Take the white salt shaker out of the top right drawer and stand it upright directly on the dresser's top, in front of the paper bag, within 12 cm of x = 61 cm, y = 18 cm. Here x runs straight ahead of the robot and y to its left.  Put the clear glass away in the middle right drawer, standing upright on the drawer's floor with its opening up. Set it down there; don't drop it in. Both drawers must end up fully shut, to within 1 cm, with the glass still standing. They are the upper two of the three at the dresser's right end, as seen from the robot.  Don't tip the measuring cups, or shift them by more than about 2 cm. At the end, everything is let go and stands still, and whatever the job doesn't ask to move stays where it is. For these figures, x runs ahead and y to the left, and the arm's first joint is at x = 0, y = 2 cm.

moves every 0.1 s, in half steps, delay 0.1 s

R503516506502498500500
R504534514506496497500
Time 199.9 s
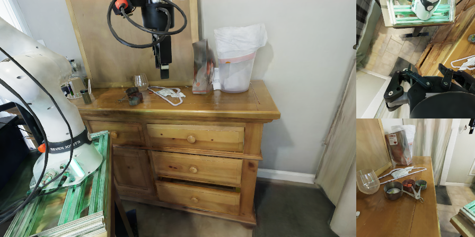C526 R486531374489599510477488597087e376442363

R507560523509492495500
R508580535513488494500
R509584537515486494500
R509588539517486494500
R509590539517486494500
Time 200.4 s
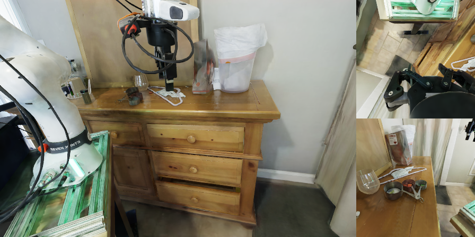C526 R488544378491599515471483594087e380441362

R509592541517486494500
R506572533516488496500
R508572533516488496500
R510574535515488494500
R511584537517486492500
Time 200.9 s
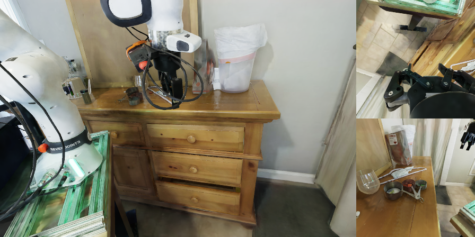C526 R490558384493597523464476590087e388439362

R508570529513490494500
R508574529513488494500
R510578531513488494500
R513586537515486494500
R509572527511490495500
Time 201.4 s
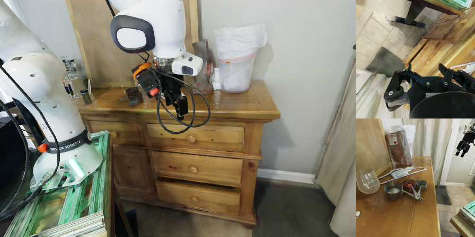C526 R491572391495595531456470585087e400438363

R511576525509488495500
R513580525511488495500
R516588530513486492500
R517572520507490495500
R520578518505488493500
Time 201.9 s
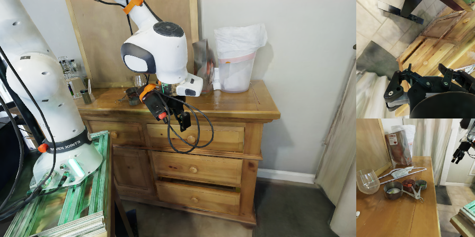C526 R491586397495592539450464579087e416439369

R525580521507488493500
R527588525511486491500
R524576515507488493500
R523580519507486495500
R522584530509486495500
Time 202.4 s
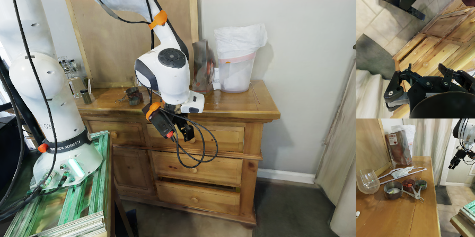C526 R493598400496590543444462574087e431443380

R523590539513484494500
R520574530512488497500
R522580528514488496500
R524582527515488494500
R524590533517488492500
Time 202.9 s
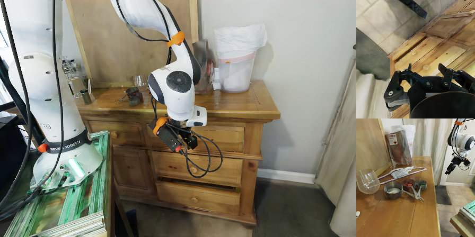C526 R494613407495587549437459566087e446453392

R521574526515490494500
R522578528515488494500
R522582532515488494500
R525590535517488492500
R520574528515490494500
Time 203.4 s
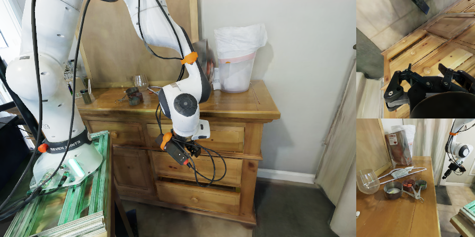C526 R496627412494583555431457558087e458465397

R520580528515490494488
R520582530515490492488
R523590535517490492491
R518574530515492492500
R518580530515490492500
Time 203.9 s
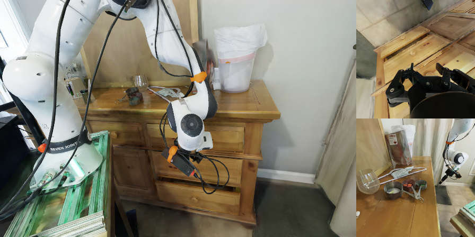C526 R498641418492579560426455549075e468478399

R520584532517490492500
R523590535519488492500
R520574528515492494500
R520580528515492494500
R520584532517492492500
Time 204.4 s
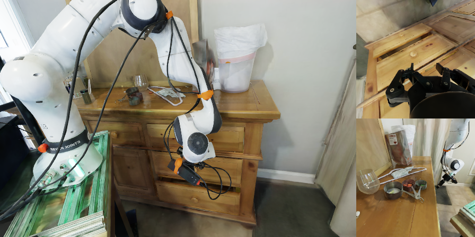C526 R500655423489575565421454541075e475493400

R521586536519490492500
R518576530517492492500
R515570526515494492500
R515562522513494494500
R515552522513496494500
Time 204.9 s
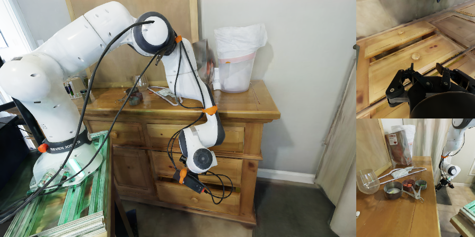C526 R501667427487571569418454533075e478506400

R515544520511496495500
R512538517511496495500
R510530513509496495500
R507526511510498497500
R505522509510498497500
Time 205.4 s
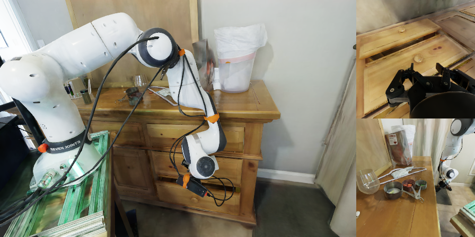C526 R503674431487569571416454529075e480515399

R505520509510498497500
R503520510510498497500
R503516508508498497500
R500510504508498499500
R500504502506498499500
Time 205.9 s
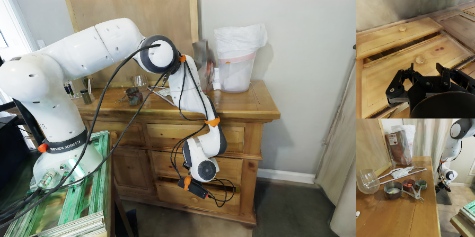C526 R503678432487568573415455527075e480519399

R500500502506498499500
hold
hold
hold
R496502499
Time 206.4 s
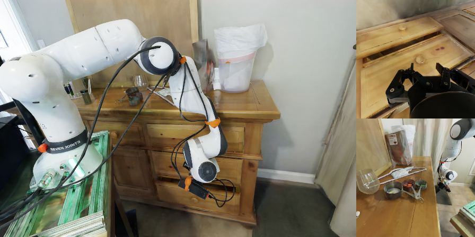C526 R504678432487566574415454526075e480520398

hold
hold
hold
hold
hold
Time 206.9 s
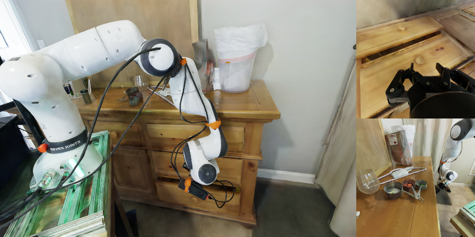C526 R503678432487565574415454525075e480521397

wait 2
R499508506
R498516514
R498534531498500500495
R496552545498500500495
R496566551496500500494
R497576553
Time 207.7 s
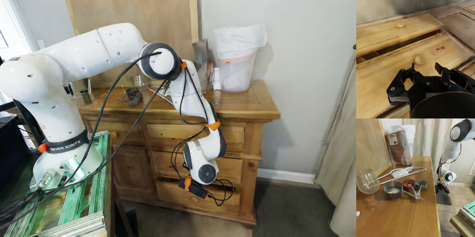C526 R502681438485563576414454522070e480525398

R501570544494502499500
R504560536492504499500
R508542519492506501500
R511528509492506501500
R512518500492506501500
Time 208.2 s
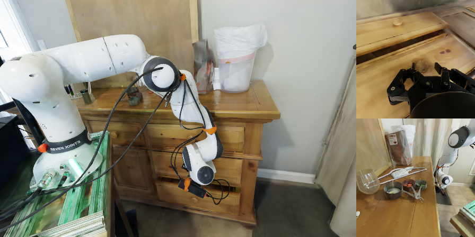C526 R501689444484563576414454521068e478533400

R512514499492506501500
R510512497492506501460
R508512497492506501460
R504510500494504501460
R500508500496502500460
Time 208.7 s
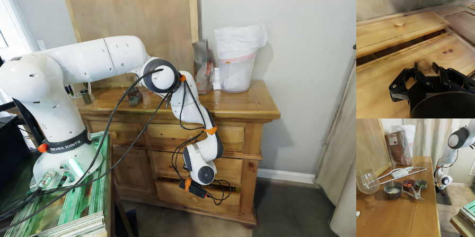C526 R503690444486565575414454524046e478534400

R496506500498500500460
R496506500498500500460
R496506500498500500460
R496506500
R496506500
R496506500
R496506500
R492506485
R488506467
R478506438
R471506411
R467504393
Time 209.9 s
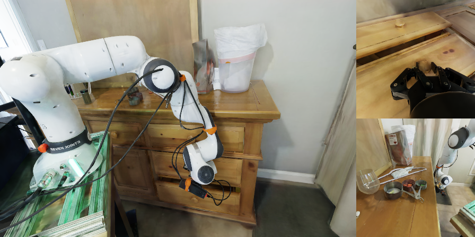C526 R502690443486565575414454524046e478534400

R460504376
R459504366
R457504362
R464504388
R466504387
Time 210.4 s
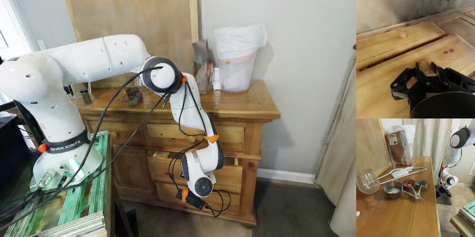C526 R498690426486564575414454524046e480533394

R466504387
R463504382
R467504399
R467504393e512496436
R466504387e510498432
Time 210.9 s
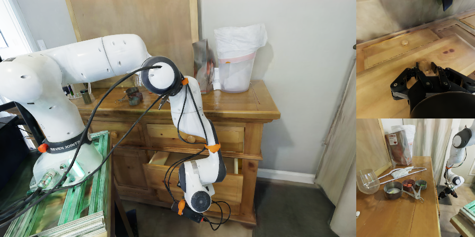C526 R494690413486564575414454524046e482532387

R463504384
R467504397
R470504405
R473504417
R477504428
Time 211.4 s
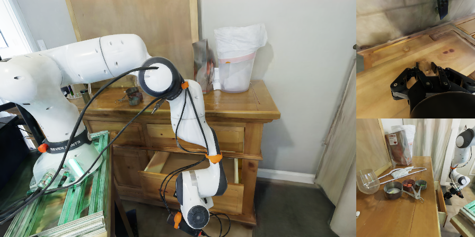C526 R490690399486565575415454524046e483532380

R480504434
R480504440e502502451
R481504446e502502449
R484504450
R484504454
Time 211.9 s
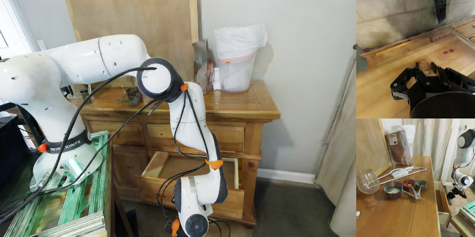C526 R488690392486565574415454524046e483532376

R485504458
R487504459
R487504463
R488504467
R488504471e500500466
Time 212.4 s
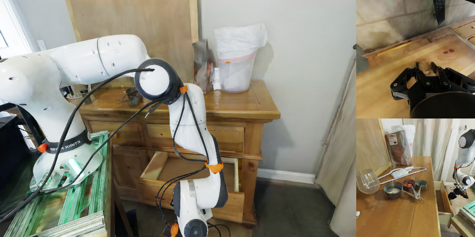C526 R487690390486565575415454524046e483532373

R490504471e500500466
R491504473
R491504477
R494504485
R495504491
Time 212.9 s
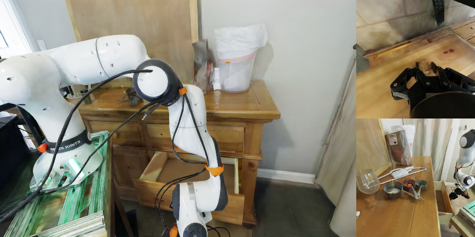C526 R486690387486565575415454524046e483532371

R495504495
R495504495
R495504495
R495504495
R495504495
R495504495
R495504495
R495504495
R495504495
R495504495
R495504495498500498519
R495504495498500498519
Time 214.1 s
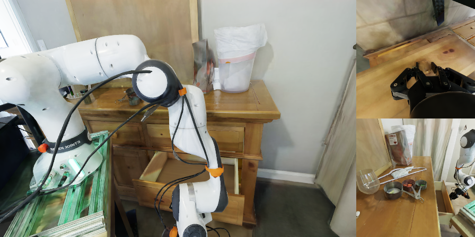C526 R486690387486565575415454524046e483533370

R495504495498500498519
R499498504502500500512
R501492512
R503490512
R503492510
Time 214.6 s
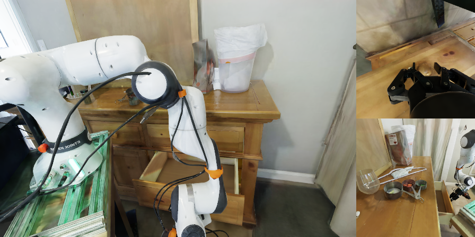C526 R486692385486567573415454526065e483533370

R503492506
R502492504
R500492502
R500492502
R500492502
R503480490
R505468475
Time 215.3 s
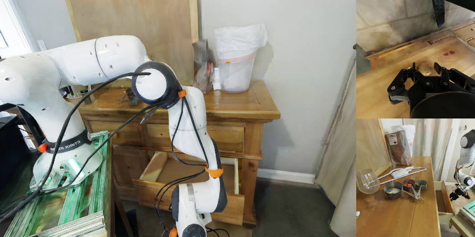C526 R486691386486566574414454525065e483531369

R502432468502500500506
R498398464500502500506
R487364490500502500506
R478342519e499338510
R469328542e490322519
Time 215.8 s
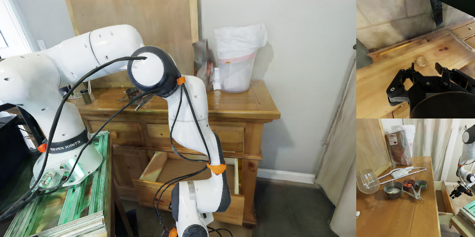C526 R487678381487565575414455525072e483520368

R471368540
R467370540
R461370541494498501515
R457358544492498503515
R460346547490498501512
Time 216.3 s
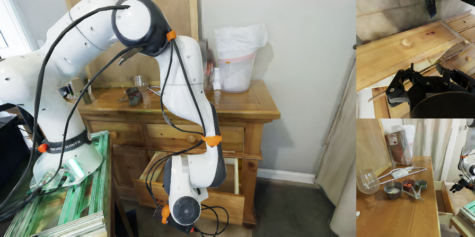C526 R483654390487562577414454523085e480496370

R462336547490498501500
R463332545490500503500e401320530
R463330545490500503500e382322525
R465330543490502503500
R467330544490504501500
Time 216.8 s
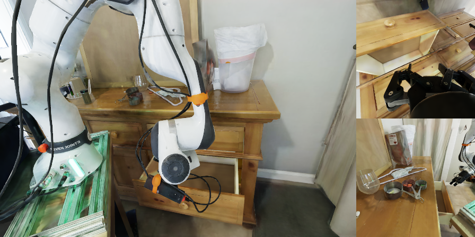C526 R479629398485563577414454521087e469472374

R467330546490504501500
R467330546490504501500
R467330546492506499500
R470330548492506499500
R468334554492508497500
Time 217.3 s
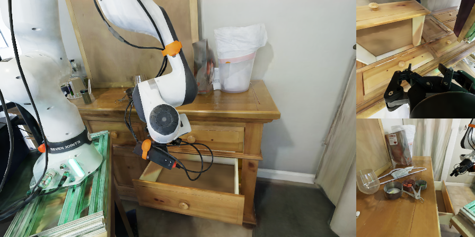C526 R473598408483563575414453520087e438447374

R467338563492508497500
R464348579487510496500
R459360594485510496500
R462388597483512494500
R463412593483512494500
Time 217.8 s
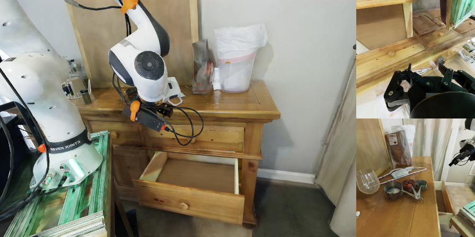C526 R467573423484567572414454523087e403438369

R468432587485512494500
R480450565489512495500
R483462571491514495500
R484468579489514495500
R479472593489514495500
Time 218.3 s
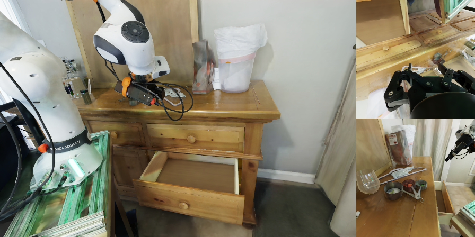C526 R462566434487574566413459529087e384440365

R482474579492512497500
R482476585492512497500
R485478591492514499500
R483478605490514497500
R485480591492512499500e510496519
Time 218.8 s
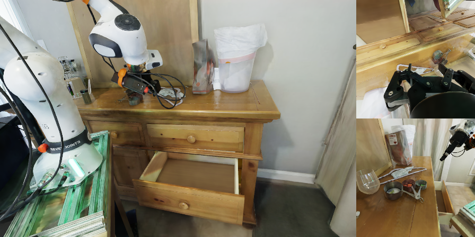C526 R457564448492581559413465536087e380441365

R484484597492510501500
R484488601492512501500
R482490613490512501500
R482492599492510503500
R479492603492510503500
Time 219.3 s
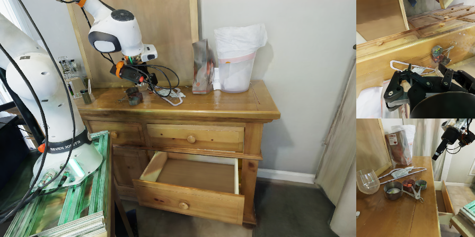C526 R453562462496585552413471541087e381440370

R479492605490510503500
R476492614488510501500
R478492599492510501500
R478492601492510503500
R481494603490512503500
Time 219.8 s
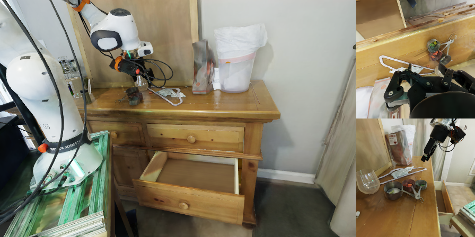C526 R449562474498589545414476544087e385439376

R480492611488512503500
R482492599492510503500
R479490603494510503500
R479490607494512503500
R474488618492512503500
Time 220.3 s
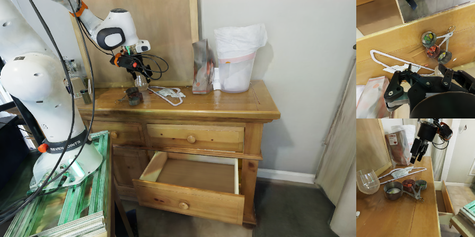C526 R446562489503594535415484549087e392439384

R475488604497510506500
R473486608497510508500
R472484612497510508500
R467484621493512507500
R467484605495512511500
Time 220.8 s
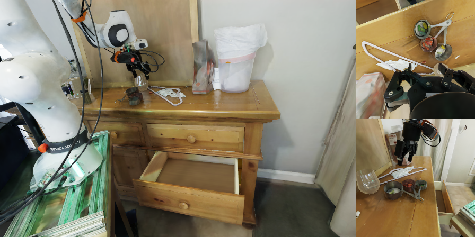C526 R443562503508596527415492552087e405440391

R467484607496512513500
R465484611494512513500
R461486620489512511500
R462490601489512511500
R462494601489512509500
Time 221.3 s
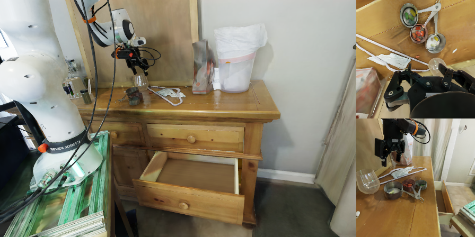C526 R439559518508597522417495555087e424445399

R466498597487512508500
R467498595487510506500
R467500589489510505500
R473504572491510505500
R475506562493510505500
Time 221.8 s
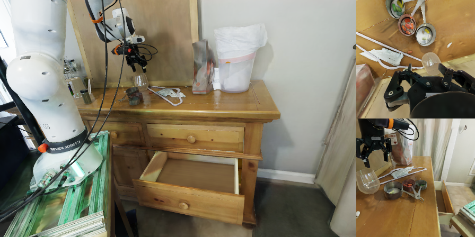C526 R435558530508598516418498558087e431451408

R478506553493508505500
R480504549492508503500
R479504545494508503500
R477506541494508503500
R476506537494508503500
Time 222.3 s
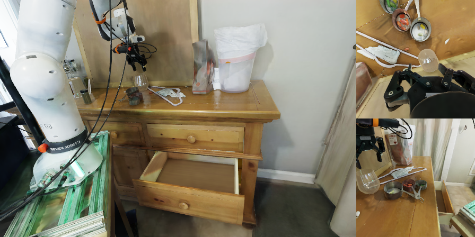C526 R434558537508599512419500559087e433456415

R478508535494508503500
R478508533494508503500
R479508529496506502500
R481508523496506502500
R482508518496506502500
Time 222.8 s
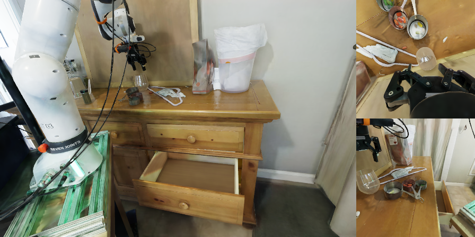C526 R433558540508599511419500559087e433459418

R484508514496506502500
R484508514496506502500
R483508512496506502500
R483508512498506502500
R487506508
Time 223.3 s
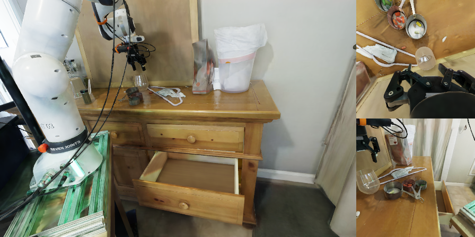C526 R432558541509599509421501561087e433460420

R494504503
hold
hold
hold
R498498496
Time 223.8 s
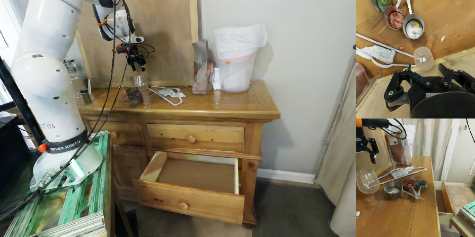C526 R432559542508599509421501562087e433461421

R498498496
R498498496
R498498496
hold
hold
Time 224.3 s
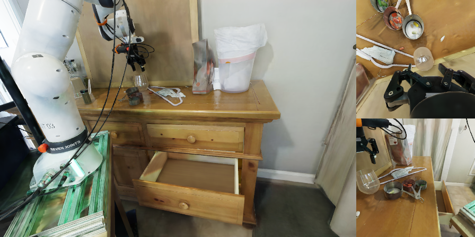C526 R431559542508599509422500562087e433461422

hold
R498510500
R499524504
R499536504
R499546506
R499546508
R499542510
R500536514
R500532514506498497500
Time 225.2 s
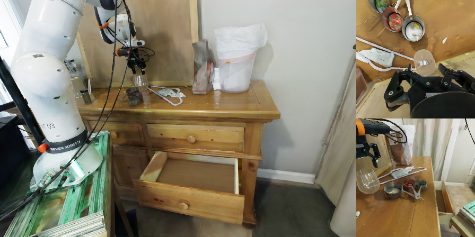C526 R431565541506600507422501562087e433463423

R502532514506498497500
R502532514506498497500
R502528514506498497500
R502522514505498495500
R502516514505498495500
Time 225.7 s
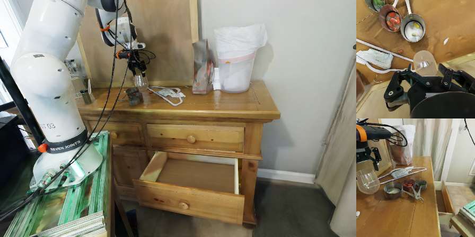C526 R431568541506600506422501562087e434464424

R502514514505498495500
R502512514505498495500
R504512514507500495500
R501512512506500497500
R501510506
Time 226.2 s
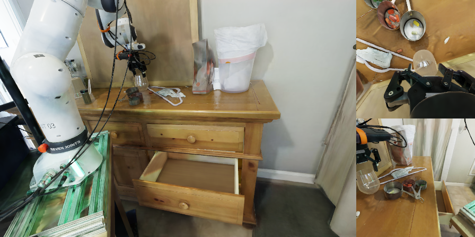C526 R431569542507599508421501561087e434464425

R500504502
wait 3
R500502502
R499508504
R499508504
R499506504
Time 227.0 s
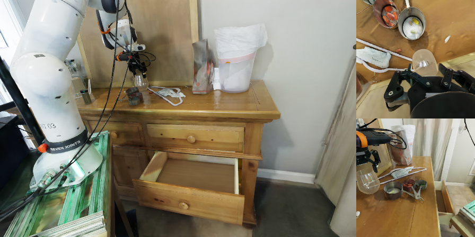C526 R431570543508599509421500562087e434465425

R500504502500500500460
R500502502500500500460
R500502502500500500460
R500502502500500500460
R500502502500500500460
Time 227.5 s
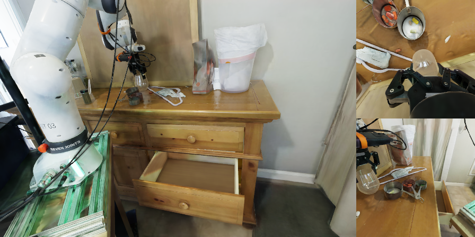C526 R431571543508599509421500561077e434465425

R500502502500500500460
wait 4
R500488502
R500472500
R500440500
R500410500
R498390496
R496382486
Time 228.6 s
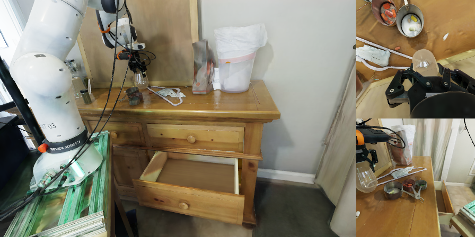C526 R431567545508599511422499562077e433464425

R494408481494498501490
R495436476494496501490
R495462476494496503490
R495476478492496503490
R495478478492496503490
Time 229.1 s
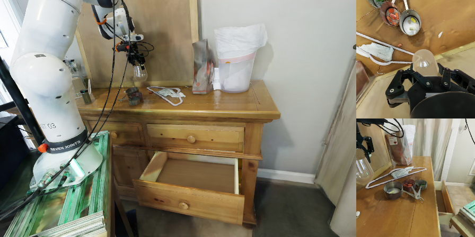C526 R431556546509599512422500563077e431461422

R495478478494496503490
R496478484
R497480488
R501486490
R501494494
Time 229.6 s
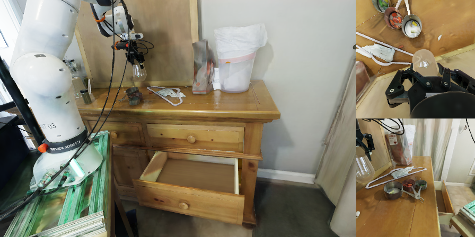C526 R430553544508599509421500561077e430460422

R503502496
R502508498
R500508498
R498506498
R496504502
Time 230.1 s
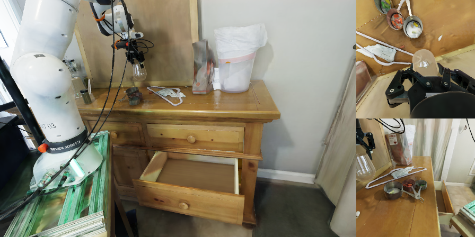C526 R431553543508599509421501562077e430459421

R499502504
R499500504
R500500504
R500500504
R500500504
R504500487
R508502471
R515502442
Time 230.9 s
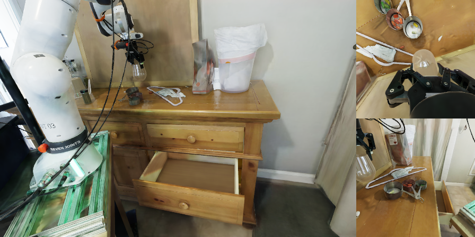C526 R431554542507599509421500562077e430458419

R520498417
R521494411
R524492400
R523492396
R523494390
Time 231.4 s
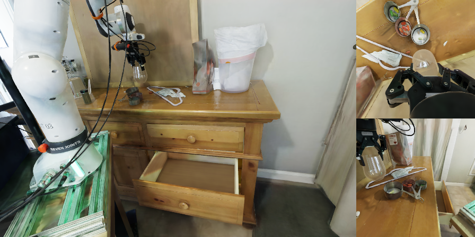C526 R435555529505599509422499562077e427451410

R518492415
R518490415501498494490
R517490413
R518490405
R517488423501498494490
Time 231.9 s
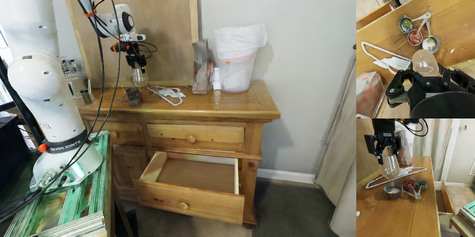C526 R438556515505600509422499562077e420445401

R518486421501498494490
R518484419501498494490
R519484411503498494490
R517484429503498494490
R521482425503498492490
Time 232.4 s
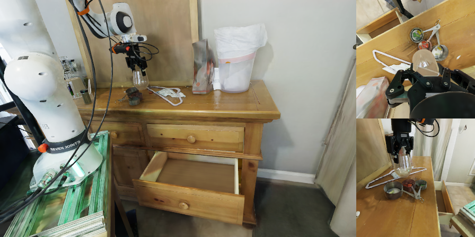C526 R441557498504600508422499563077e408440391

R520482421503496492490
R523484412503496494490
R518482433503496494490
R516482432503496494490
R511482430503496494490
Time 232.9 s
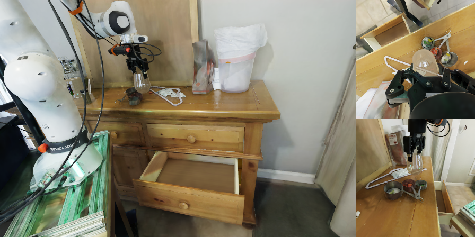C526 R446557483506600507422500563077e396438383

R512484420503496496490
R506482439503494496490
R508482436503494496490
R508482433503494496490
R508484422503494496490
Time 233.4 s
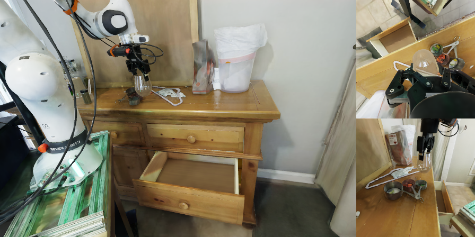C526 R450557469506600508423500563077e387439376

R505484441504494498490
R504484437504494498490
R504484433502494498490
R506484421502494498490
R501484439
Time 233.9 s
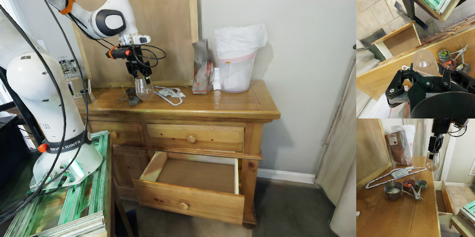C526 R454558455507599508423500563077e379441369

R500484437
R500486434500494500490
R504488421500494502490
R501486439500494502490
R509494440500494500490
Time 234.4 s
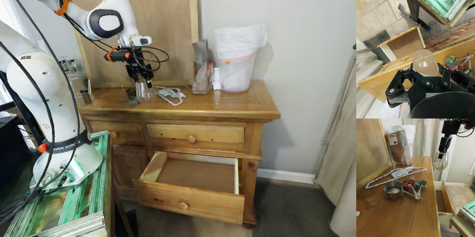C526 R457559441508599509423500564077e373444363

R516500437500494500490
R527508428500494500490
R523504445
R534514451500494498490
R543524456500494496490
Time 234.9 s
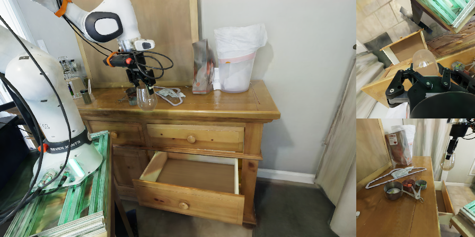C526 R460562429506599510423499564077e370445361

R554536451500492496490
R546530464498492498490
R549540474496492499490
R556550483496492499490
R565562484498492500490
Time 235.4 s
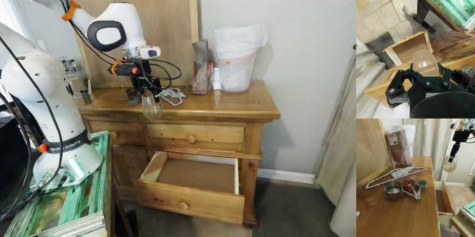C526 R468569421508599510422500563077e375443365

R553550489498494502490
R556558493496494502490
R560562499496492502490
R571568503498492500490
R560554509498492502490
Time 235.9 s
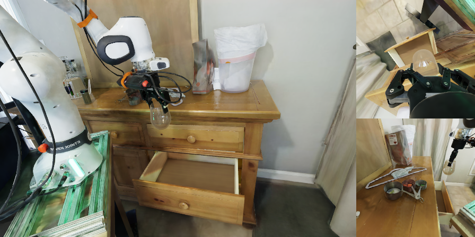C526 R475580416509599510422501563077e392438373

R564560508499492504490
R567566508499492504490
R577574504498492502490
R563562506498492502490
R565570506498492502490
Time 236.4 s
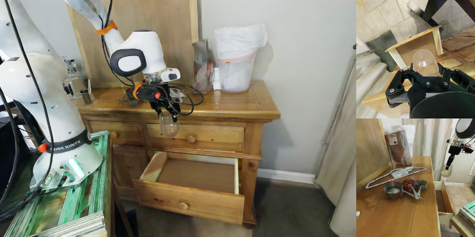C526 R484591414509599509422501563077e412439379

R567574506500492502490
R575580503500492502490
R563566504500492502490
R565572504500492502490
R567576506500492502490
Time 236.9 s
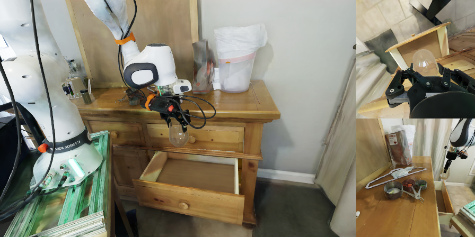C526 R492601411508599509422500562077e431444383

R573584503500492500490
R561570506500492500490
R561576504500492502490
R563580504500492502490
R571586501500492500490
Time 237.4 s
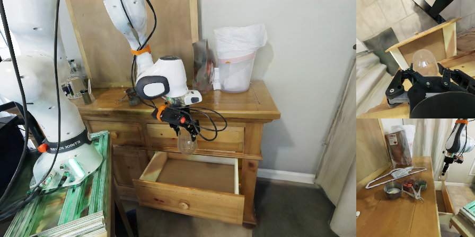C526 R501612410507599509421500562077e447452385

R561572502500492500490
R557582503500492500490
R555588505500492500490
R557598503500492500490
R547582506500492500490
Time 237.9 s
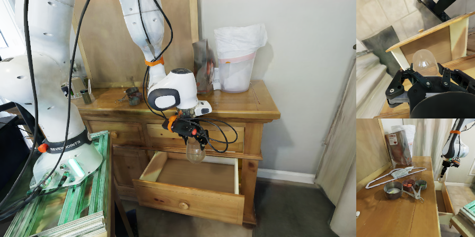C526 R509624407508599509421500562077e459462386

R543590507500492500490
R541596507500492500490
R541606507500492500490
R533588508500492500490
R527596509500492500490
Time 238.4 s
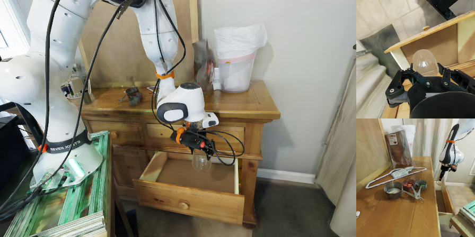C526 R514638406507599509421500561077e469474386

R524600511500492500490
R522610511500492500490
R518592512500492500490
R513598510500492500490
R511604511500494500490
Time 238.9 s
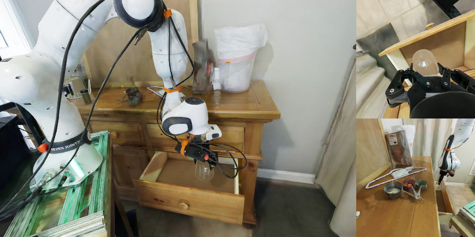C526 R516652406507599509421500561077e476487387

R510612513502494500490
R508594513502494500490
R507600511502492500490
R508606513502492500490
R508610515502492500490
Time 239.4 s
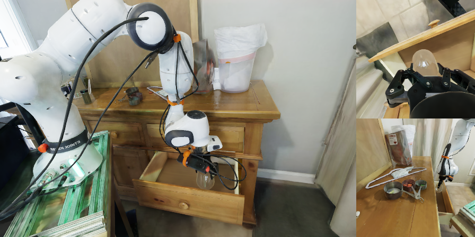C526 R517666405507599509421500561077e480500388

R506596515502494498490
R504590516502494498490
R502582514500494498490
R502574514500492500490
R502566514500492500490
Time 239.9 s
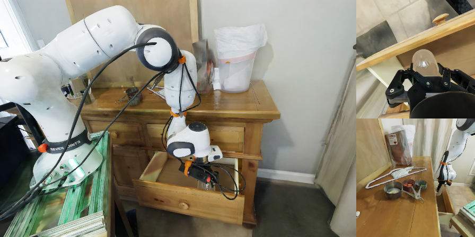C526 R517678406507599509421500561077e482512388

R502558514500492500490
R500552512500492500490
R498548512500492500490
R496544513500492500490
R493544511500492500490
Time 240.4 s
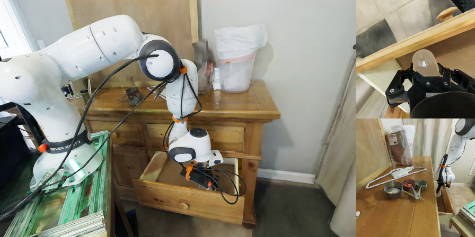C526 R518683406508599509421500561077e483518388

R493544511500492500490
R493538511500492500490
R493532511500492500490
R493526511500492500490
R493524511500492500490
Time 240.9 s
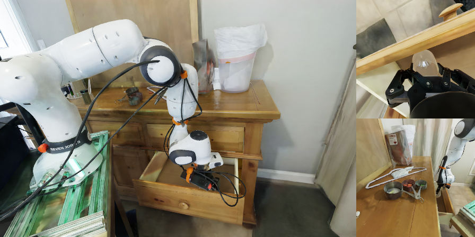C526 R518687406508599509420500561077e483522388

R493520509
R495514507
R497510504
R496510502
R496510500
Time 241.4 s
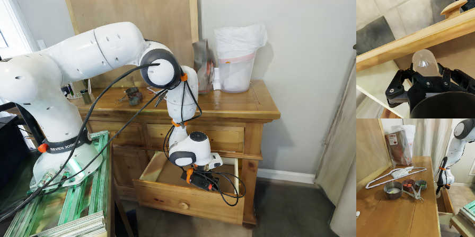C526 R518688407508599510419501558077e483523388

R494510501
R494510499
R494510499
R494508499
R494508499
R494508499
R494508499
R494508499500502502514
R494508499500502502510
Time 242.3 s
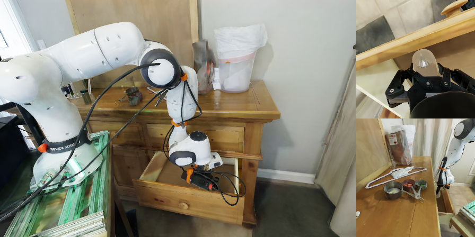C526 R518688407508599510419501558077e482523389

R494508499500502502510
R496508499500502502505
hold
R504492501
R504488501
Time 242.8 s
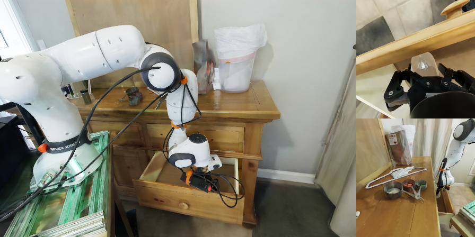C526 R517691407507599510419500558087e482525389

R502490500
R498490500
R498490500
R498490500
R498474500
R496460500
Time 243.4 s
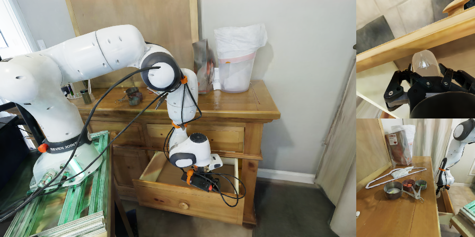C526 R518690408508599510419501558087e482523389

R494432501
R492408501502500504500
R487378494509498505487
R480356486515498508487
R465352458526494511475
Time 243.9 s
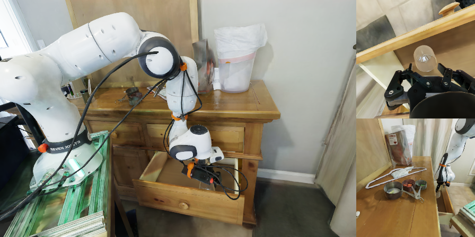C526 R520676409509599512419500559074e482512382

R451356434534488512485
R439394413538486511471
R434432403539486509482
R437464411537486505485
R440484425539488503478
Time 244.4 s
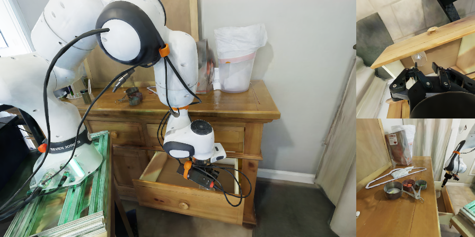C526 R511658393500595533417482553044e476498349

R450494438539488503486
R459500445538488501488
R469522449540488501486
R478544454542490501488e396610362
R494554467538492497491e412616392
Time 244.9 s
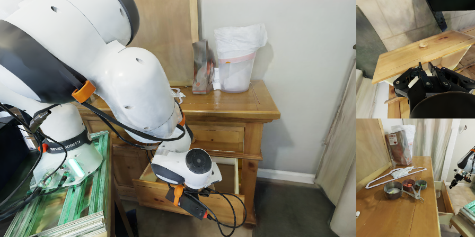C526 R498658379491585552416465541018e461504319

R512576486534496496493
R525594505532496494493
R534606518528494495493
R539588519522496495500
R538590517520498496495
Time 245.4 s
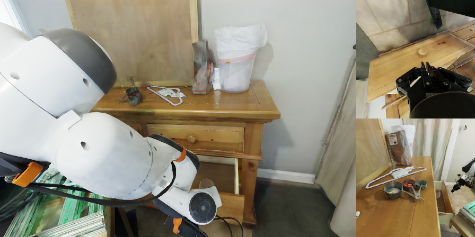C526 R495671377487574566416457532011e451522308

R534594512522498495495
R531590508520496496500
R532584516518498496500e506602530
R533576526515500494500e513588539
R537558538511500495500
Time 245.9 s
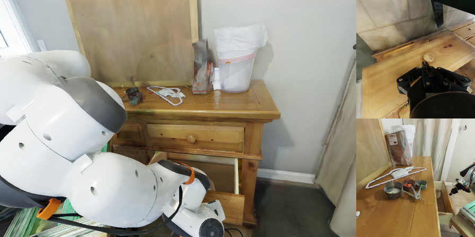C526 R497684380485567572415453526006e451537310

R536544544507500495500
R534532546503500496500
R534524546503500496500e535524542
R535520552e538518544
R536520560501502494500
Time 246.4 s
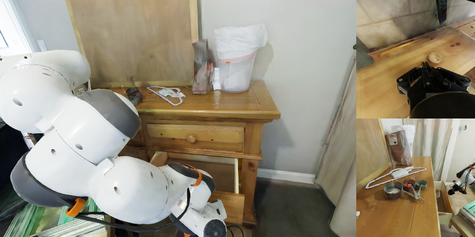C526 R499688387484565574415452524006e456543316

R540518580501502494500
R544518595501502494500
R544518595501504494500e544524563
R545520603501506494500e547526569
R546520607501506494500
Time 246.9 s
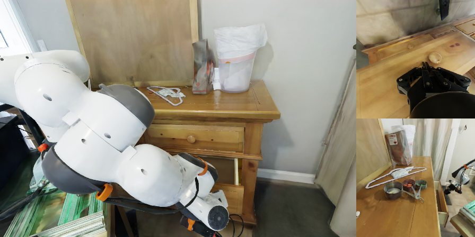C526 R503688400483565574415452523006e462544323

R545520603499504494500
R545520605501506494500
R545520605501508494500
R545520601501508496500e532530579
R545522603500508496500e533528585
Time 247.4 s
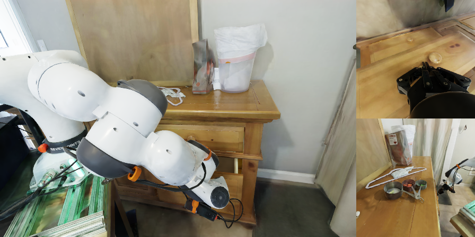C526 R508688417483565574415453522006e469545334

R545522605500506496500
R542522592499504494500
R538522582499506494500
R535522572500508496500e515526571
R532522565500510498500e515522569
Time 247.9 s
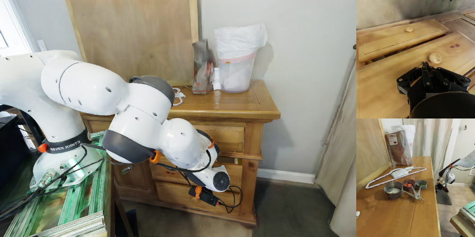C526 R512688433483565574414453521006e474547346

R532522563500508496500
R529522555499506494500
R528522545499504494500
R525522539499506494500e504518552
R525522535500508496500e504516552
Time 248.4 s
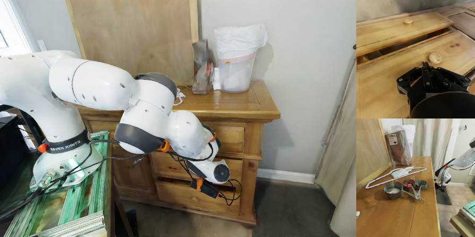C526 R515688441483565574415453522006e477547353

R521522526500506496500
R500500500500500500500
hold
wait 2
R502506484500500500540
R502510466500500500540
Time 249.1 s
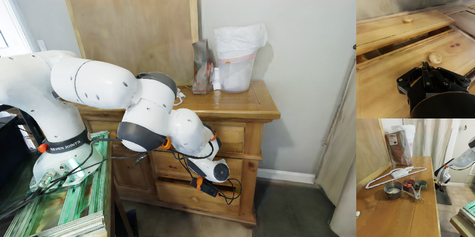C526 R515688442483565574415453522009e477547354

R496484438500500500537
R489458411500500500527
R477412416500500500513e507396429
R467372430e509360424
R459344461500498498505
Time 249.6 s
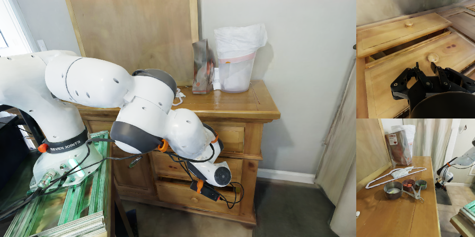C526 R515681433485564575415452523041e477539347

R456332483496498499509
R455328498496498497515
R454332500493500495508
R455336498491502495514
R459338495492504497508
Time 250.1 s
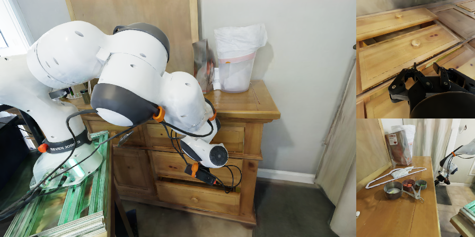C526 R510651436484563576415452521059e476515338

R467358490492504497513
R474378485492504497508
R483422480492504497505
R493458479492504497500
R504484481494504497500
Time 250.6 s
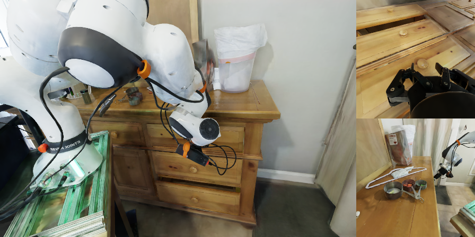C526 R503630436484563575415453521072e472498335

R512494486494506497500
R517498488496506497500
R521498487496506497500
R517496490498504496500
R513494494
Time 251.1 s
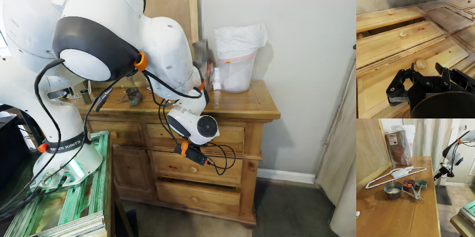C526 R504630435485565575415453524072e471495335

R508496497
R504498500
hold
hold
hold
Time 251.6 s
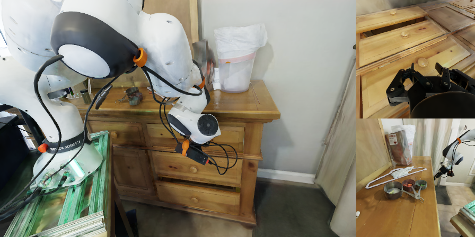C526 R505629435486566574415454525072e471494336

R496510515
R495520527
R494536549
R493554571
R496556577
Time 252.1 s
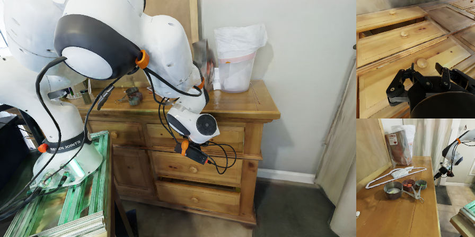C526 R504631437486566574414455524072e472496336

R501556572
R508544549
R514532529
R514524514
R513520508
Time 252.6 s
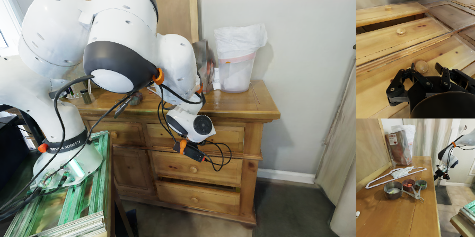C526 R502636446486566574414455524072e476503341

R511518507500502500460
R509518507500502500460
R505518507500502500460
R503514508500500500460
R495510509500500502460
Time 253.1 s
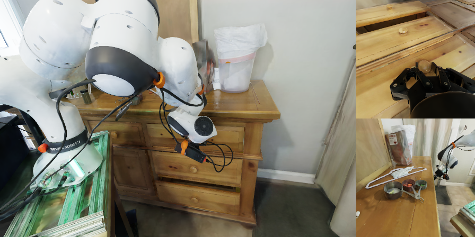C526 R504637446487566574414455525046e476504341

R495506507500498502460
R495506507500498502460
R495506507500498502460
R495506507
R495506507
R495506507
R495506507
R489506493
R485506478
R477506448
R470506419
R467506409
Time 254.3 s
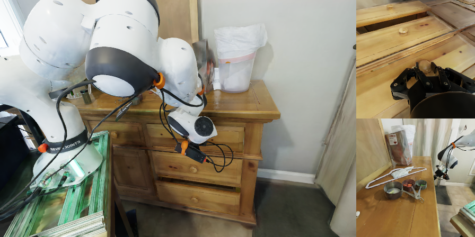C526 R504637445487566574414455525046e475504339

R460506386
R456506370
R452506361
R449506353494498503490
R449506347492498501490
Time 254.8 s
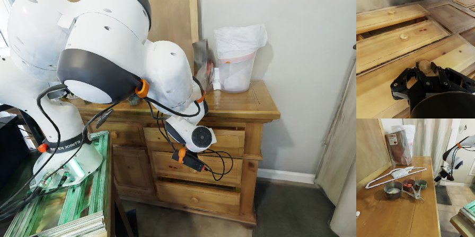C526 R501637434488563577414454524046e471503331

R449506347490496501490
R449506347490496501490
R449506347490496501490
R449506349488496501490
R449506349488496501490
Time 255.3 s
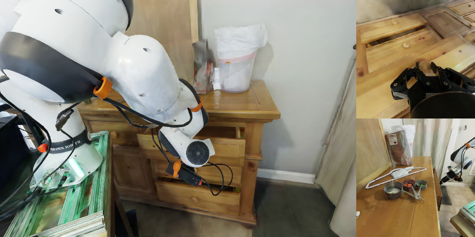C526 R496637415488562578414454524046e463498322

R449506349488496501490
R452506357488496501490
R455506363488496501490
R455506369488496501490
R459506378490496501490e455462477
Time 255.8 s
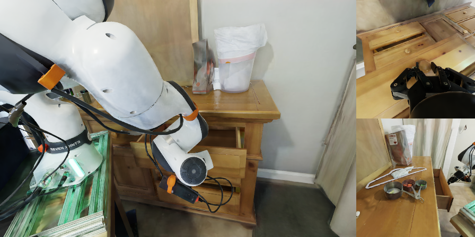C526 R491637398488562578415454524046e456493316

R459506384490498501490e457466479
R463506396490498499490
R466506403490498499490
R469508411490498499490
R469508415490498499490
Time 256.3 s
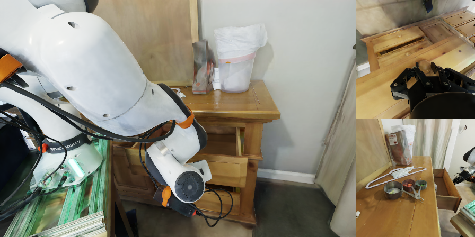C526 R488637387488562577415454524046e451491314

R473508427490498501523
R476508436490498499523
R477508444490498499523
R479500458492496501515
R483490480496496500506
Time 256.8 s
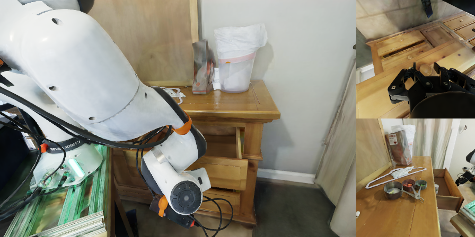C526 R486640380488564576415454526069e450490313

R487484490
R487484494
R487484496
R488488500
R492490501
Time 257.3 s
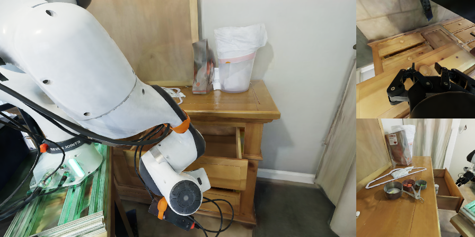C526 R485639378487566574414455524068e449488313

R497494504
R501496506
R502482504
R504468501
R502436500496498497504
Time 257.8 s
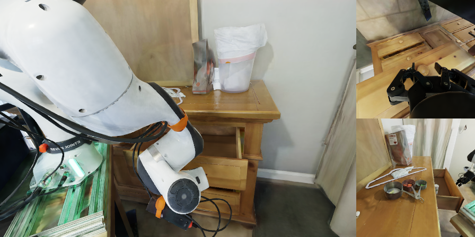C526 R484637379487565575414454525068e447484314

R502410498487494496505
R498398502475490491500
R497396504464486486500
R495404507456484483500
R495410507449482482500
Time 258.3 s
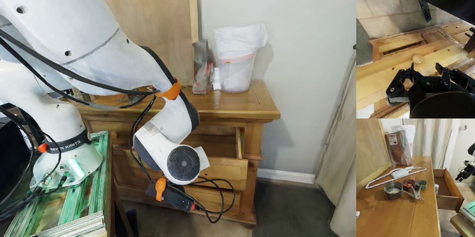C526 R485621381486573566410462523073e442469323

R497418508447482480500
R501424508447484478500
R507436523447484478500
R513448537445482477500
R519462556447482476500
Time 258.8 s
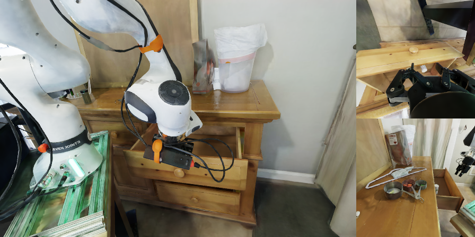C526 R484608387487590543405477520073e437450347

R527472571451484476500
R532478561461488479500
R536484564469490478500
R541488569473492477500
R542492575477494479500
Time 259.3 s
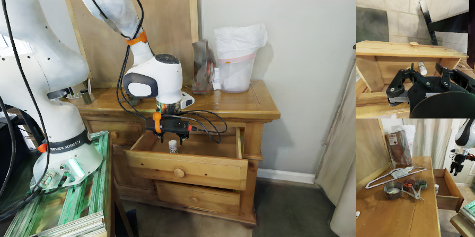C526 R485606399493598517402490515073e435444368

R539500588491502479500
R540504592502508482500
R541510584510512485500
R537516570513512488500
R534522562515512490500
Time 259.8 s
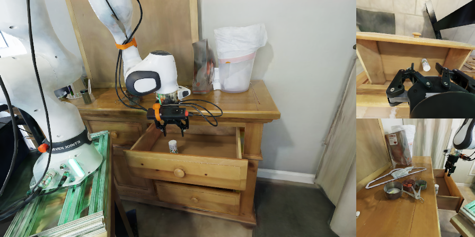C526 R487606412501599513402499518073e437445376

R531524559517512492500
R531524553517510494500
R528520549518510496500
R528518547518510496500
R530514545516510496500
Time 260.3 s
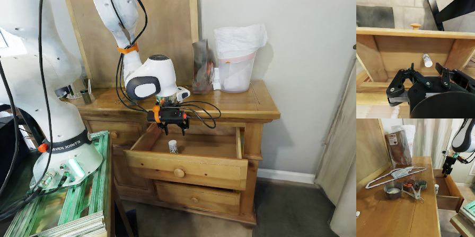C526 R487608417504598519403500523073e443448375

R530514543515510494500
R528514543515510494500
R527510537513508494500
R526508531510506497500
R525506525508504497500
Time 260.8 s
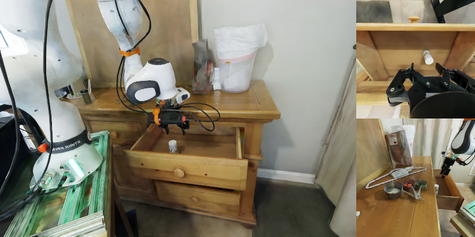C526 R488610421506597523403499526073e447451373

R527504523507504495500
R525504521507504495500
R525502519507504495500
R520504518506504497500
R513504510
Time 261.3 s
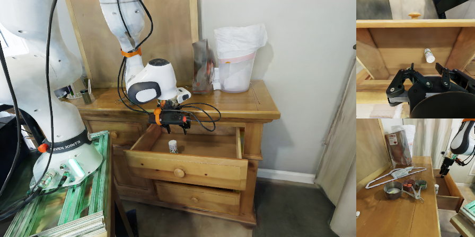C526 R490610423508596526404500528073e449452373

R507504505
hold
hold
hold
hold
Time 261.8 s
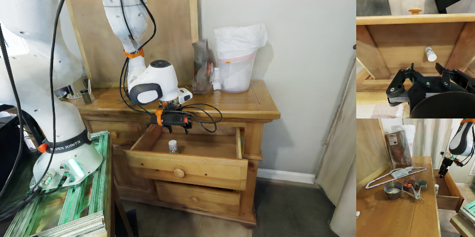C526 R491611424508596527404500528073e451453372

hold
hold
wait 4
R494504501498504500500
R488508503496508500500
R477522511494516503500
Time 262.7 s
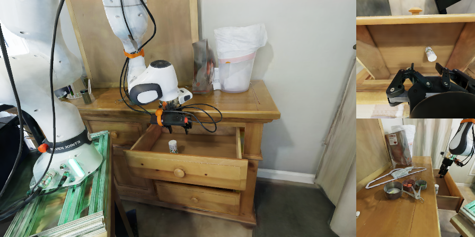C526 R491611424508596527404500529073e451454375

R466532518492524503500
R459542525491530505500
R457546528491532505500
R461546525493530505500
R476536517494522503500
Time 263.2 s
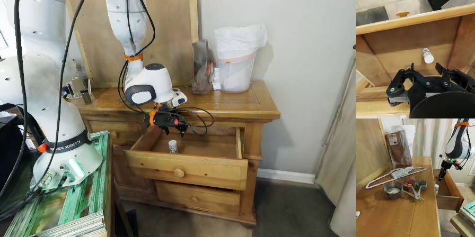C526 R484616427510598520410500543073e452455385

R483534512496520502500
R489532509496520502500
R491530509497518504500
R489530511497516504500
R490528513496516502500
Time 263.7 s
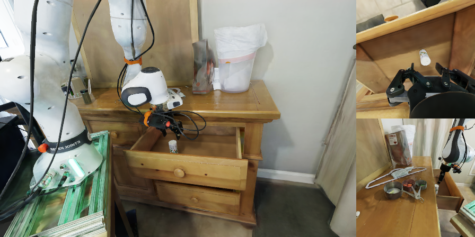C526 R481620429510598516414500552073e453458392

R489528511496516502500
R489528511496516502500
R491526511498512502500
R497522508498510502500
R499518504498506502500
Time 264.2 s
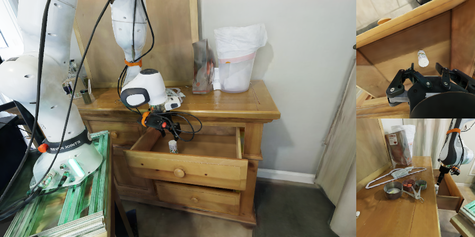C526 R479622430510598514417501556073e453459396

R500516502
R500514502
R498514502
R498512502
R498510502
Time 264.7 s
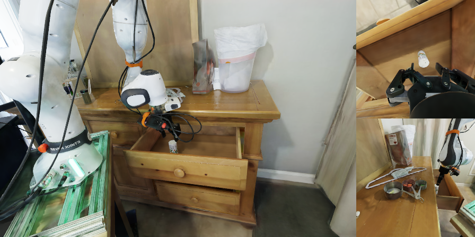C526 R479623430510599514419501558073e454460397

R500506502
hold
hold
hold
hold
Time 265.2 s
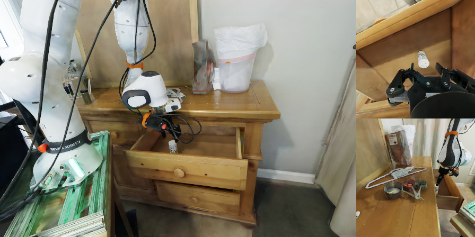C526 R479624430510599513419500559073e455462399

hold
R500512502
R503528506
R505540507
R507546509
R507546509
R507542507
R507534507
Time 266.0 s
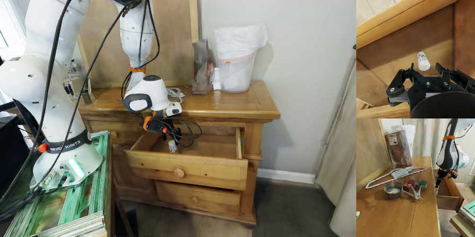C526 R480630431509599513420500560073e459467400

R507530507
R507526507
R507524505
R507522505
R504516503
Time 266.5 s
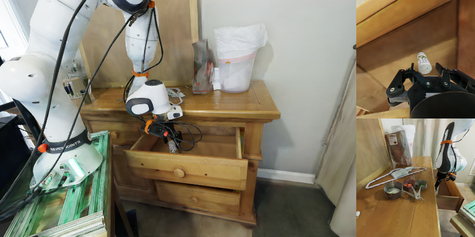C526 R480634432509599513420499560073e462471402

R504510501
R504506501
R504504500
R504504500
hold
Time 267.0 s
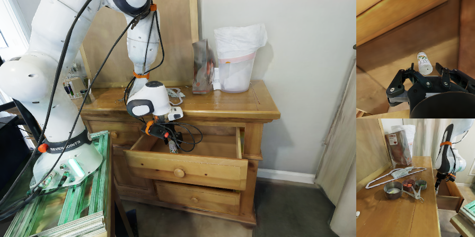C526 R481635433510599513420500560073e463473402

hold
hold
hold
hold
hold
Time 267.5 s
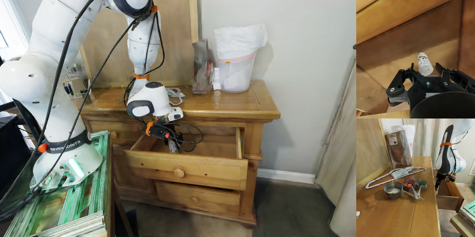C526 R481636433510599513419500558073e464474402

hold
R500498500502502500460
R500498500502502500460
R498498500502502500460
R496500500500502500460
R496498500500502500460
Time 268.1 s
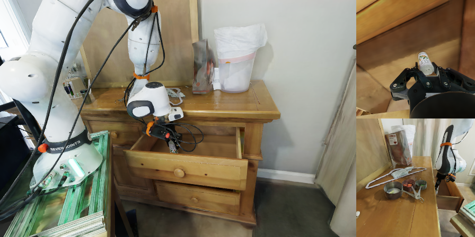C526 R481636432511599513419501558042e464474402

R496498502500502500460
R496498502500502500460
R496498502500502500460
R496498500
hold
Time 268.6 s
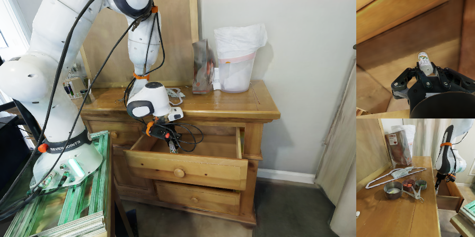C526 R481636433511598514419501558042e464474402

hold
hold
R500482496
R499466494
R501430490
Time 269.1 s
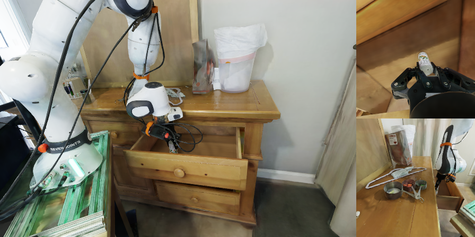C526 R480636433511599513420500559042e462472401

R504396483
R527370474
R548354468
R572352461500496504490
R585354455500494504490
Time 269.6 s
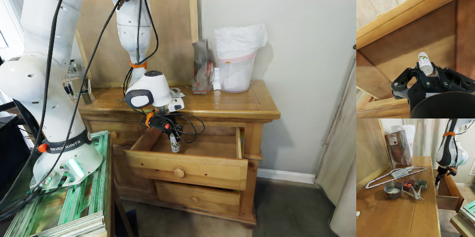C526 R487620430512598514421501561042e451459397

R586358459500494502490
R581360470500492502490
R574358483500492502490
R569356487500494504490
R561352490
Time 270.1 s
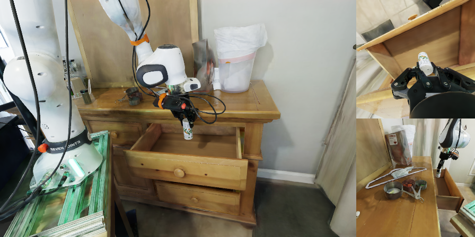C526 R505597423512598513420502560042e433445388

R559348489
R557348487
R555350485
R548368482
R544386478
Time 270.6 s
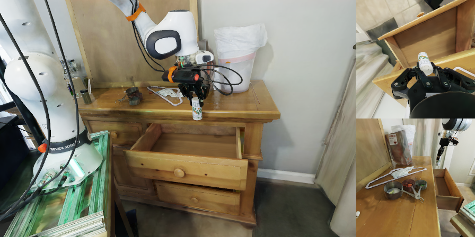C526 R516572422511598515419500559042e421440379

R528424480
R516456482
R506478485
R502486486
R502486486
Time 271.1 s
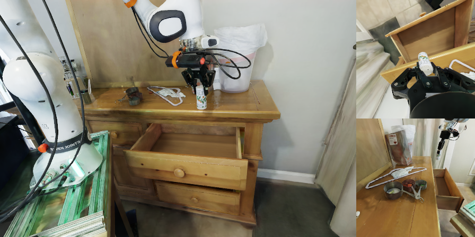C526 R519564421511598516419500559042e417439377

R502486486
R504486487
R503488492
R501492496
R498496500
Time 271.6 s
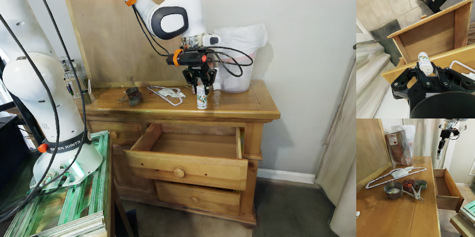C526 R520563419510599513419500559042e417439376

hold
hold
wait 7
R504502516500496500490
R510502531500492500490
R521504556500484500490
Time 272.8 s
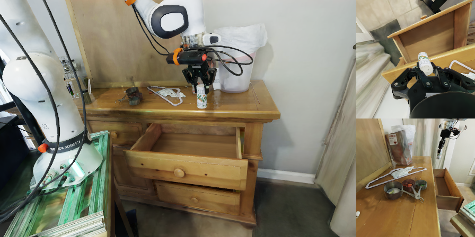C526 R519562420510599513418500558042e417439377

R536504578500478500490
R540508576500478500490
R547512583500474502490
R551516586500472502490
R554516594500470502490
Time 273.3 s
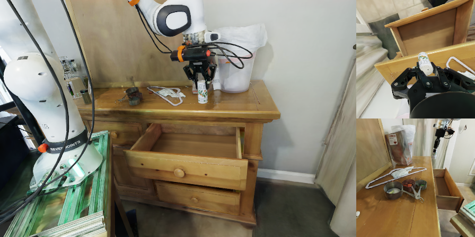C526 R522561432510599514413502549042e421440380

R555520600502470504490
R555526602502470504490
R552530596502474504490
R544528575502480504490
R536538560502486504490
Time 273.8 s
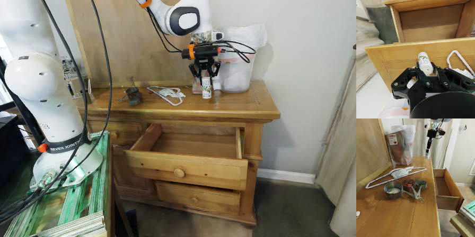C526 R529563448508599515406502533042e431444388

R530544547502490504490
R525546539502492504490
R525546535502492504490
R522540533504494501490
R522536530504494501490
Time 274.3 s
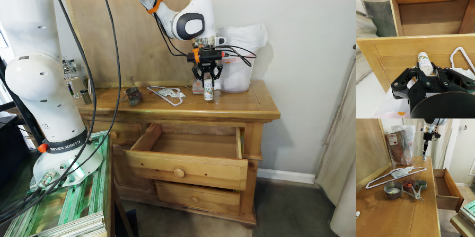C526 R532568453505599514405501530042e437447392

R522532528504494500490
R522532528504494500490
R522532528504496500490
R522530528504496500490
R521526524506496497490
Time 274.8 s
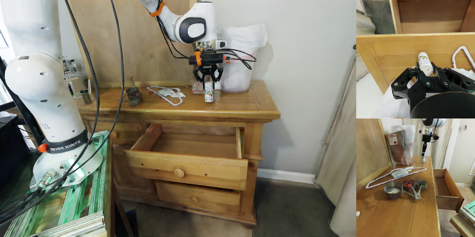C526 R532571456504599514404500529042e440449393

R519522520506496497490
R518520518506496497490
R516516516506496497490
R516516516506498497490
R516516516
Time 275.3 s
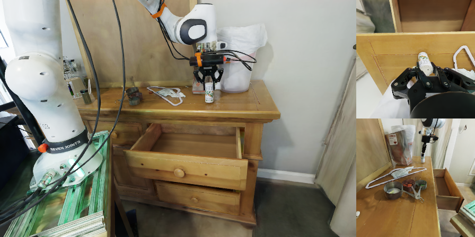C526 R533572456505599515404500528042e441450394

R514516514
R509512511
R507506507
R502500504
hold
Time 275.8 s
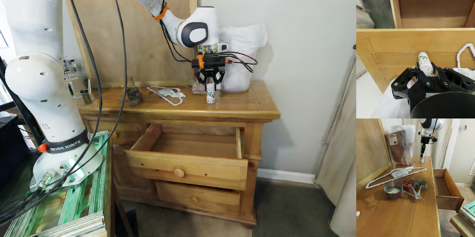C526 R535574459505598517404500528042e442451395

hold
R498500496
R498500496
R498500496
R498500496
R498500496
R498500496
R498500496
R498500496498500500533
R498500496498500500533
R498500496498500500533
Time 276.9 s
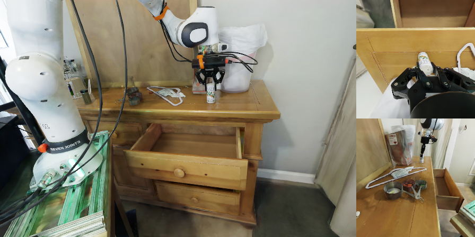C526 R535574459505598517404501528049e442452395

R498500496498500500525
R498500498498500500516
R498500498500500500507
hold
hold
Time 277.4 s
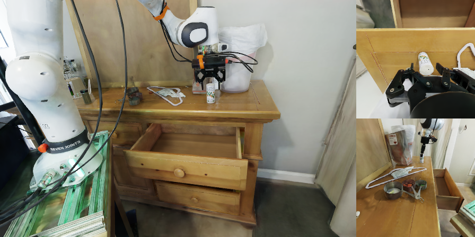C526 R535574458505598517404500528075e442451395

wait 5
R494492483
R490486469
R481480442
R474476421502500502500
R474476421
R468488419508500503492
R462502420515500504492
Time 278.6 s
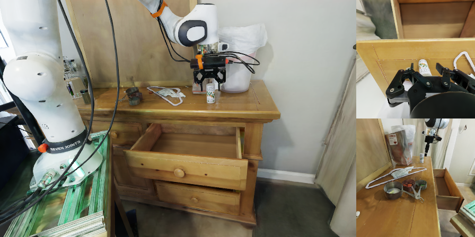C526 R532572446504599516404499529073e438448390

R457514417517500506494
R468512437512500502500
R469514441512500502493
R469518443516502502493
R464522436519502504495
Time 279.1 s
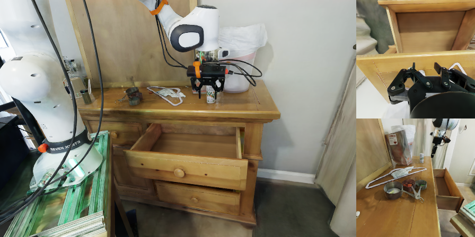C526 R526576433500597524405493530060e435445385

R473516447514502502500
R475516443514500502493
R473518443516500502493
R470522433518502502495
R475516449514502500500
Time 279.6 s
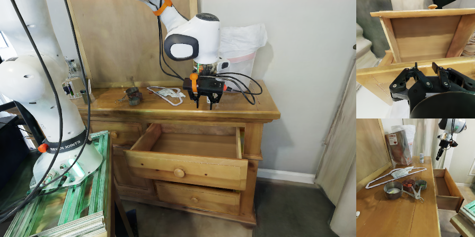C526 R521582421497595532406487530052e434444382

R475516445514502502493
R475514445516502502493
R470518435519502504493
R475512449517500504500
R475512447517500504493
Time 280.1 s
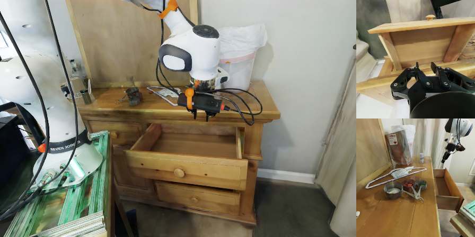C526 R515588407496592539407482532045e435444378

R475516445519500506493
R472522437521500505494
R482518452519500506500
R483522448519502506493
R483526446519502506493
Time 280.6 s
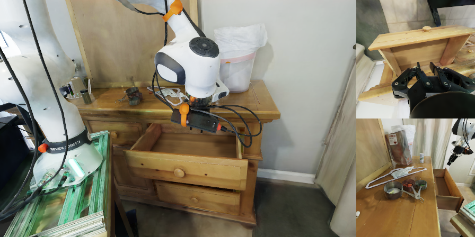C526 R509592395493588547408477531038e437445373

R478532438521502505493
R486524451519502504500
R486534451519502506492
R488542453521502505492
R488552449523502505494
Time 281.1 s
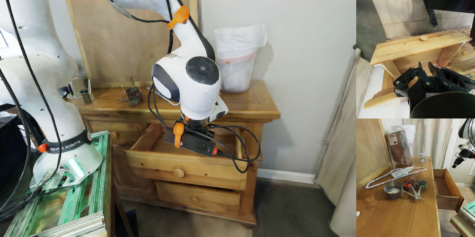C526 R503598384491584553409471531026e441447369

R499542460521502503500e562538478
R506556469521502503492e576552476
R512570480523502503492
R512586486523502505495
R515572490519502504500
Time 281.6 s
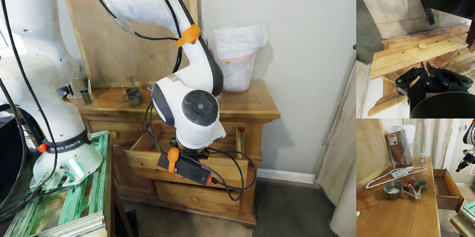C526 R498608377489578562411464529015e451454364

R518580496519502504494
R521584505521502503494
R524592511521504503494
R524576513518504502500
R524582515518504502500
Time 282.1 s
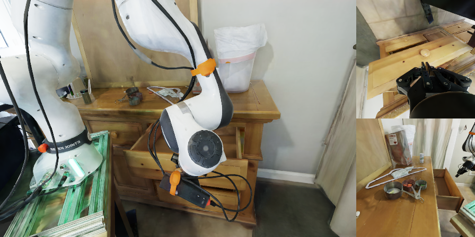C526 R497623376486573567413458527009e463466360

R525586519520504501500
R526570517518504500500
R527558525516502498495
R531546534514502498495
R536530546512502497500
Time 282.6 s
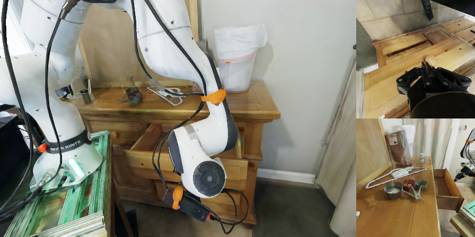C526 R497634379485568571415454525004e471477358

R537520552510502497500
R535514552508504497500
R535514552506504497500
R536514562
R540514580
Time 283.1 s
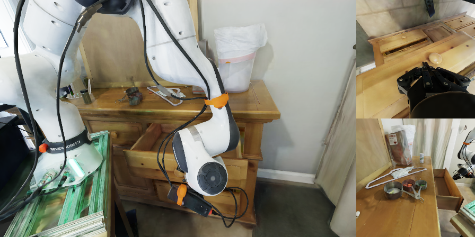C526 R499636385485566573415454524004e473480359

R547514605
R552514625
R552512629
R553512630
R552514629
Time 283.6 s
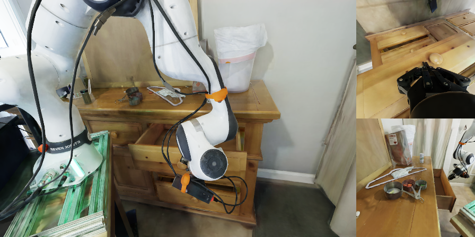C526 R504636400486567573414455524004e474480364

R550514625
R550514625
R550514627
R550514625
R550514629
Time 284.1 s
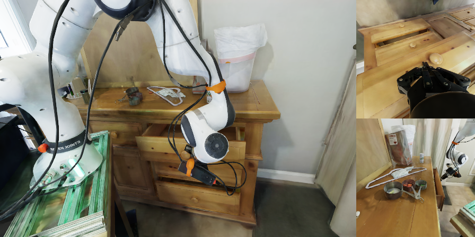C526 R508636417485567573414455524004e475481371

R553514630
R547514615504504500496
R545514605504504500514
R542514598504504501500
R540514592506506501500
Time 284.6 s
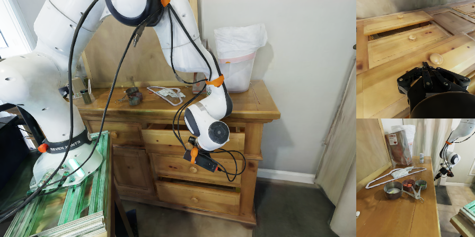C526 R512636432485567573414455523014e476484378

R541512590504506501491
R542512581504506500486
R538510576504506500489
R528506577506504501500
R527504573506506501500
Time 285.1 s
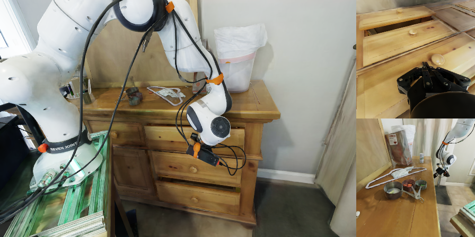C526 R516637439485568572414456524004e477486381

R527504571506506501500
R525504571506506501495
R524504562506504501514
R521504556506504501500
R512504535506504501500
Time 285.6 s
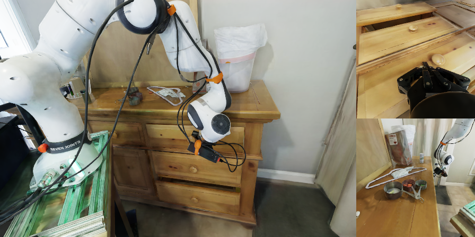C526 R517638443486568572414456524008e477487383

R511504511506504501492
R506494481506506501500
R498484454506506501504
R493482446506504501514
R483448432506502501540
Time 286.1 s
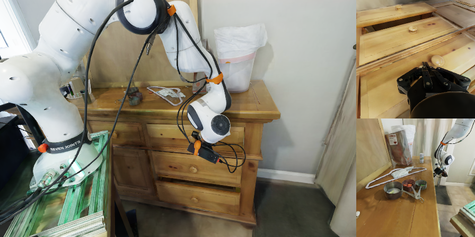C526 R517638440486568572414455526014e476486381

R476416424506500499540
R475402427506498499540
R473396433506498499540
R477420459506498499540
R479448480504498501536
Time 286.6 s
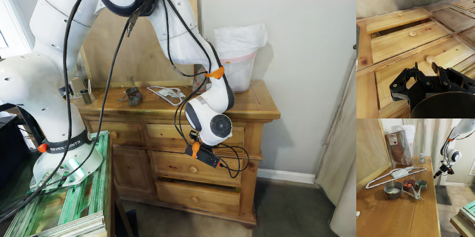C526 R515628427488567573414455526056e473478376

R482470498504496501526
R487484506504496501517
R491488505504498501507
R495488507
R497488504
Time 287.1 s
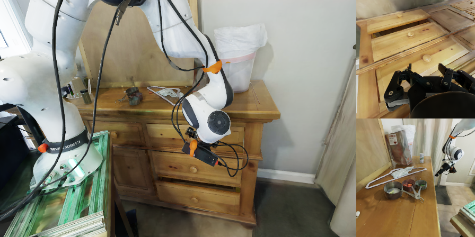C526 R513624426487566574415455526087e470473375

R500490502
R500492500
R500496498
hold
hold
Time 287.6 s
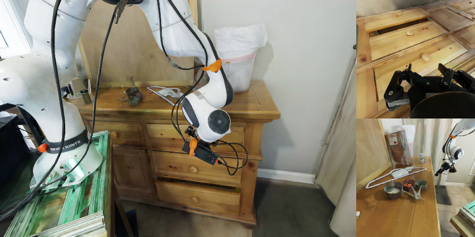C526 R513623426487566574414455525087e470473375

hold
hold
hold
hold
hold
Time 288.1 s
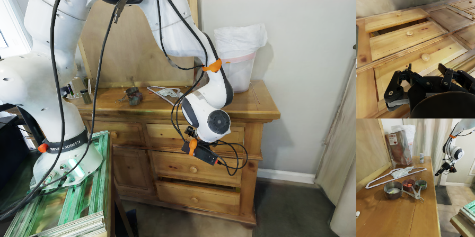C526 R513623426487566574415455525087e470473375

hold
hold
hold
hold
hold
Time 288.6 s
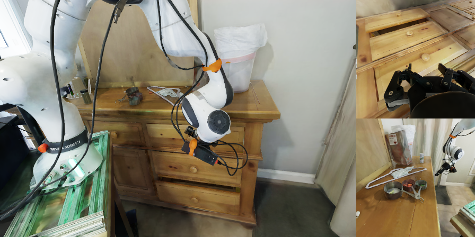C526 R513623426487566574414455525087e470473375

hold
hold
hold
hold
hold
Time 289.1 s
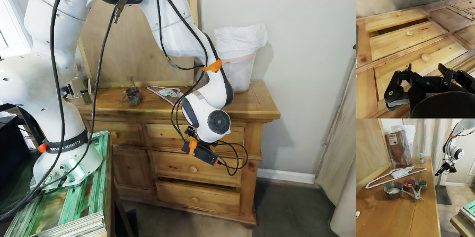C526 R513623426487566574414455525087e470473375

done
